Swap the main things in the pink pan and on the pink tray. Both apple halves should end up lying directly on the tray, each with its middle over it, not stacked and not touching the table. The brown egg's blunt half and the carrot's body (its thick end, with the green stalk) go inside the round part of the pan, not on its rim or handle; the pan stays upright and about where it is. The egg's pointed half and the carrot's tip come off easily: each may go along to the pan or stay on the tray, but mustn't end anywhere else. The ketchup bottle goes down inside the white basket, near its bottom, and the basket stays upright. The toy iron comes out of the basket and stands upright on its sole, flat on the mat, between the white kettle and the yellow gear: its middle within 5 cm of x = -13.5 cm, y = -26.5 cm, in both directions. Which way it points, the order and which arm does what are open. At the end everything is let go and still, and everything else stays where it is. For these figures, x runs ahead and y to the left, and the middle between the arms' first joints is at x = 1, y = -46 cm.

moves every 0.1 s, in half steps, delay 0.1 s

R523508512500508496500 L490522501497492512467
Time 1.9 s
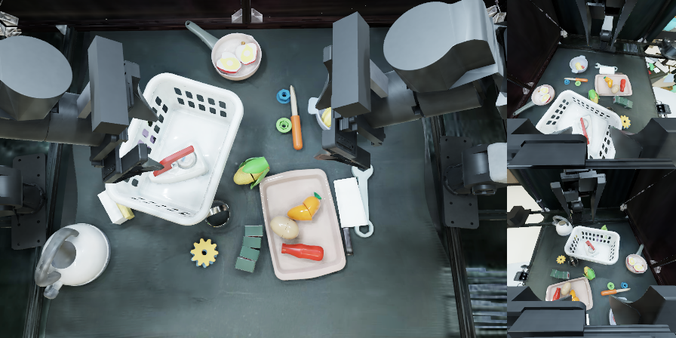C577 R522614295427569504506501600074 L463618292573567512517499402074

R548516526499514490500 L480542503494482524467
R581524540497524484500 L468568506491470539480
R610540552498534476500 L455592507486462555500
R634554562495542466500 L451604508481458565500
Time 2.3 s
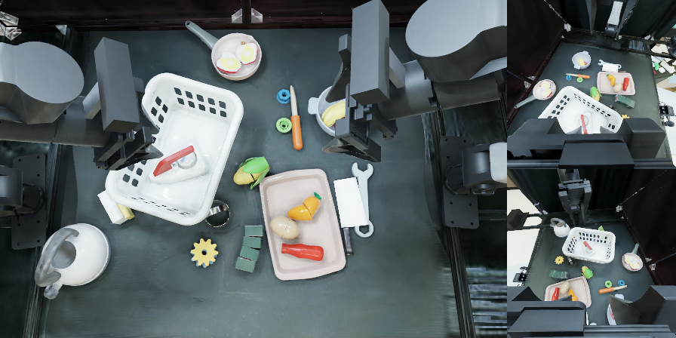C577 R527612299427567508512501599074 L462622292567573515525498403040

R646560565493548461500 L447606508479454567500
R644560563491544461500 L448598502478462561500
R639558552491538463500 L446592496478468553500
R617552541490528469500 L456568499485476539500
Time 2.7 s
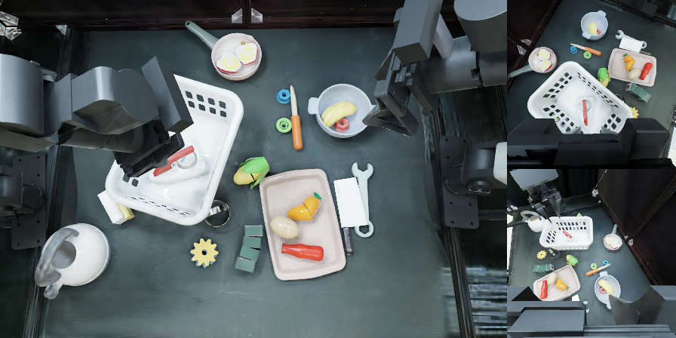C577 R545615310437574522534501594074 L458636293541590517542498409041

R596546529490520473500 L468550500490484525500
R563536519491512479500 L480528499495492516500
R537528511493508485500 L486514499497498510500
R522526500493502487500 L484514499499498510500
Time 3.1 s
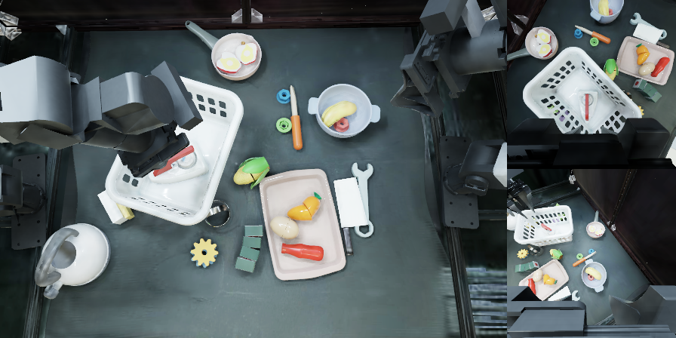C577 R557618318446579530548500588074 L456640293532593516548499412041

R516524495493500489500 L484514499499500510500
R515524493493498489500 L484514499499498510500
R515524493495500490500 L484514499499498510500
R515524493495500490500 L484514499499498510500
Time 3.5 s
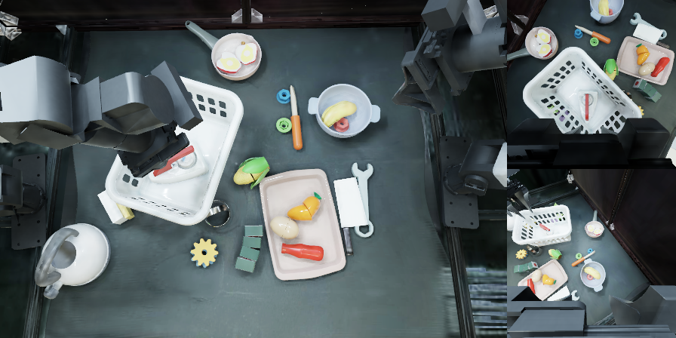C577 R558618318446579530549500587074 L456640293532593516548499412041

R515524493495500490500 L484514501499498510500
R515522493495500490500 L486514501499498508500
R510514495497500492500 L488512501499498508500
R506508496 L492512499500500506500
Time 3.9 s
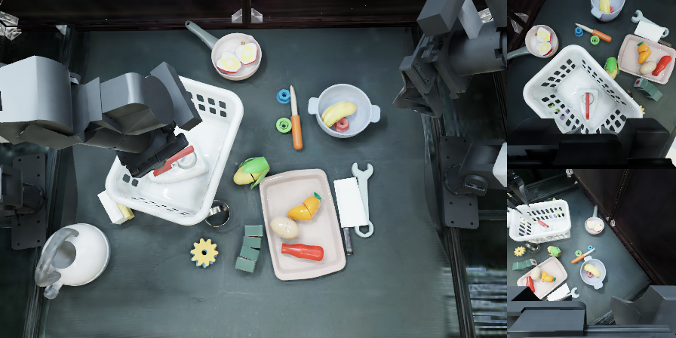C577 R559620317449581529549500587074 L455641293531594516548499412041

R502504500 L494512500
L496508500
L498504500
hold
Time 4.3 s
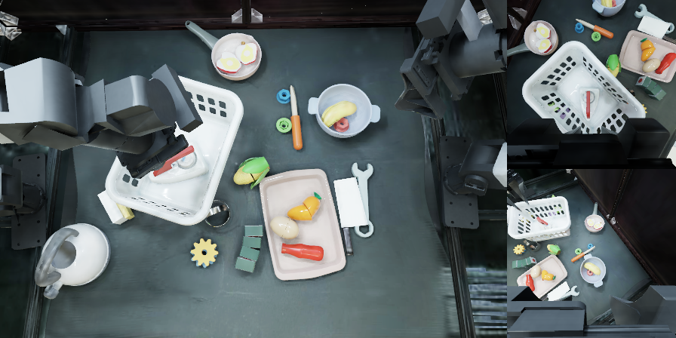C577 R560621317450582528549500587074 L454642293528595516548500413041

hold
hold
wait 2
L509520511500502498500
L520538522498504496500
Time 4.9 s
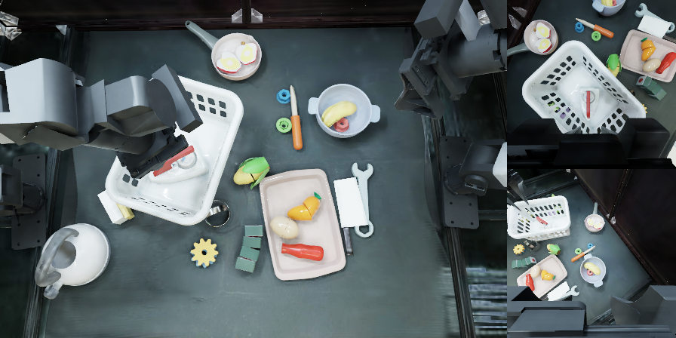C577 R560621317450582528548500587074 L454642293528595516548500413041

L530568528500504494500
L542582529501504492500
L543578521501506490500
L545566517501504490500
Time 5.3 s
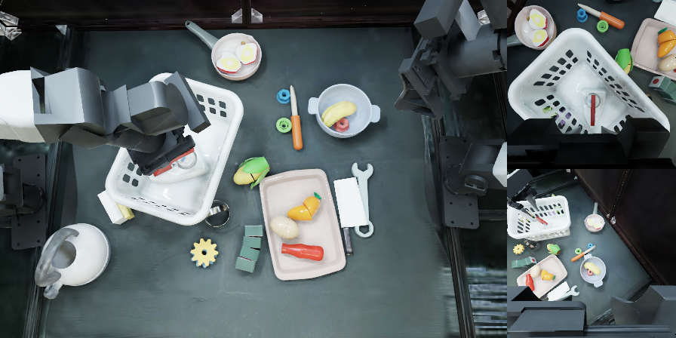C577 R560621317450582528548500587074 L454654297524596516549502413041

L541544513501504488500
L537528509501502488500
L530516506501502488500
L526510504501502490500
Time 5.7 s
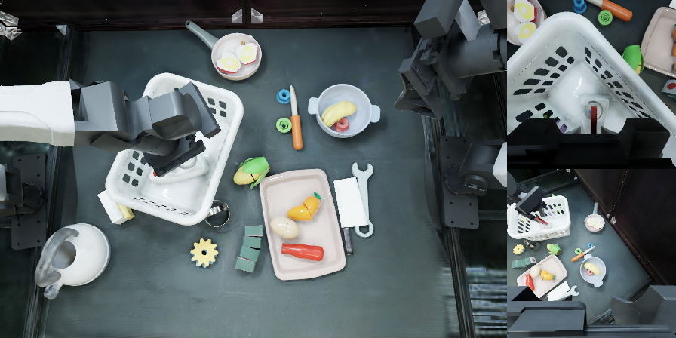C577 R560621317450582528548500587074 L457663298524596516549503413041

L520498501499502492500
L518492499499502492500
L514490499499502492500
L514488499499502492500
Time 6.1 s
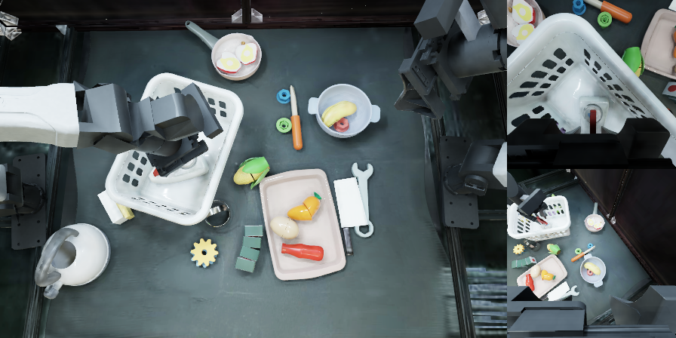C577 R560621317450582528548500587074 L458664298525595516549502413041

L514490499499502492493
L514490499499502492493
L514490499499502492487
L514488499499502492487
L514490501500502494487
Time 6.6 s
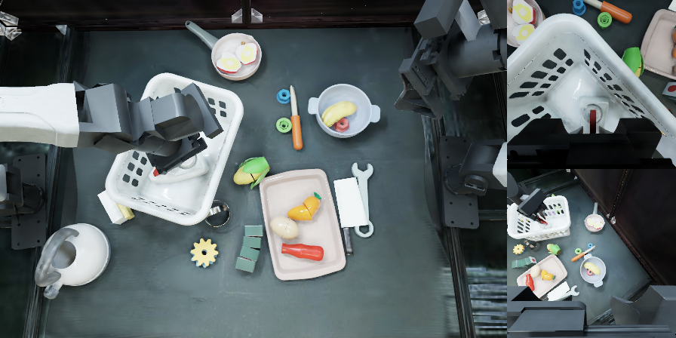C577 R560621317450582528548500587074 L458664298525595516549502413021

L512490501500502494492
L510490503500502496490
L508490503500502496494
L508490503502500496495
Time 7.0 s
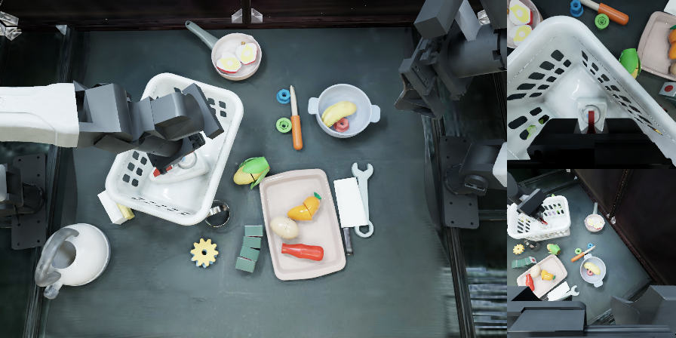C577 R560621317450582528548500587074 L459664298526595515548501412008

L508492503502500496495
L508492503
L508492503
L506492502
L506492502
L504494502
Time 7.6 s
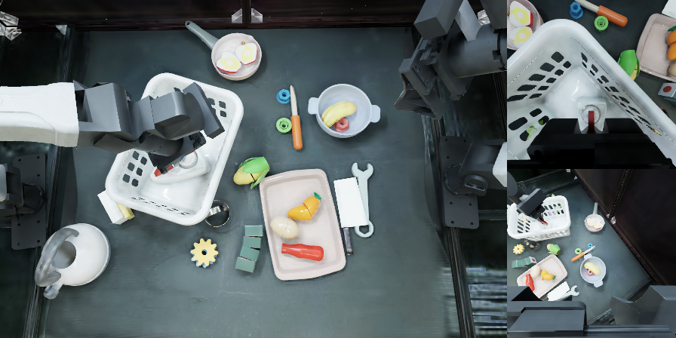C577 R560621317450582528548500587074 L459663298527595515548500412008

L502494502
hold
hold
hold
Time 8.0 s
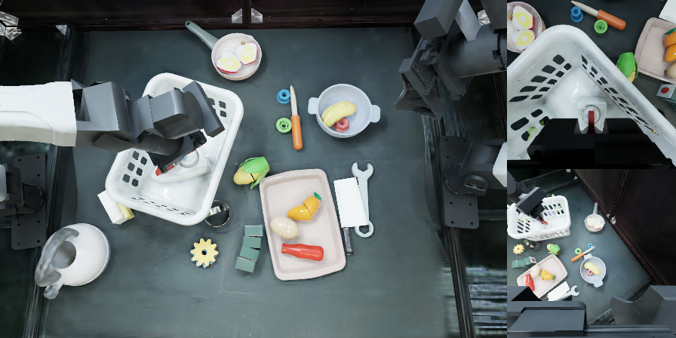C577 R560621317450582528548500587074 L460662298528595516548500412008

L488474499498502506492
L478448498495504508492
L474412494495518512492
L469390490493528518492
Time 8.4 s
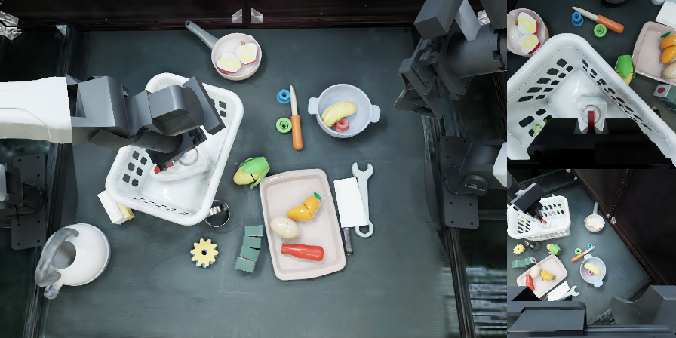C577 R560621317450582528548500587074 L460657299528595516547501412008

L471368480493542518492
L472358472491550517492
L485376437493558518492
L497400406493562518492
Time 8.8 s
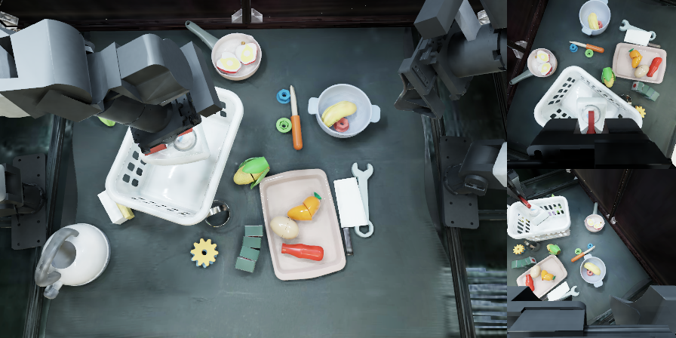C577 R560621317450582528548500587074 L463631299535593513531501405008

L510468358493568518492
L516518333493570516492
L491556327495570518492
L476566330497568518492
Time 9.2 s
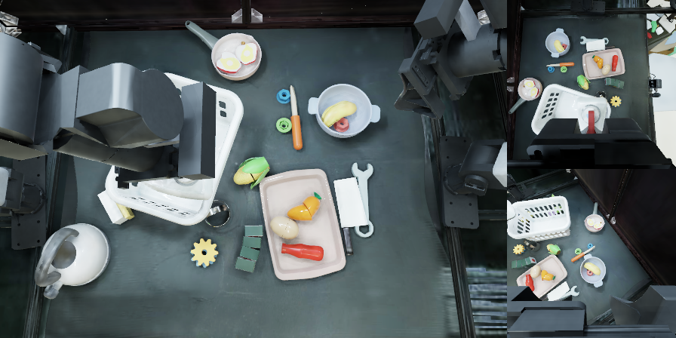C577 R560621317450582528548500587074 L468618278541591500496502400008

L451572342499566514492
L435562351500564506492
L431578373496562498492
L438596387494560494492
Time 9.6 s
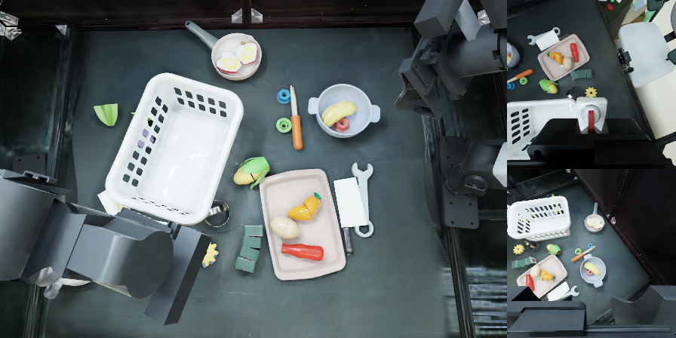C577 R560621317450582528548500587074 L460628253532594487460501408008

L460636421496554496492
L480668442498548500492
L498658470500532502492
L503634482498520502492
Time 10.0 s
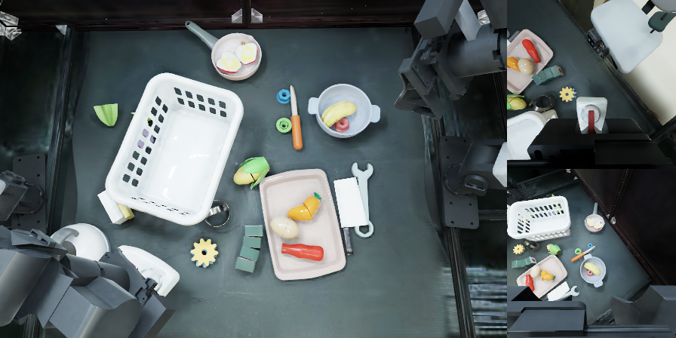C577 R560621317450582528548500587074 L449647242526594480437501422008

L509596487498510500492
L505576490498504502492
L498556494
L492548497500502506492
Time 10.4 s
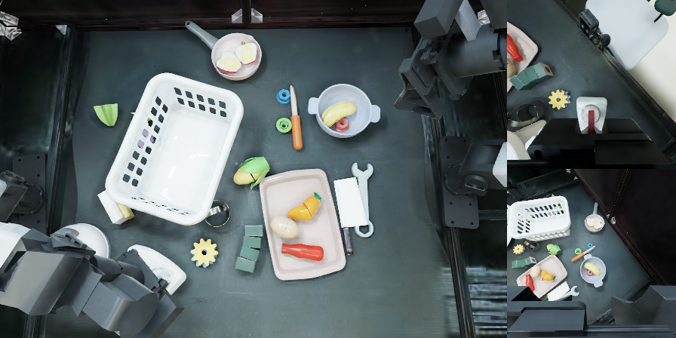C577 R560621317450582528548500587074 L450660242527594479434502425008

L488536499501502508492
L484530501501502510492
L484528501501502510492
L484528501501502510492
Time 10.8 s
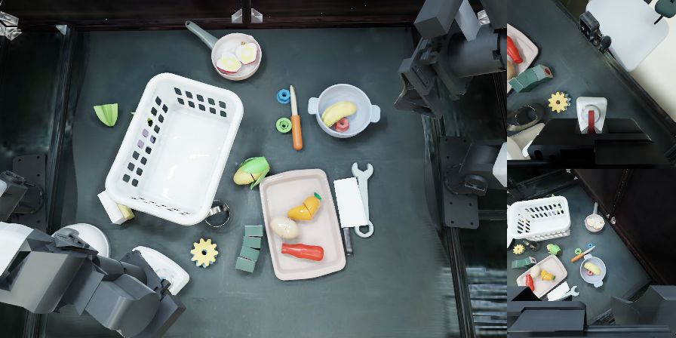C577 R560621317450582528548500587074 L451661241528593478434502425008

L484528501501502510527
L484528501501502510527
L484528501501502510525
L482528503503502512500
L482526505503502510500
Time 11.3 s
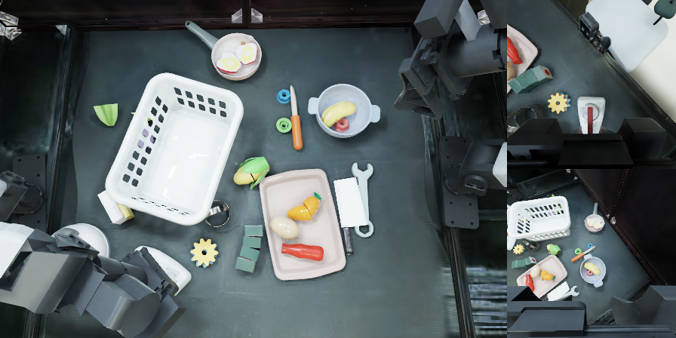C577 R560621317450582528548500587074 L451661241528593477434501425036

L486518505501500508500
L490506503
hold
hold
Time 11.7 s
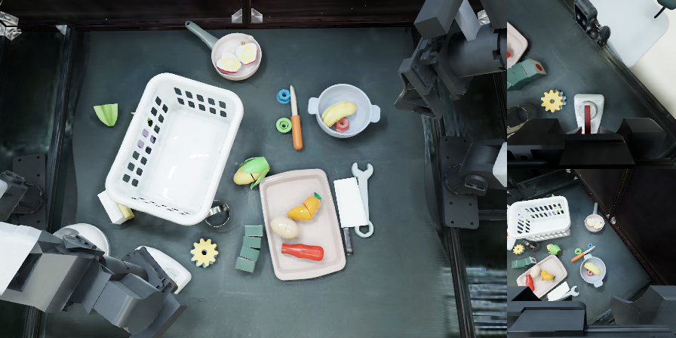C577 R560621317450582528548500587074 L449664241524595478433499426036

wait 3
R477510514502492502491 L487472509502498504500
R454520529504484504491 L477446516504496506500
R422528548506474506500 L480400525500494502500
R401530563507466509500 L492360527494494494500
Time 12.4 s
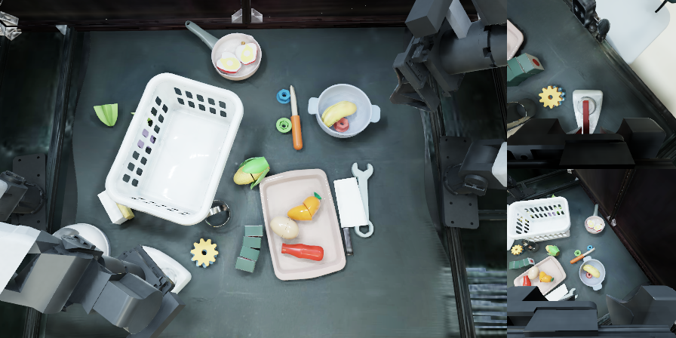C577 R556622320450582528546498589065 L446662243520596480433498425036

R384538572509458511500 L540366553491486487517
R374544577511450511500 L577394578491478487517
R372548579511444513500 L618444593493466487510
R370544581511440513500 L642478589495460488500
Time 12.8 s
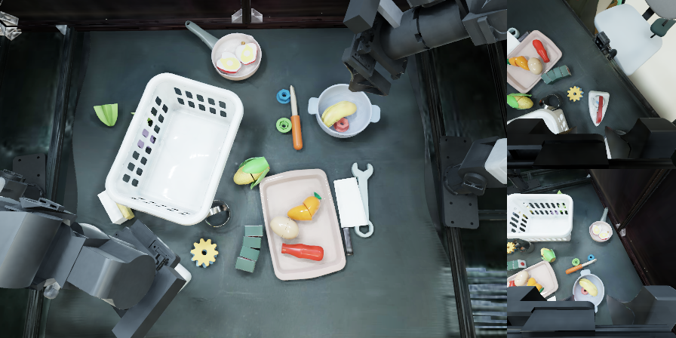C577 R541633331447583519530497595065 L456642251531592477442499418054

R368538583513438515500 L656498539495462488500
R368534583513438517500 L667496496493462483500
R376540577509440515500 L677498463494464475500
R386546572505442510500 L682502457494460473500
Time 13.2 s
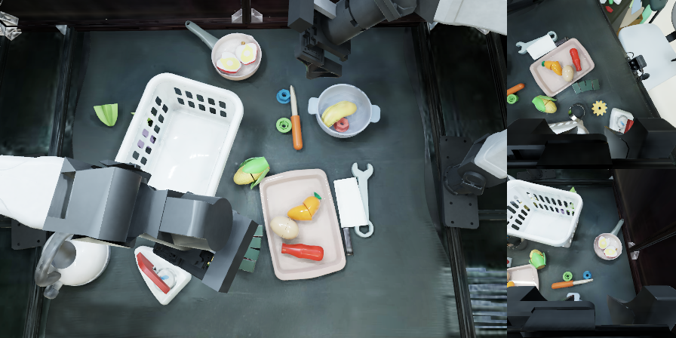C577 R523644344443582505503496600065 L479644259536591482460498409053

R391548570503448508500 L674526475494460475500
R395548567502452506500 L669546496496460478500
R414540550500462506500 L638556510497466482500
R433536537498470504500 L615552512499472486500
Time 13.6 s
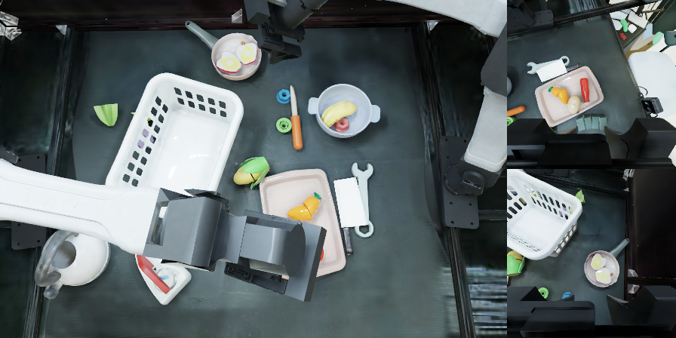C577 R504654357441580494480492598065 L505651253547587486474499403053

R461520517498482502500 L576530510499482490500
R475508512498490502500 L552508502499490490500
R492502501 L530492500501494490500
R498500496494496500500 L522486500501496492500
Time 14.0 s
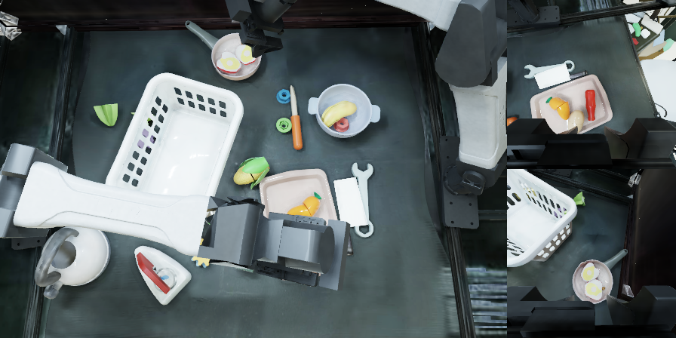C577 R496657362440579491472490595065 L514659254548587490481499402053

R501504492494498498500 L520488501501496492500
R503506492492498497500 L518492501501496492500
R503508492494498498500 L516496503500496494500
R503508492494498498500 L516496503500496494500
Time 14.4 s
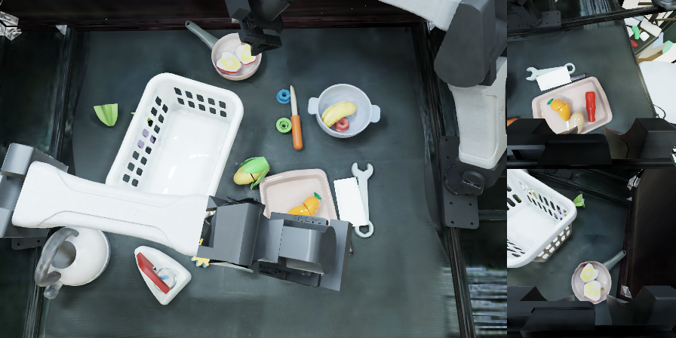C577 R496656363439579491471489595065 L515657254550586490481499402053

R502508494494498498500 L514496503500496496500
R502504496 L510498501
L508498501
hold
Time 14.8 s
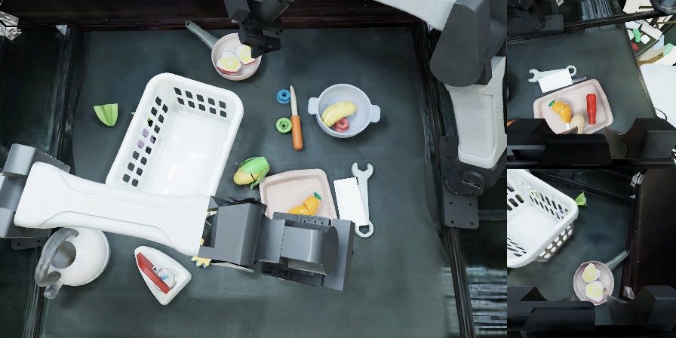C577 R496657362440579488470492595065 L516657254551585490482500402053

hold
R500498504
R500498504
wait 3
R495488490498506494500 L511516493
R491480479495510486500 L521532487500502504500
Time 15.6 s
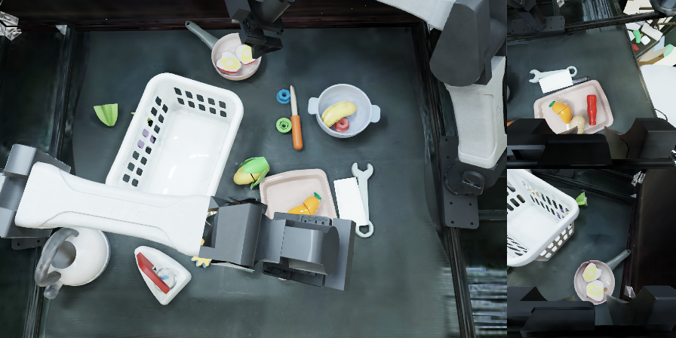C577 R496657362441579487470493595065 L517657254552585491483500402053

R463494481495516484500 L549550484498502500500
R439518480495520482500 L565564485498500498500
R435572479495518484500 L545578489
R445612484495518484500 L521584493500500506500
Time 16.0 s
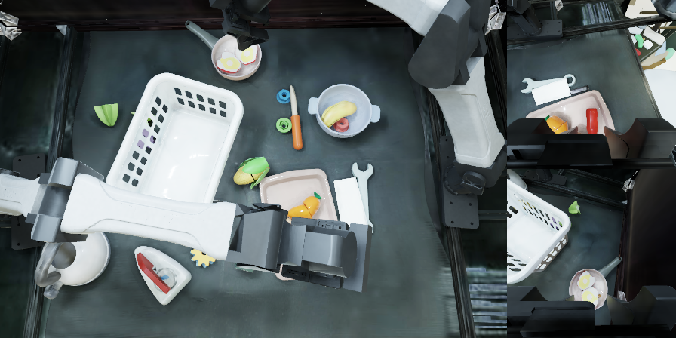C577 R487653363440580492475491596065 L527664252555583490483500401053

R486624495491514481500 L500566498501500508500
R505610510493510483500 L498548500
R511570513497506490500 L500526500
R511540511498504494500 L500512498
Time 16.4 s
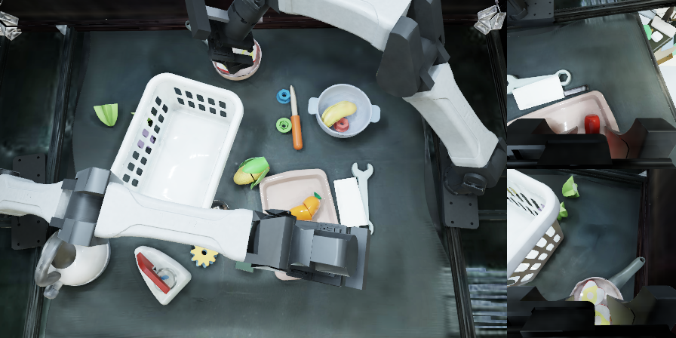C577 R484671359448585489478499597065 L528675252552585491483500401053

R508524507500504494500 L498502498
R506524500498504494500 L494500500
R502520498498504494500 L492502499
R500512500500504496500 L492502499
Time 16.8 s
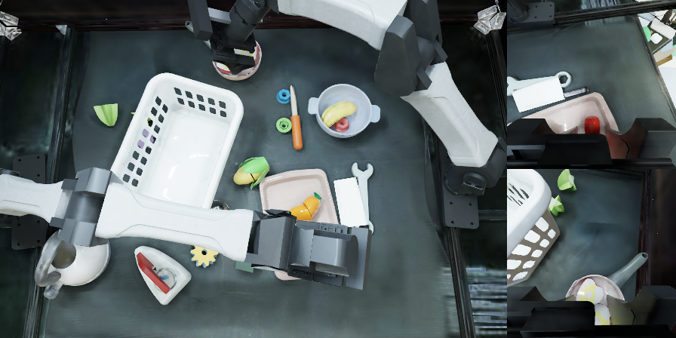C577 R485673360449585488478500598065 L529675252553584490483500401053

R500506500 L492502499
R500504500 L492502499
R502506500 L492502499
R502504500 L492502499
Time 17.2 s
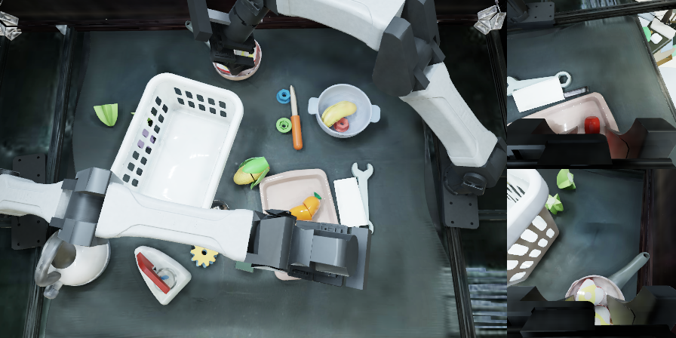C577 R485674361449585488478500598065 L529675252553584490483500401053

R502506498 L492502499
R502508498 L492500499
R502506498500502498493 L496496500500500500493
R502506498500502498493 L498492500500500498493
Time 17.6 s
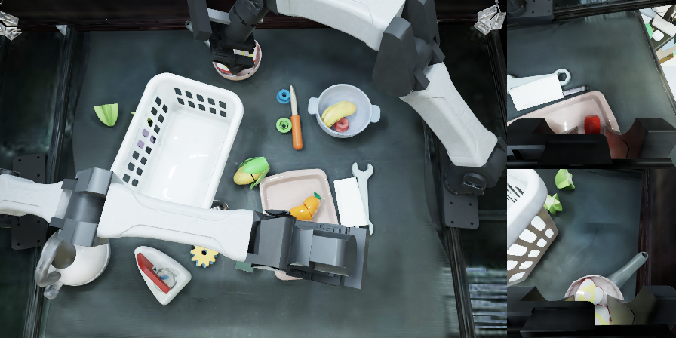C577 R485674361449586489479500598063 L528676252552585491483499401052

R502506498500500498487 L498492500498500500487
R500506498500500498487 L498492500500502500487
R502506498500500500487 L500492500500502500487
R502506498500500500487 L500492498500502500487
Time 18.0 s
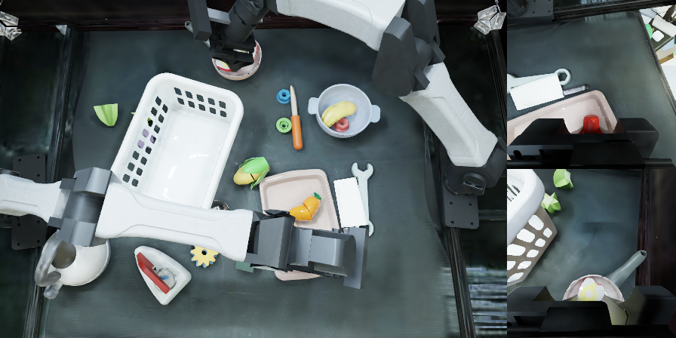C577 R485674361450586490480500598051 L528676252552585491483500401028

R502504500500500500487 L500492500500502500487
R502506500500500500493 L500492500500502500487
R502504500500500500493 L500492500500502500487
R500504498500500500493 L502492500500500498493
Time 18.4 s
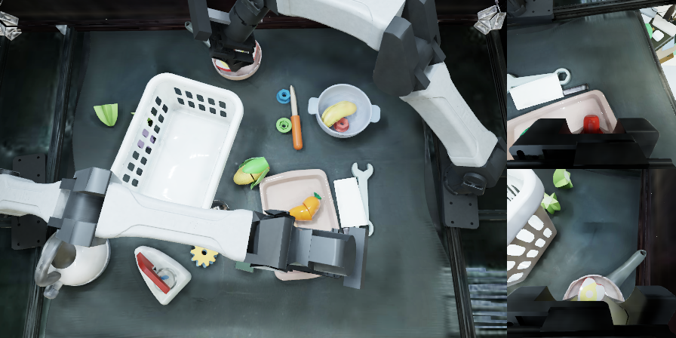C577 R485674361450586490480500598050 L527676252551585491483500401025

R500504498 L504494500500500498493
R500504498 L506494500500500496493
R502504500 L506494498
R502504500 L506494498
R502504500 L506494498
R500504498 L506494498
R500504498 L504494498
R502504498 L504494498
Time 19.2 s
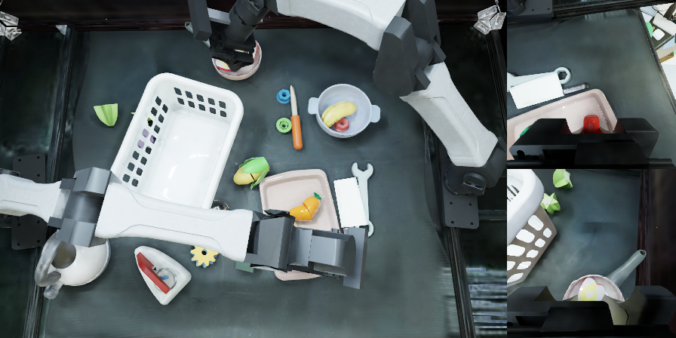C577 R485674361450586490481500598050 L527676252551586491483500401025

R502504500 L502496498
R502504500
R502504498
R500504498 L498504500
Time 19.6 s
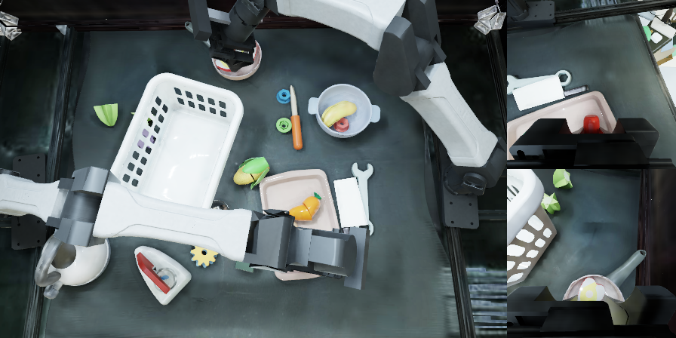C577 R485674361450586490481500598050 L528675252553584491483500401025

R502504498 L496504500
R502504500 L498504500
R502504500 L498504500
R502504498
R500504498
R502504498
R502504500
R502504500
R502504498
R500504498
R502504498 L492476503
R502504500 L485448507
R502504500 L473414512500500502490
R502504498 L467382516500500502490
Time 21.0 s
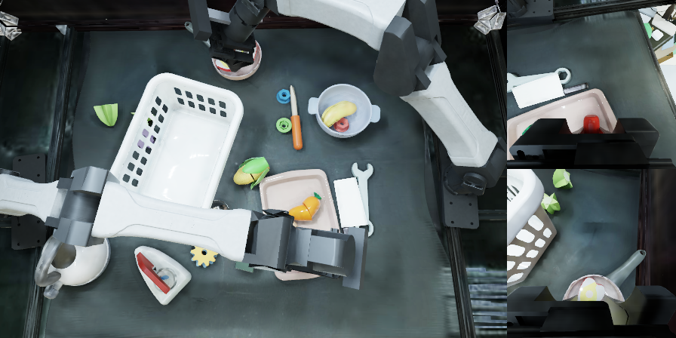C577 R485674361449586490481500598050 L526674252550586491483500401025

R498484496 L454352531
R499464492502500502490 L439340546
R499452492 L411364566500498504490
R497442492504502504490 L393396586499496512490
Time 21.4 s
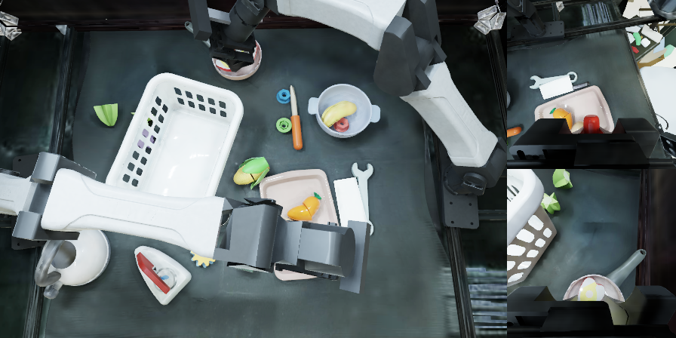C577 R486674361450586490481500598050 L520652255553584490482500402025

R501422486504504504490 L386442600501494514490
R503404480506506506490 L386472604501496512490
R509364465505512508490 L378492601501498512490
R511332453505518510490 L383492598499498508490
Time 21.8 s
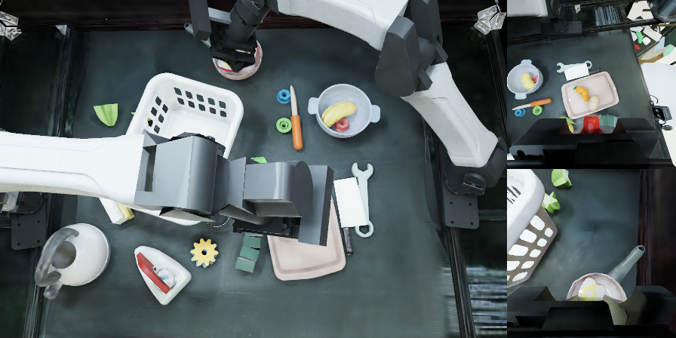C577 R487671360452587491484501599050 L502639270549587493486500401025

R533342426507524513490 L391490596
R557372404505528512490 L397494597500500498490
R589426384503532508490 L403512597502500496490
R582454390505534512490 L409530598
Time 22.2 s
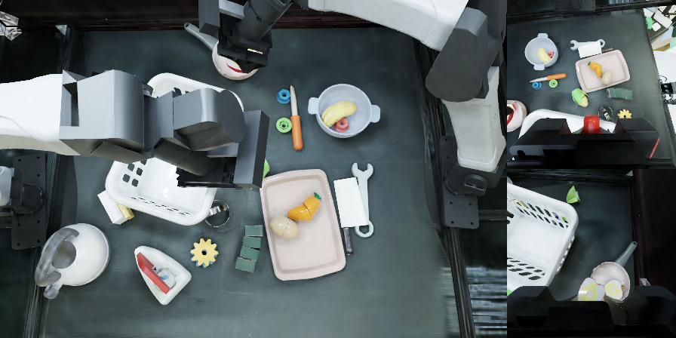C577 R496654347452587497495500600050 L481637287545589495489500401024

R570470389507538515490 L425574589502500498490
R558470386507542517490 L444608580502498498490
R543462377507542517490 L476636552502496500490
R534460366505544514490 L500646532502494498490
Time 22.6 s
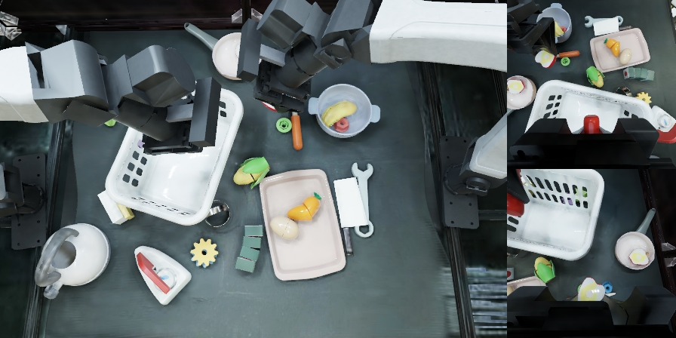C577 R514655325456590504510500599050 L465649301542591497493500400024

R508464362505544512490 L519622511502498496490
R488472361505544512490 L528606506500498494490
R470494363503540516490 L524578506500500496490
R464510367501538520490 L518558505
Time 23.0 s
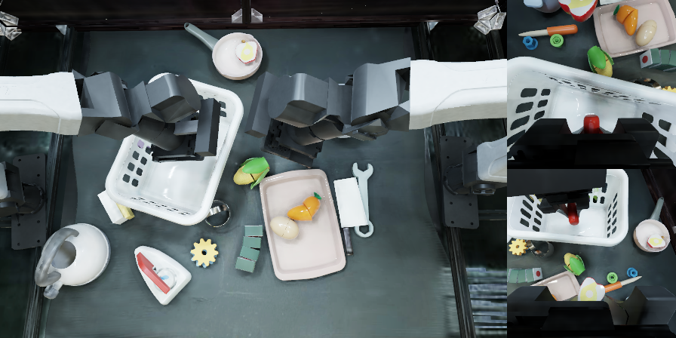C577 R516653299455588513524497597049 L463667302539592497494499400024

R471552402499534518490 L514542503
R479590432499530514490 L506538500
R494602473499522508490 L504526500
R498590498500516506490 L500518500
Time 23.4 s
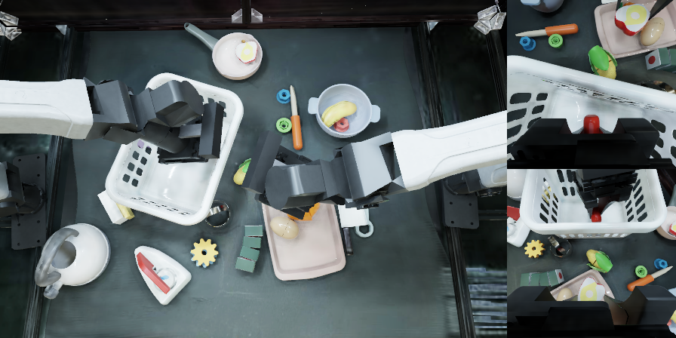C577 R514660282453586518533498595049 L464670303542591498494500400024

R490552503499508510490 L500516500
R480526501499502512490 L500516500
R478514496497500512490 L500516500498500504520
R490518497498500506490 L500516500498500504520
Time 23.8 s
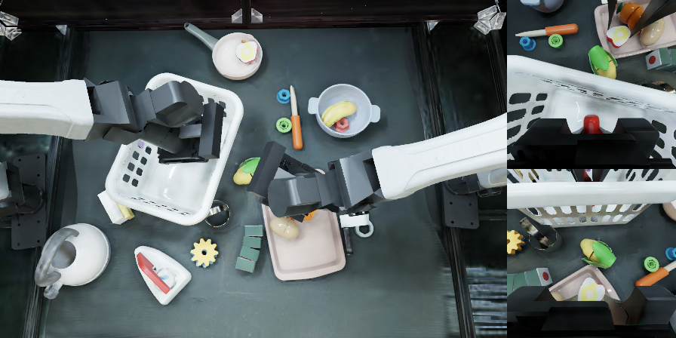C577 R517673282455587522538496592049 L465671303542591498494500400026

R494512498 L500516500498500504515
R494506496 L500514500
R496506496 L502508500
R496508496 L504502500
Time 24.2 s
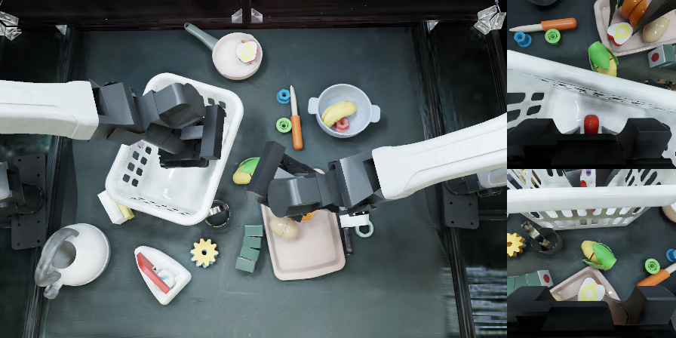C577 R516674282454586523538496592049 L464673302540591497494499400042

R496506496498498502516 L504498500
R496508496498498502516 L504498502
R496508496498498502513 L504498502
R496502496 L504498502
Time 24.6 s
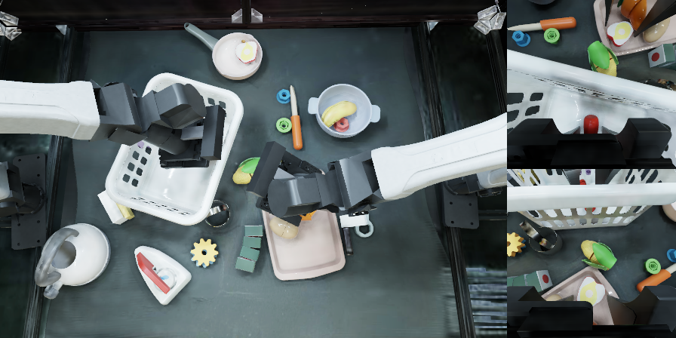C577 R516675283454586523539496592066 L464673302540591497494499400042

R494496496
R494494496
R496496496
R498496498
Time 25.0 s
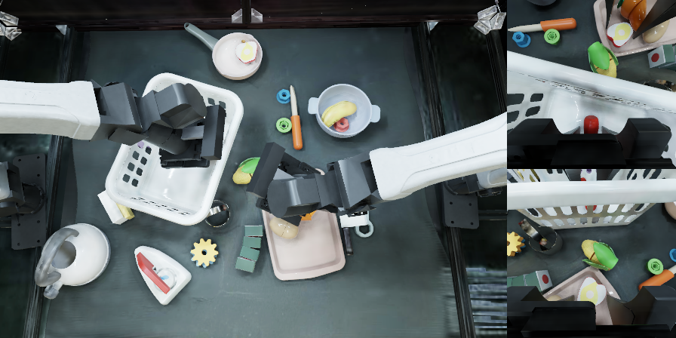C577 R516675282454586522538497592064 L464673302541591497494499400042

R500496498
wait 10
R500496502
hold
hold
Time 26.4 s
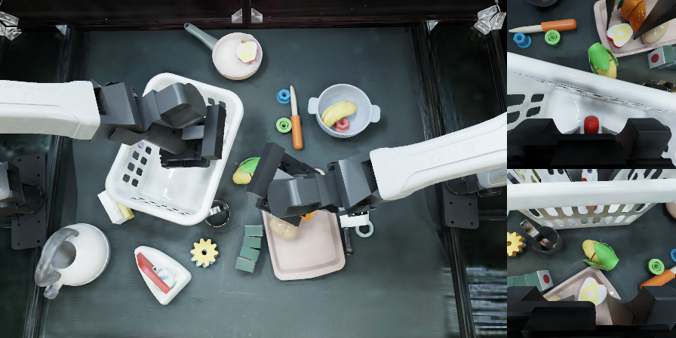C577 R516675282453586522538498592064 L465673302541591497494499400042

R506476498500496496500 L492476499500496502500
R512454499498492494500 L484450501500494506500
R512436495499466492500 L482408503498486504500
R505424490496442494500 L480374505498480502500
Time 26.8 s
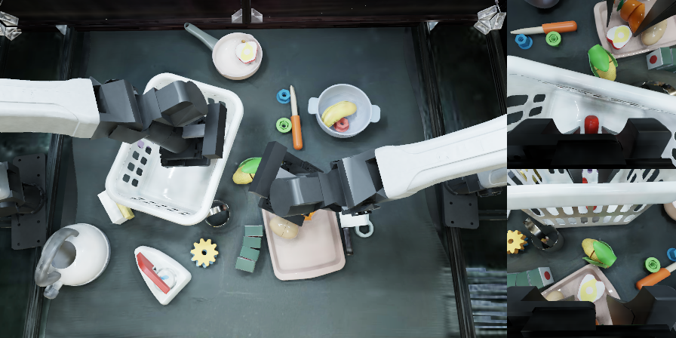C577 R517672282454587520536497593064 L465670302540592497494499400042

R509430491496424494500 L488356527498470496523
R519444493499412492500 L495356548498462494523
R532460494501408490500 L508380585501454490513
R538468495501404488500 L516402609501450488500
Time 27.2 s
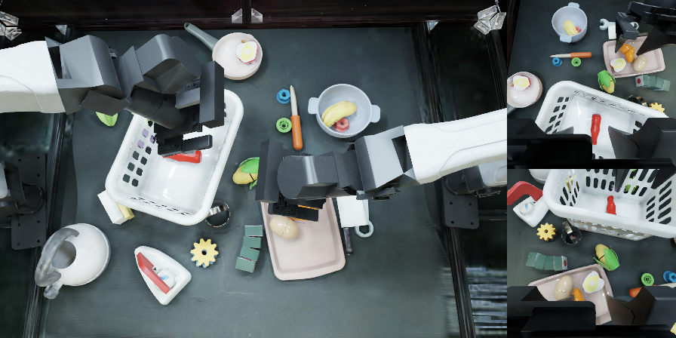C577 R519661281451587503504499600064 L470647308548588502506499400068

R540474497501404490500 L528438634503448486500
R542476499501402490500 L541470649503446484500
R544478499503404492500 L543512652503448486500
R546478499502404494500 L549530654505448482500
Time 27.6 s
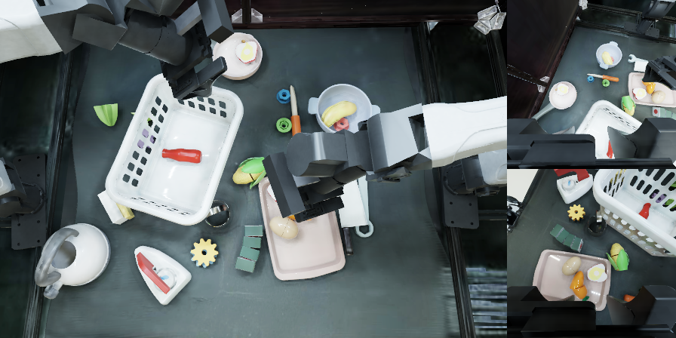C577 R525658282459590483461500592064 L477635331556581518531501405066

R546482499502414494494 L544562640507452482500
R546486501502424494494 L539584627507454484500
R538492503502444496500 L529588596507464488500
R528494502500460496500 L521590574505472490500
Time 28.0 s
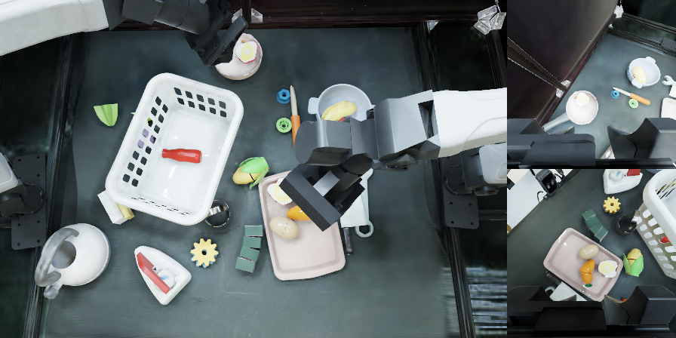C577 R532657282472591470429501570057 L484646352554577533551500414066

R514494503500476498500 L511562539502482494500
R504498502500484500500 L507536519500490496500
R498498502500492500500 L503514508500494498500
R496496502 L500506504
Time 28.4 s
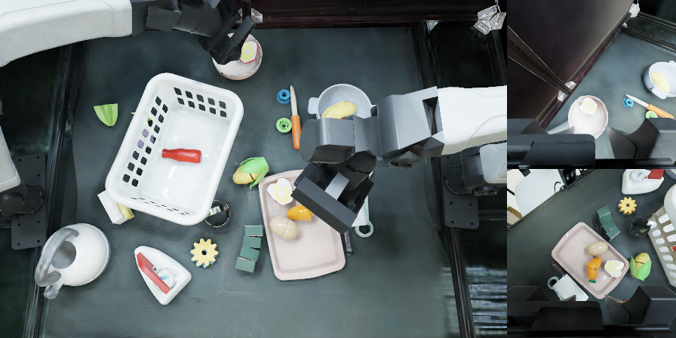C577 R535657282477592467421501561058 L486655359554576537557500418066

R496496502 L496510500
R496496502 L496510500
R496496502 L496510500
R496496502 L494510500
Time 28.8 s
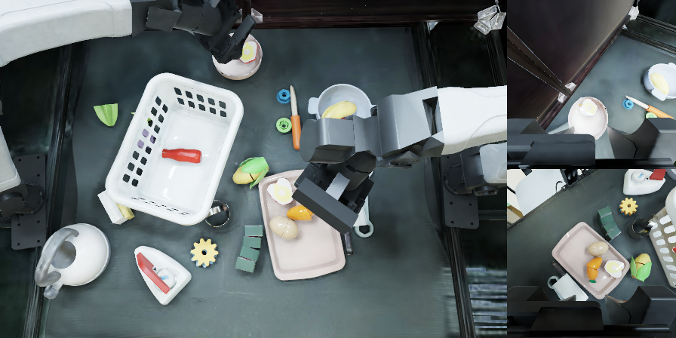C577 R535657283477592467420501560058 L486654359554575538557500418066

R494498502 L494510500
R494500500 L494510498
R498502500 L494510498
R500504500 L494510498
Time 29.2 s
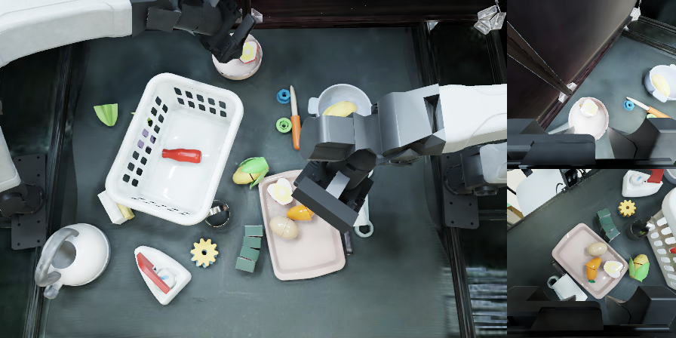C577 R534656283476591467420501560058 L486655359554575539558500419066

R500506500 L496506498
R500506500 L498504500
hold
hold
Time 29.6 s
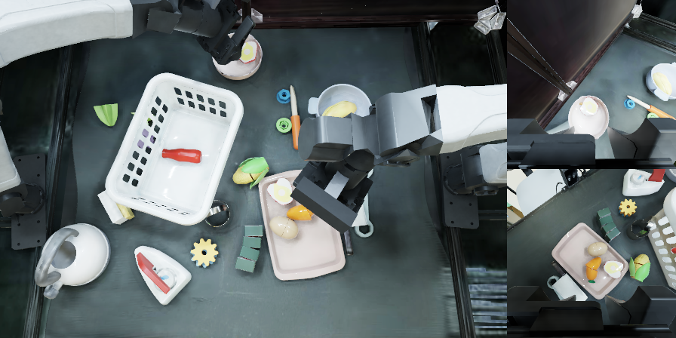C577 R534656283477592467420501559058 L486656359553576538559500419066

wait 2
R485516491502508502500 L519508513504496494500
R471534482504518502500 L536518527507490490500
R458556469506524502500 L551542540507484488500
R455576459506528502500 L557556548509482489500
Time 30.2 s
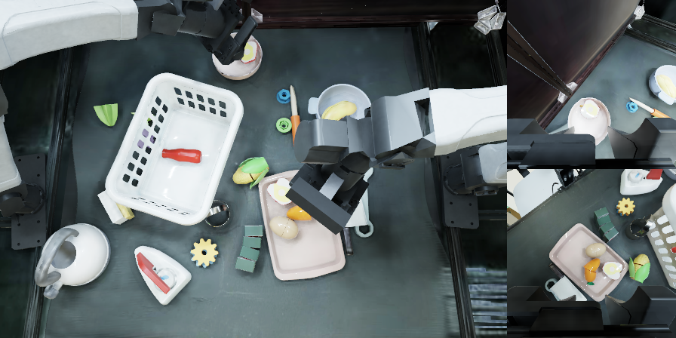C577 R532658282476592468422501562058 L487659361553575540561500420066

R468582466504522500500 L545560539507488490500
R482578477504514500500 L534554529507496492500
R490560493504508502500 L527530518507500492500
R494544498502504504500 L523516512507500492500
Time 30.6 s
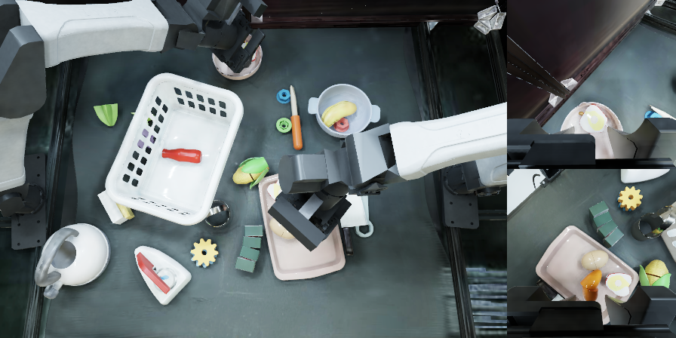C577 R529670276477593471426503568058 L491674365550576543565500424066

R496532498 L519504509504500494500
R498526498 L514504505
R500514500 L510498501
R502506500 L508494499
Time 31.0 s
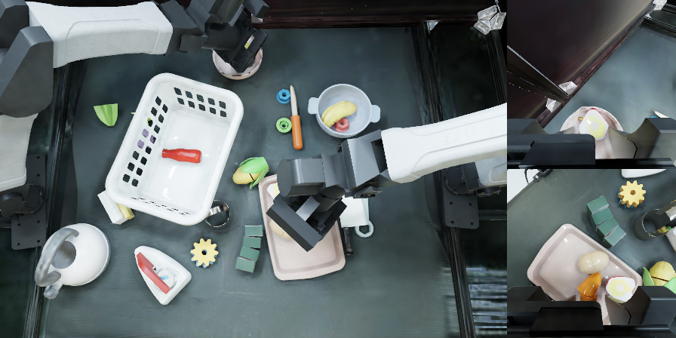C577 R528673276475592471427501568058 L492675367551573544565500424066

R504504500 L508494499
R504504498 L508494499
R504504498 L508494499
R504504500 L508494499
R504504500 L508494499
R504504500 L506494498
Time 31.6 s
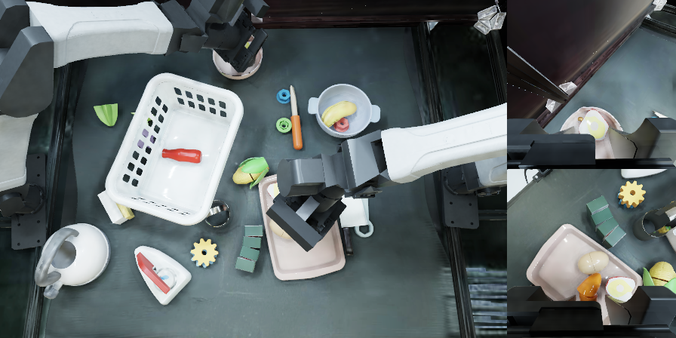C577 R528674276475592471427501568058 L493675367551573545565500424066

R504504500502502500493 L504496496500502498493
R504504500502502500493 L502496498500502498493
R502504498502500500487 L500496498500502500487
R502502498502500500487 L500496498500502500487
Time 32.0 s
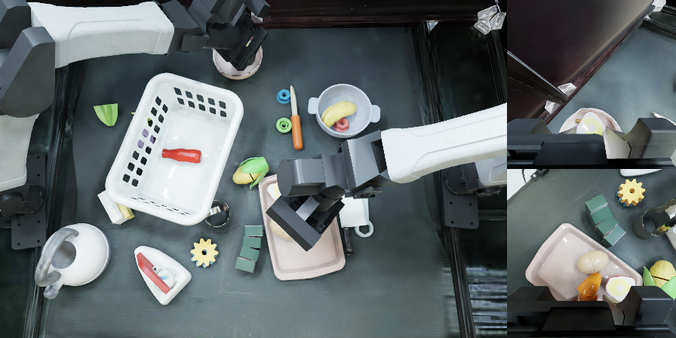C577 R528674277475593472427501569047 L493675367552573545565500424056

R500500498502500500487 L500496498500502500487
R500500500500500500487 L500496498500502498487
R500500500500500500493 L500496498500502498487
R500500500500500500487 L500496500500500500493
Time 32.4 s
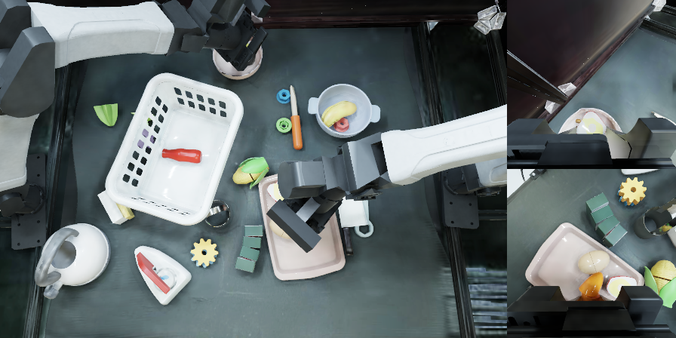C577 R528674276475593472428501569033 L493675367552573545565500424053

R500500500500500500487 L500496500502500500493
R500500500500500500493 L500496500502500500493
R500500500500498502493
R500500500500498500493
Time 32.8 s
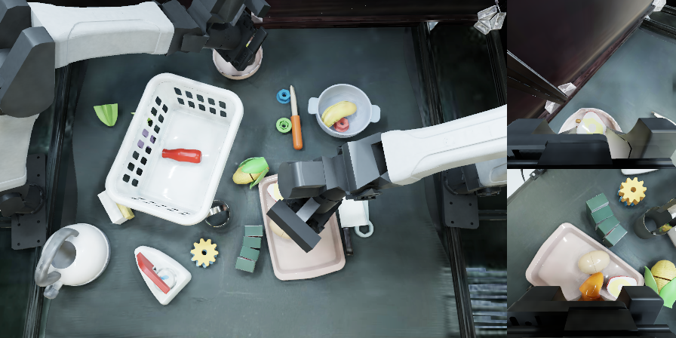C577 R528674276475593472428501569031 L493675367552573545565500424053

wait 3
R508474507502500498490 L494482496
R517448513502502494490 L486468493498500500490
R524408528504504496490 L487454491500502500490
R521370538504506500490 L487440491500504500490
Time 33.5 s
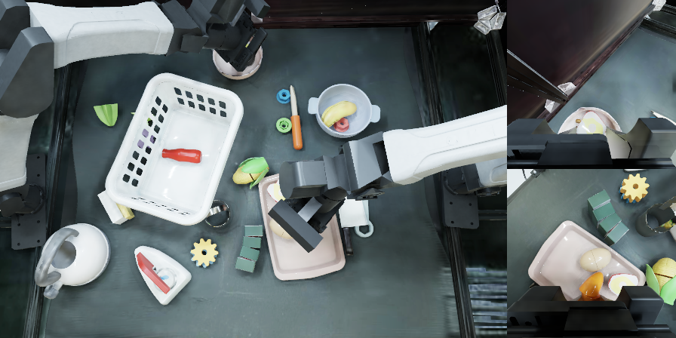C577 R530672277477594473428502569031 L493674366551574544565500424053

R533374575504512504490 L483424485500506500490
R550400608502518502490 L480414474498506502490
R570444637504524498490 L467398457496504504490
R576470644504526496490 L456382443496500504490
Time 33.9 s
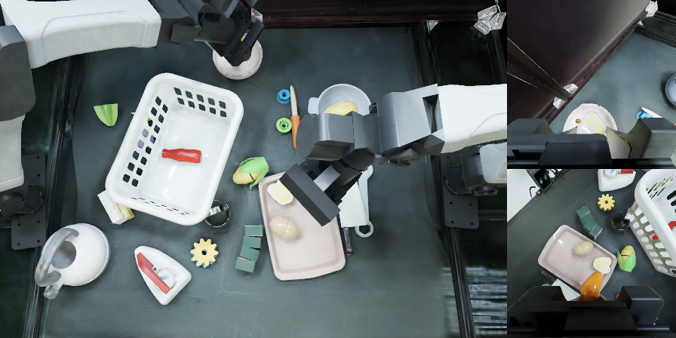C577 R532654289468592477434496575031 L490665364552574543564500423053

R563484647506526498490 L460376415498502502490
R553490650508526503490 L466380393500502500490
R533492657510532503490 L474418366498504502490
R518492662510538503490 L479454352498502504490
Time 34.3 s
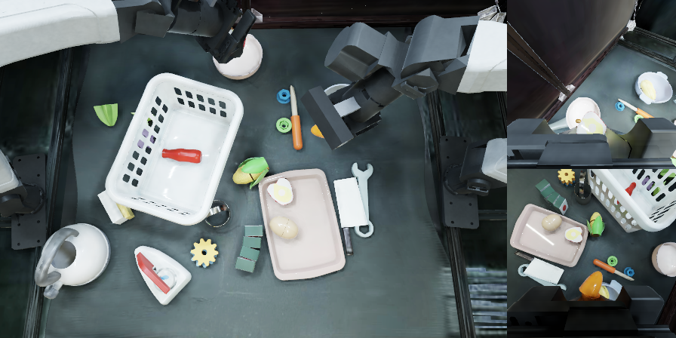C577 R541652316464593489452492587031 L488644351555572543561500421053

R475492655508540503490 L491480349496502506490
R439490654510542503490 L503488354496500504490
R402490627510540501490 L526498364498500504490
R384492604510542499490 L538508368498500506490
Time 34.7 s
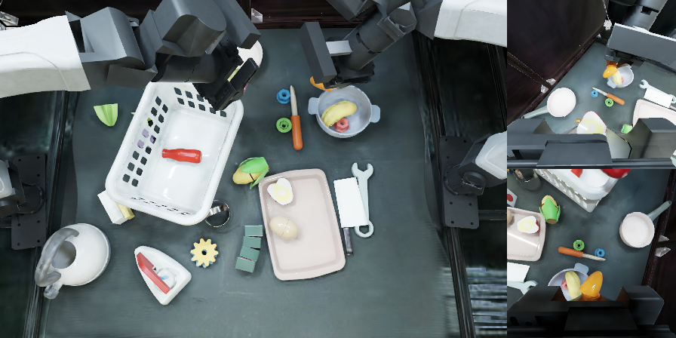C577 R539653340464593500472490595031 L490638324558572537554500416053

R371494587508542499490 L555508378497500508490
R366498576508542497490 L574504389499500508490
R367512570506542496490 L599502407500500506490
R373524567506542494490 L606506416502500506490
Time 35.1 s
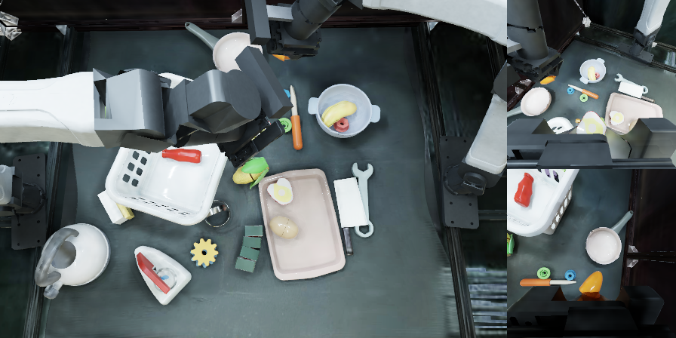C577 R515653356464593512489483598031 L501637300560573532547501411053

R383552564506538498490 L618520422500500500490
R391576562506532502490 L628534425500500496490
R439598540502524498490 L609584434500504498490
R478608522498516496490 L592624443500510502490
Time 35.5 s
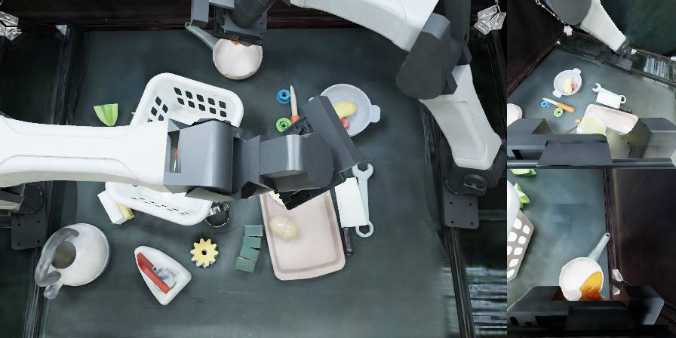C577 R493661367463590522504477597031 L523638284565570529541499409053

R508586505495510492490 L550658472502508506490
R504562502496504498490 L536664497
R493534508 L519638511
R495522508 L515614513500498496490
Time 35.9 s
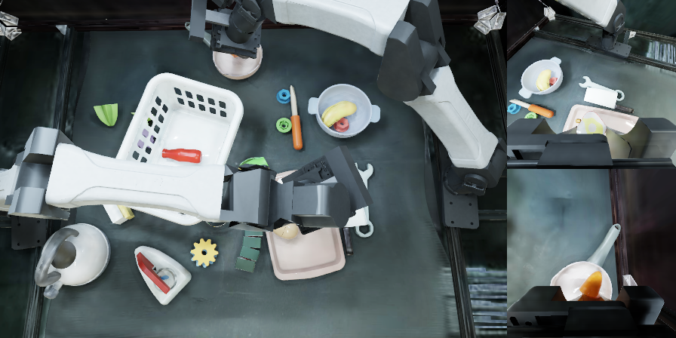C577 R493673368468592522506479598031 L529661278562574526537502407053

R496506506 L519578513498498494490
R498500504 L521556512498496494490
L515540513498496494490
L509534513
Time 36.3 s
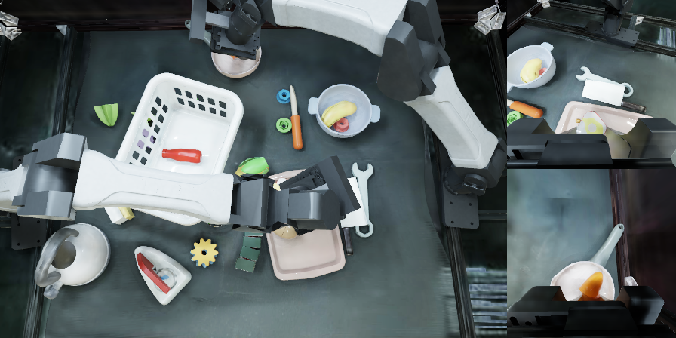C577 R493674368467592522507479598031 L529671278563573526537502407053

R500500504500502500514 L505528512
R502502504500502500508 L505518514
R500502502500502500506 L505516512
R500502502500502500495 L505516512
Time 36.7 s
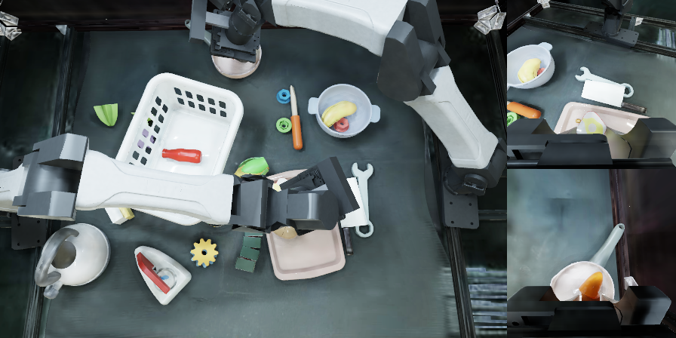C577 R492674368467592522507479598040 L529672277563573526537501407053

L505516514500498500514
L505516514500498500514
L505516514500496500512
L503516512
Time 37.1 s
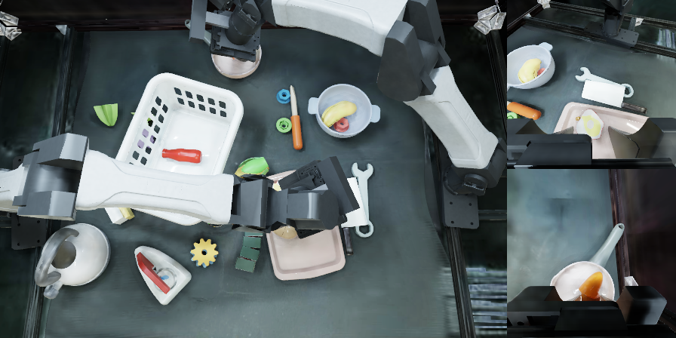C577 R492674368467592522507479598039 L530672278564573526537501407068

L503514508
L502510504
hold
L504494500
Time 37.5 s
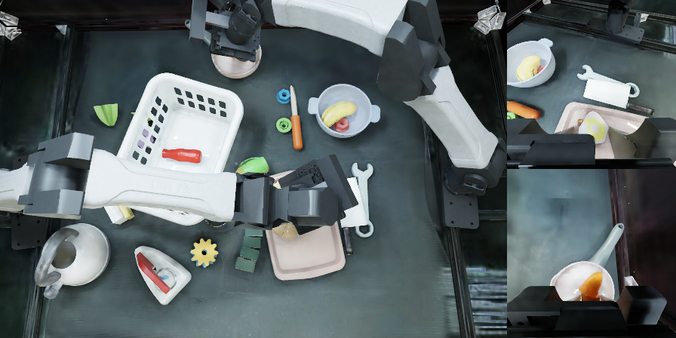C577 R493674368467592522507479597039 L529675279562573527538502408066

L504492500
L504492500
L504492500
L504492500
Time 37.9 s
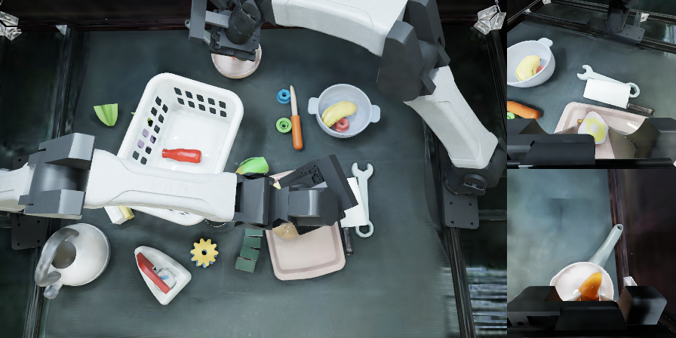C577 R492674368467592523508479597039 L529675279562573527538502408066

L502494500
L500496500
hold
hold
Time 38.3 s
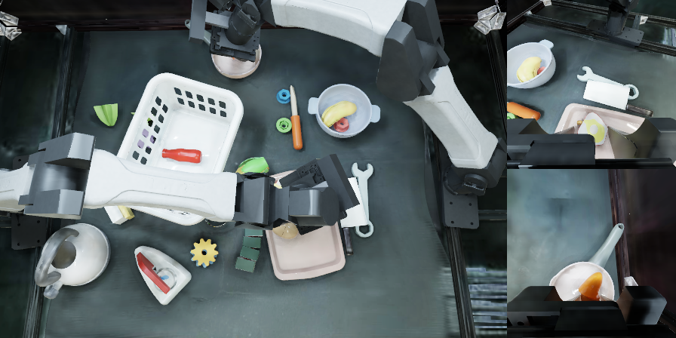C577 R492675368467592522507479597039 L530675279563573527538501408066

R503490492498502498500 L480486493500504504500
R503480484496502496500 L463474487499508508500
R501460482 L447448480497526516500
R504448478498502498500 L438420475495542520500
R504442472496504502500 L434418469492562527500
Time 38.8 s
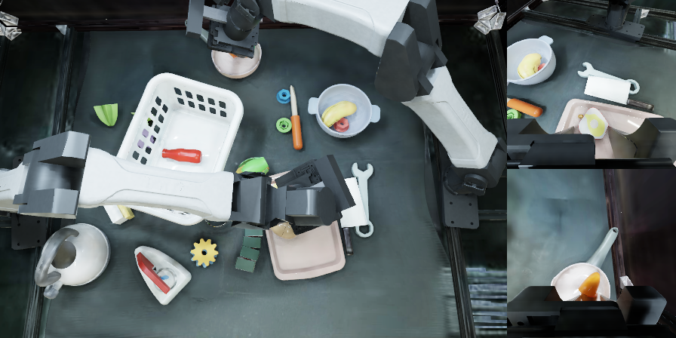C577 R491670369466591523509478597039 L526674278561576525535502406066

R508442469494508504500 L426434467489574535500
R537412459493516510500 L423450462493580542500
R559378454495522520500 L417458454495584544500
R593358441494530526500 L418462448497582542500
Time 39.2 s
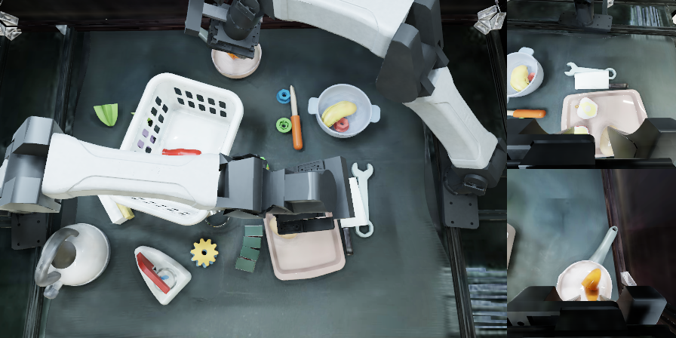C577 R495668364469593521514482597039 L521662275556583504506501400066

R598348443498534534500 L419474450499578540500
R604364447497538536500 L425496452501564536500
R614388452498542534500 L427516455504552534500
R630412447494544528500 L436520465504536528500
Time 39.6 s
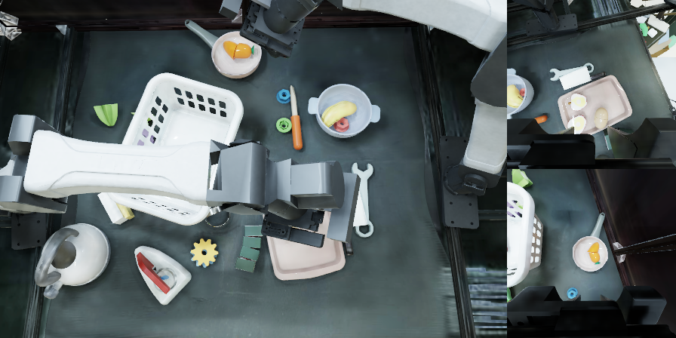C577 R513648354464590525531486594039 L515653270546588489475501403066

R641426438492542522500 L452514476503526520500
R639428434492540522500 L471508488501514512500
R639428432494538524500 L484508497499506508500
R637432430495534520500 L488506495498504506500
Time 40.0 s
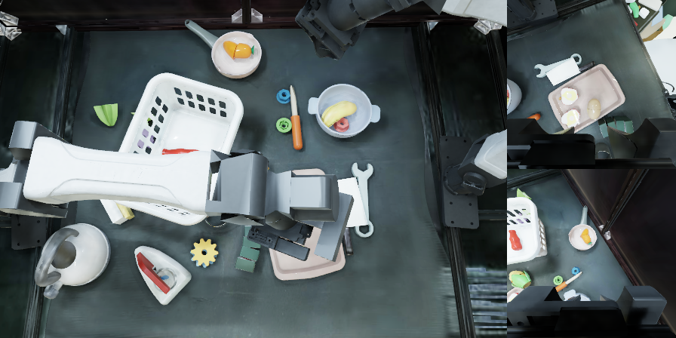C577 R534635346460586532551493586039 L510654268538591487465501406066

R638440426493530518500 L488506495498504506500
R617454436493522514500 L488506495498506506500
R602470443493516508500 L488506495498506506500
R569486461494508504500 L488506493498506506500
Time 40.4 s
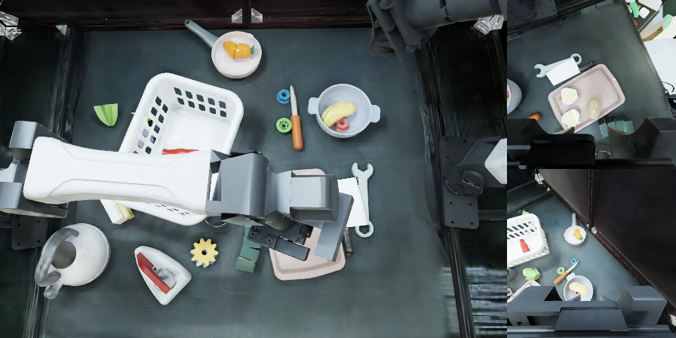C577 R553623339455580541565498576039 L510654268538591487465501406066

R542496473496504500500 L488506493498504506500
R524506480 L492504495
R517508481 L496504498
R515508481 L498504500
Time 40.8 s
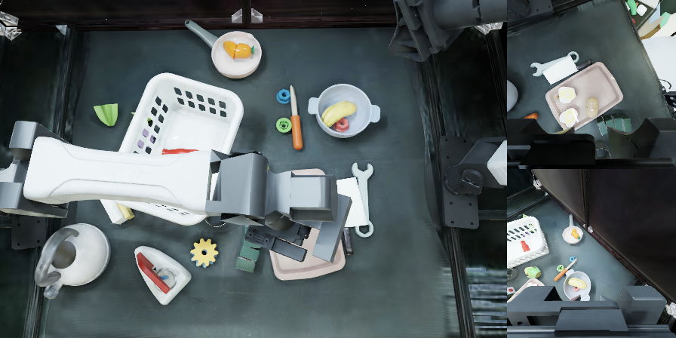C577 R558620337455579542567499574039 L509654267536592485464499407066

R513508481
R513506483
R513506483
R513506485
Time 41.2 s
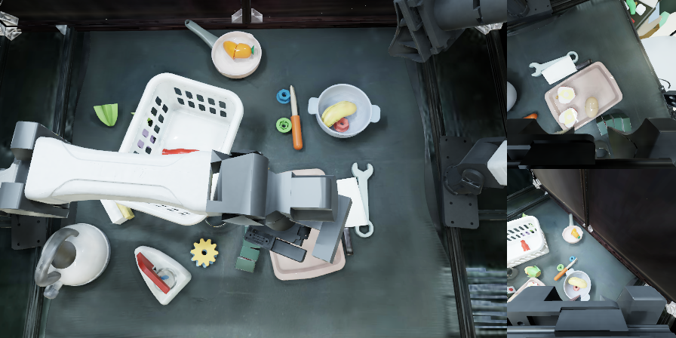C577 R558620336456579542567499574039 L509654267536592485463499407066

R509506489
R505504492
R500504498
hold
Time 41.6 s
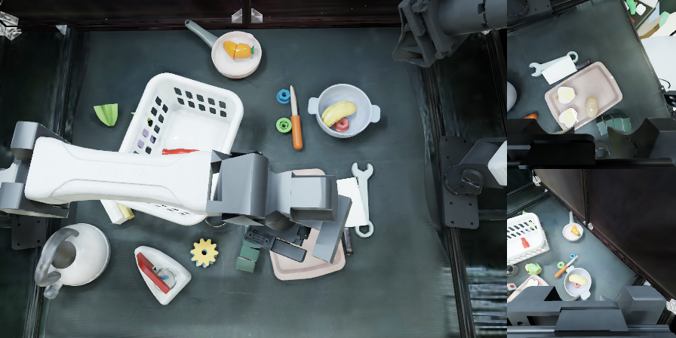C577 R560621335456580541567499574039 L509654267536592485463499407066

hold
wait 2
L517518493500500498500
L533532484500498494500
L544562479
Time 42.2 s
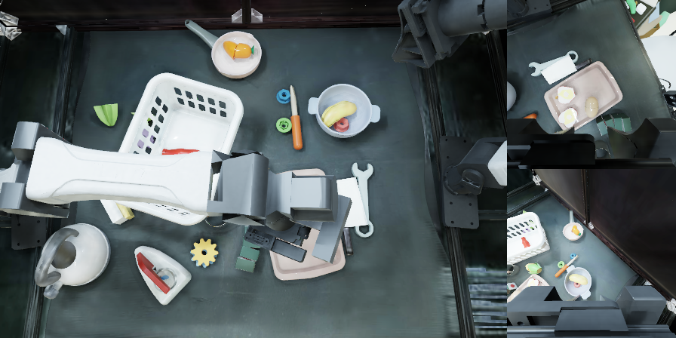C577 R560621334456580540567499574039 L509656267535592485463499407066

L550578474500498494500
L544572479500500494500
L533564486500500494500
L524538496501498492500
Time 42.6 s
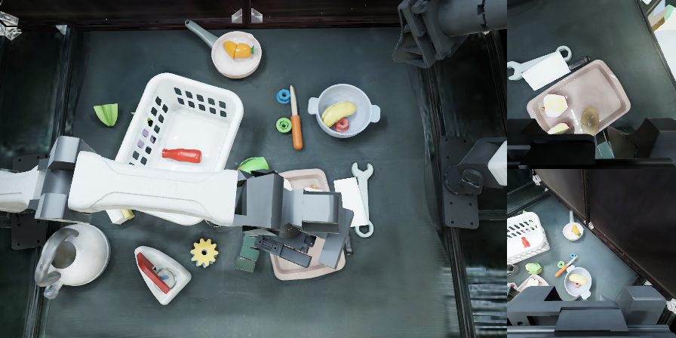C577 R560621334456580540567499574039 L513669264533593484462498407066

L520520499501498492500
L520506499501498490500
L518500499501498492500
L512496501500498494500
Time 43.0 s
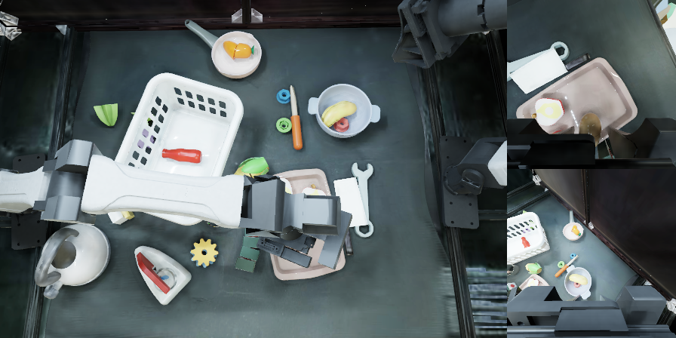C577 R560621334456580540567499574039 L514674264534593484462498407066

L510488501
L510490501
L510490501
L510490503
L510490503
L510490503
L510490501
L508490501500498496493
L506490500500498496493
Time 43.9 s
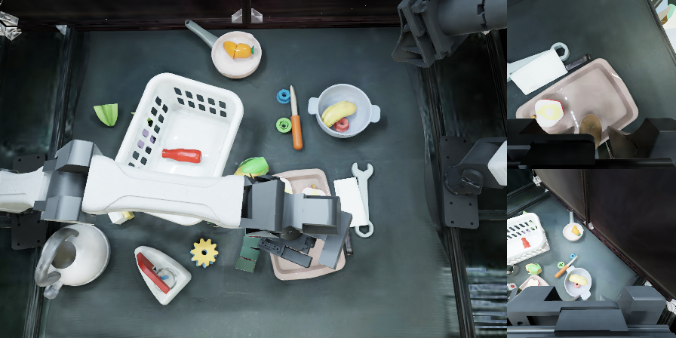C577 R560621335456580541567499574039 L514674264534593484462498407065

L506490500500498496487
L504490500500498496487
L502492498500500498487
L500492498500500498487
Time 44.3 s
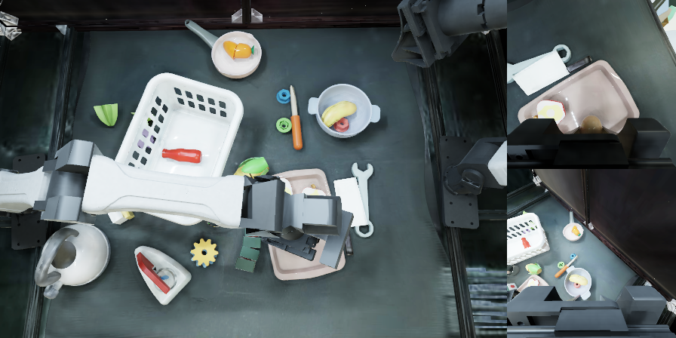C577 R560621335456580541567499574039 L515674264536592485463499407041

L498492498500500500487
L498494498500500500487
L498494498500500500487
L498494498500500500493
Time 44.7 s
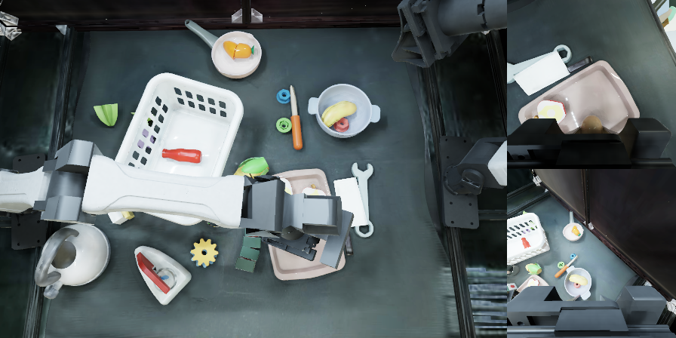C577 R560621335456580541567499574039 L515674264536592485463499407039

L498494498500502500493
L498494498500502500493
L498494500
L498494500
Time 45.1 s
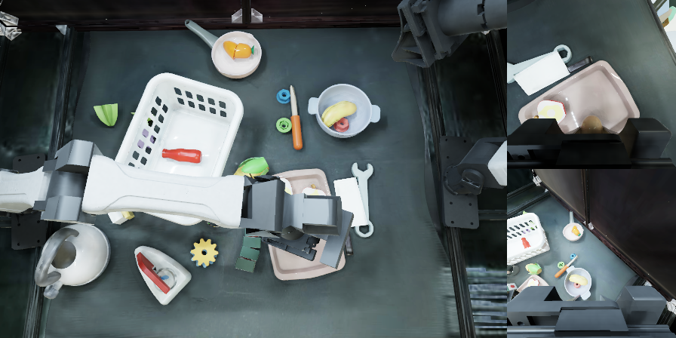C577 R560621335456580541567499574039 L515674264536592485463499407038

L498494500
L498494500
L500494500
L500494500
L500494500
L502494500
L504494500
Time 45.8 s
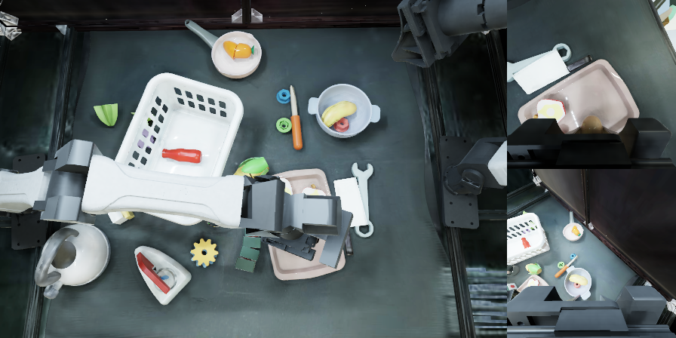C577 R560621335456580541567499574039 L515674264535592485463499407038

L504496500
L504498498
hold
hold
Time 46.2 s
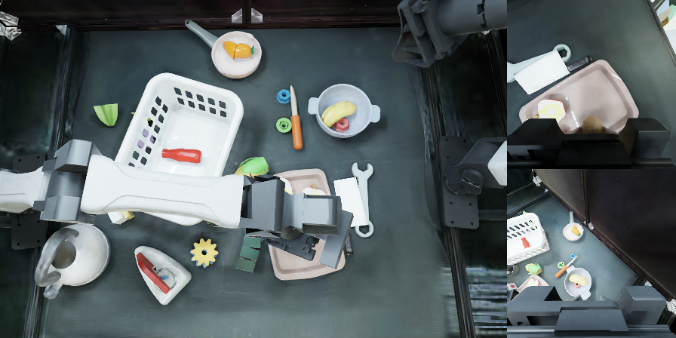C577 R560621335456580541567499574039 L515674264535592485463499407038

hold
L496472506500496500490
L489444513500492502490
L486404523500486498490
L486374531501480492490
L487374569499472488490
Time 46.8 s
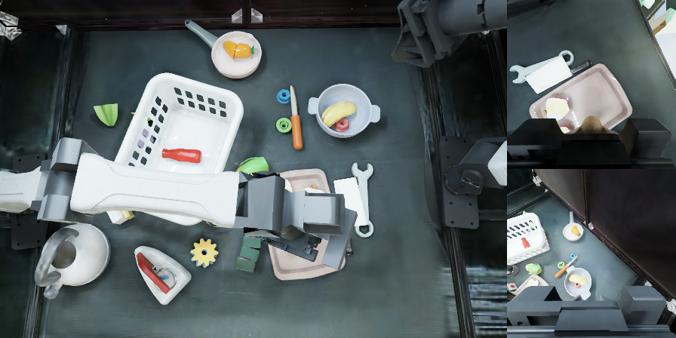C577 R560621335456580541567499574039 L515665264537592485464500407038

L490388608499464488490
L495428650499456490490
L499466674501450492490
L485490675500448498490
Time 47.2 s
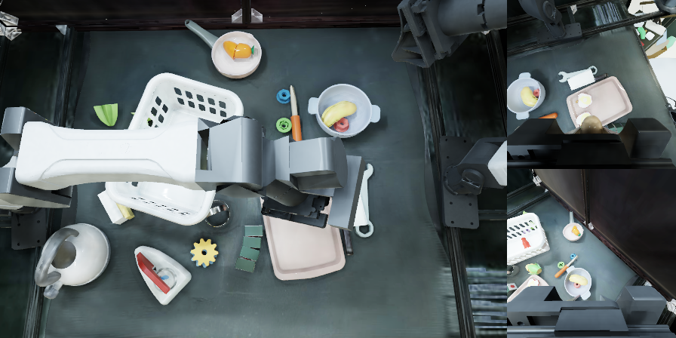C577 R560621335456580541567499574039 L516645275549586490475503403038

L476496665498448500490
L467492654496448500490
L461486650496446500490
L449486647496446500490
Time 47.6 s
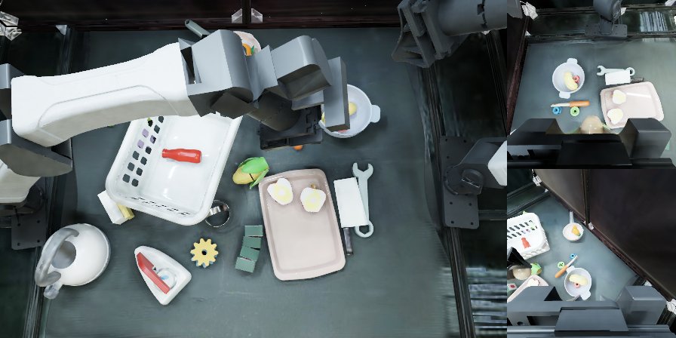C577 R560621335456580541567499574039 L513641307552585506505504400038

L437490648496444502490
L423492645496446502490
L416490640498446502490
L412518636496448506490
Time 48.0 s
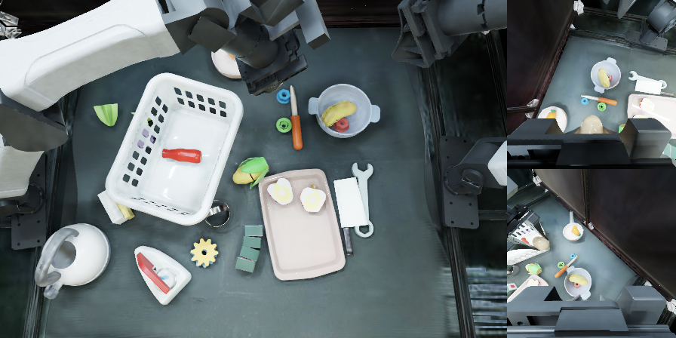C577 R560621335456580541567499574039 L504636331551584520532504405038

L414546636493448510490
L431598621489450513490
L448636608487452515490
L479676571487458515490
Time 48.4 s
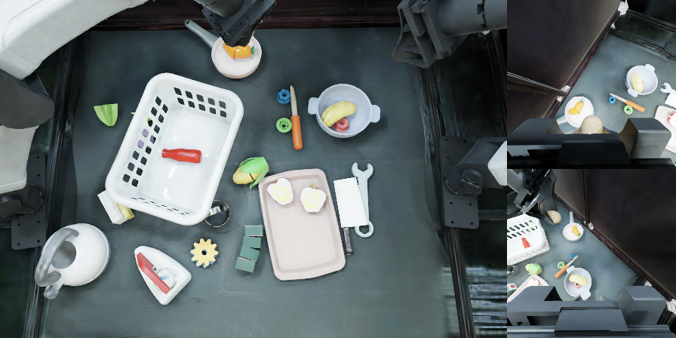C577 R560621335456580541567499574039 L491636353544584533555504417038

L501706542485466515490
L511698513487478513490
L512670503489486509490
L510626501494494506490
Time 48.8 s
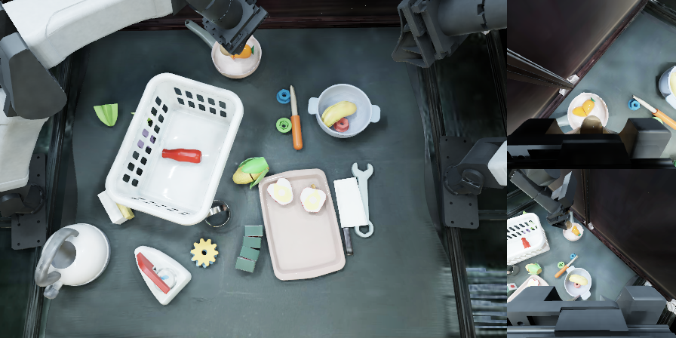C577 R560621335456580541567499574039 L487658359532589533566504425038

L510594503
L508574505
L502570500496498504490
L496558498494498506490
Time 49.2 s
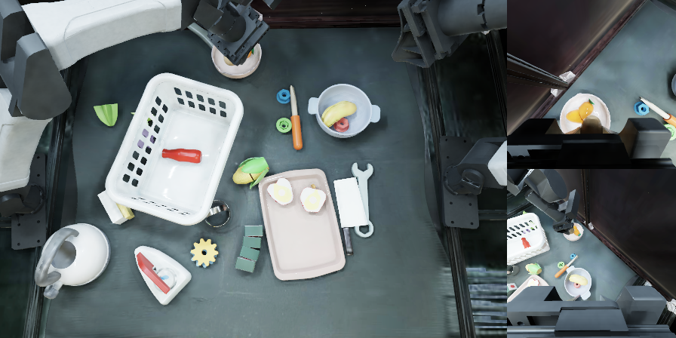C577 R560621335456580541567499574039 L489666360532588534567504426038

L494550496494496506490
L492552495493496508490
L492552495493498508490
L492552495493498508514
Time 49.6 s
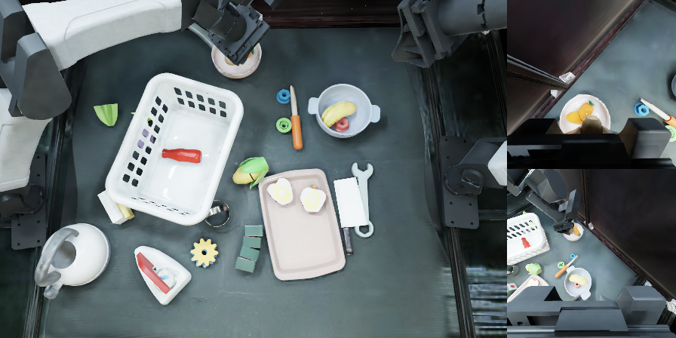C577 R560621335456580541567499574039 L489666360533588534567504426038

L492552495493498508511
L492552495493498508509
L492552495493498508495
L492550495494498506500
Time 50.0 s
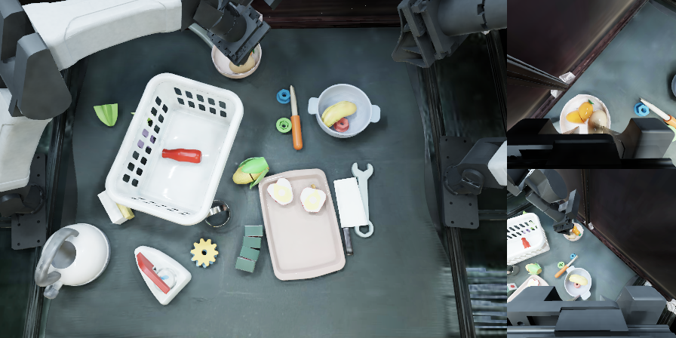C577 R560621335456580541567499574039 L489666360533588534567504426047

L492546493494498506500
L488538495493498508500
L484532495493498510500
L488514497498498506500
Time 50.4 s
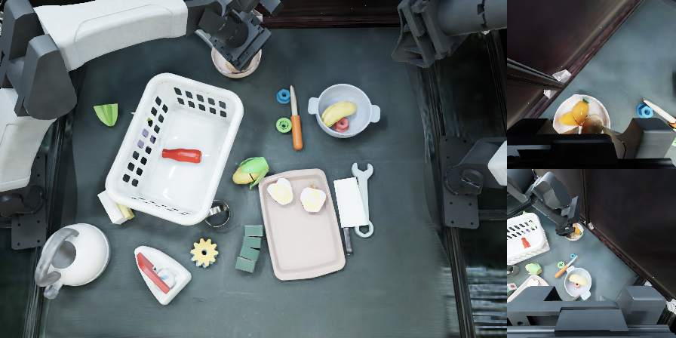C577 R560621335456580541567499574039 L490672359532589532567503426048

L494492500
L498482502
L498482502
L498482500
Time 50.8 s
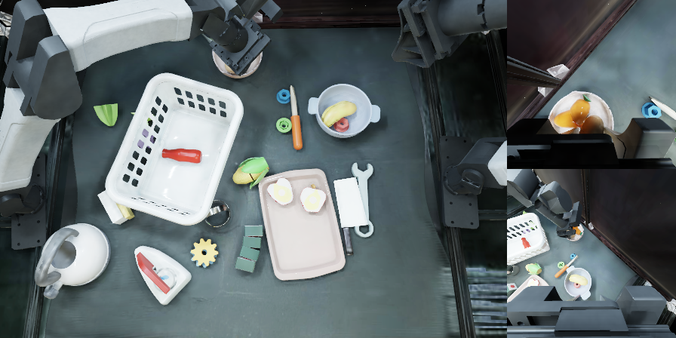C577 R560621335456580541567499574039 L489674359530590531567504426048

L498482500
L498484500
L498484500
L500484500
L502486500
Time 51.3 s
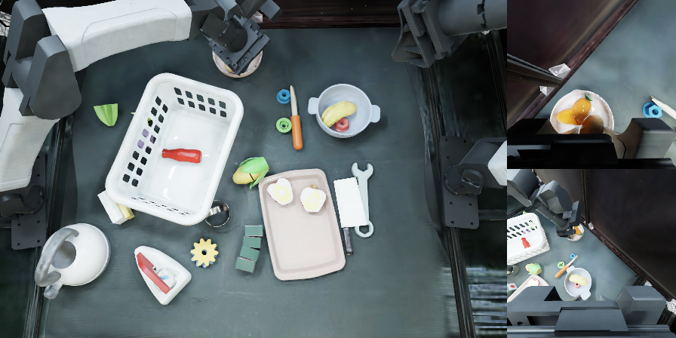C577 R560621335456580541567499574039 L488674359529590532567505426048

L504490498
L506490500
L506490500
L506492502
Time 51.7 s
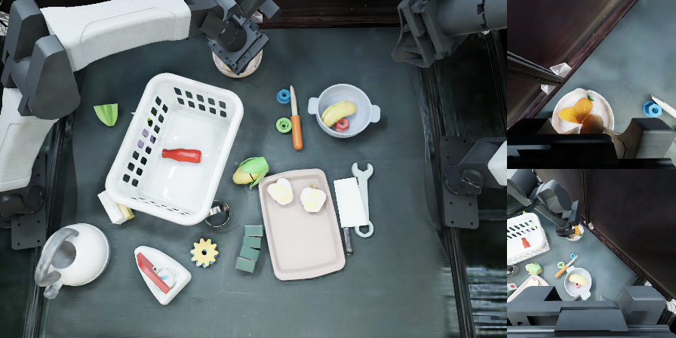C577 R560621335456580541567499574039 L488673358528590532567505426048

L506492502
L506496502
L506498500
L506500500
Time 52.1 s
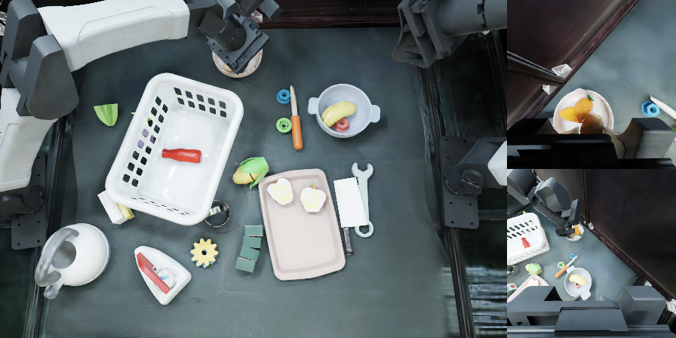C577 R560621335456580541567499574039 L488672359529590532567505426048

L506500502
L504500502
L504500502
L504500502
L504500502
L504500502
hold
L494482504
L488464505
L484454501
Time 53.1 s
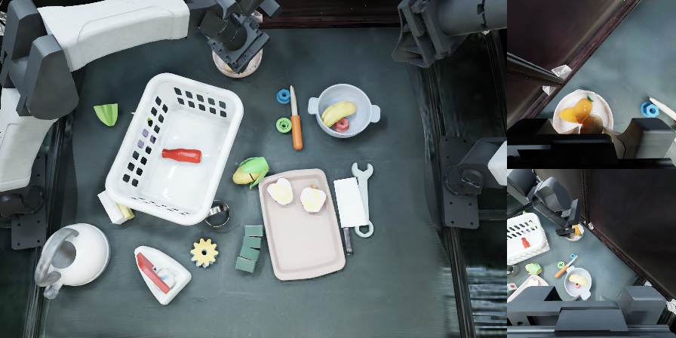C577 R560621335456580541567499574039 L488672359530590532567504426048

L480446501498502500500
L474436498
L470430496498502504500
L457416479497500508526
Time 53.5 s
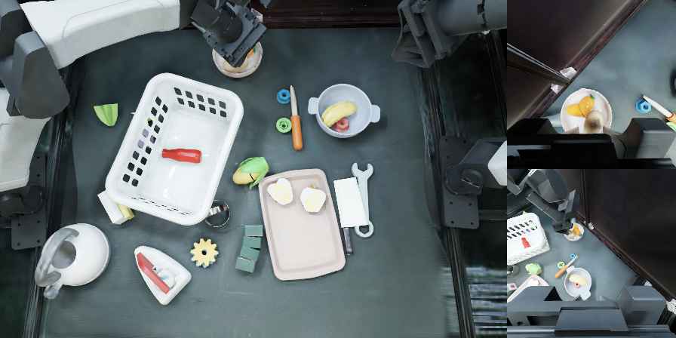C577 R560621335456580541567499574039 L486665359531590532568503427048

L449402462495500508526
L434396441497498508515
L427394428500498506500
L433424427500498504500
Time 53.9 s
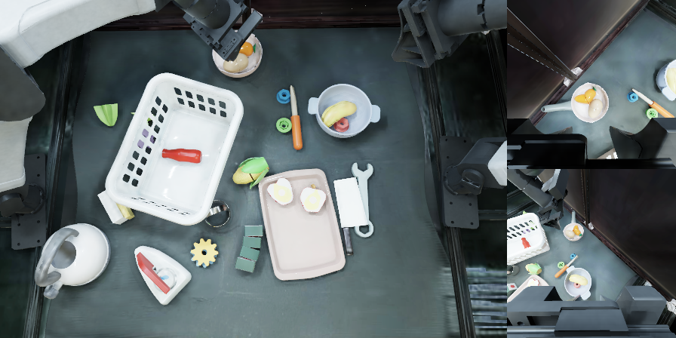C577 R560621335456580541567499574039 L481649355532589533568503427074

L445456430500500504500
L460496447497502508500
L468520466493502512500
L483524485495500512500
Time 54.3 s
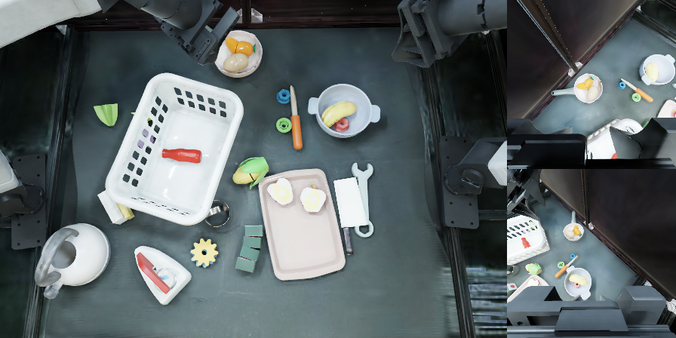C577 R560621335456580541567499574039 L473638345534588534568502427074

L488520493497500510500
L488518493497500508500
L488518493497500508500
L488518493497500508500
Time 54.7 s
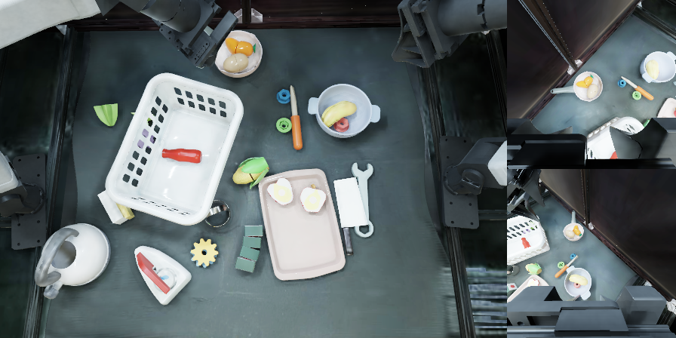C577 R560621335456580541567499574039 L472639345533588533568502426074

L490514495497500508500
L492510495498500506500
L494510496500500506500
L494510498
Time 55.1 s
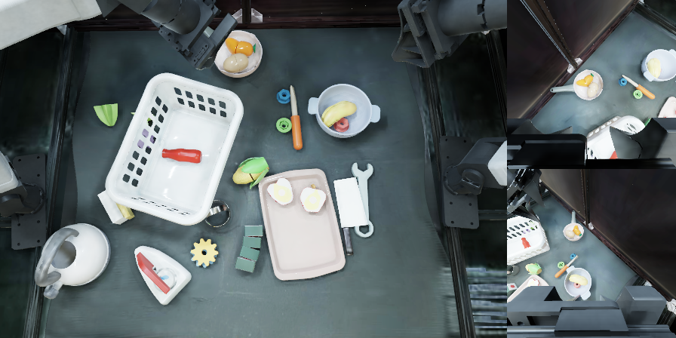C577 R560621335456580541567499574039 L472639344532589533568503426074

L496508498
L496508498
L498506500
L500506500
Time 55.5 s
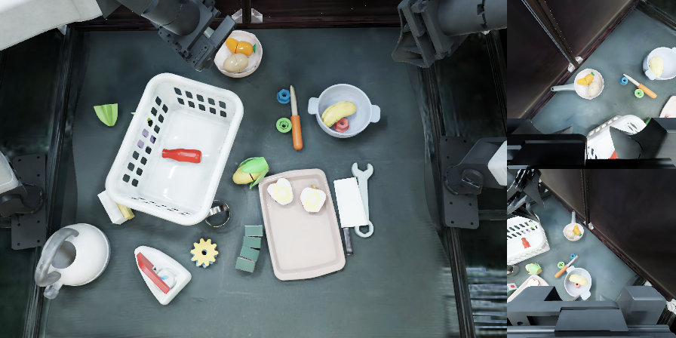C577 R560621335456580541567499574039 L471640344531589533568504427074

L500506500
L502504500
L502504500
hold
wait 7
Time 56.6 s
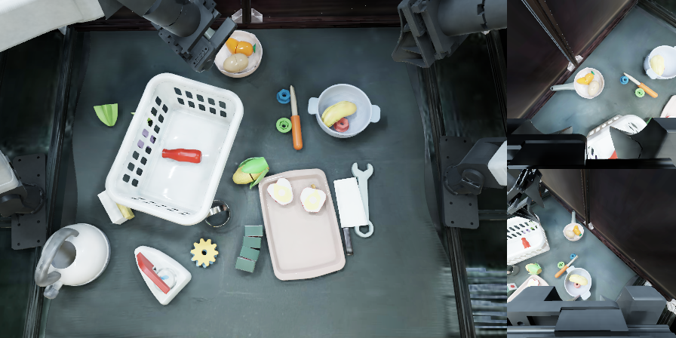C577 R560621335456580541567499574039 L471641344530590532568504427074

hold
hold
hold
hold
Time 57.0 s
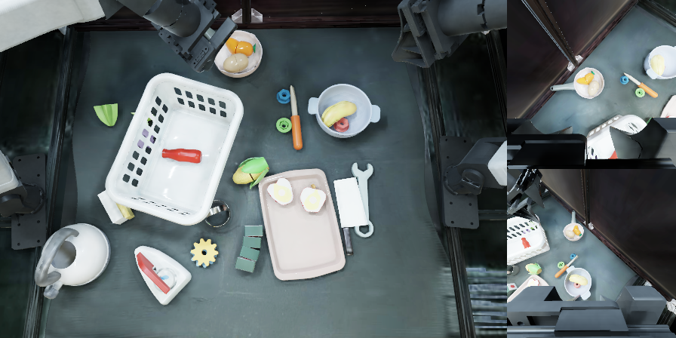C577 R560621335456580541567499574039 L471641344530590532568504427074

hold
hold
hold
hold
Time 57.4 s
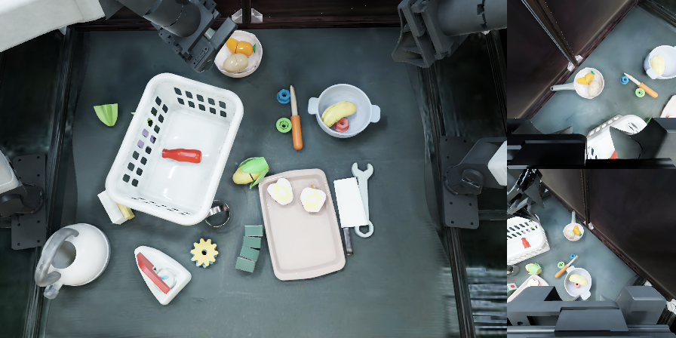C577 R560621335456580541567499574039 L471641344530590532568504427074

hold
hold
hold
hold
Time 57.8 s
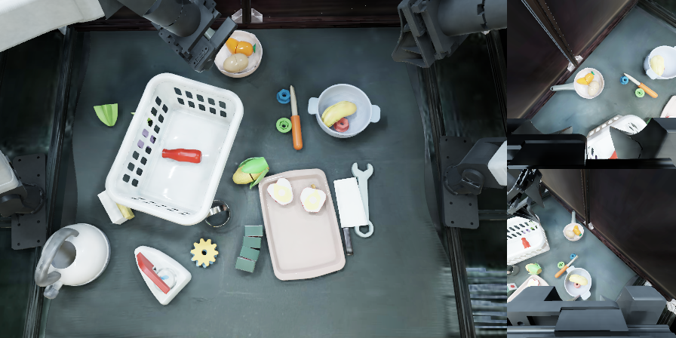C577 R560621335456580541567499574039 L471640344530590532568504427074

done
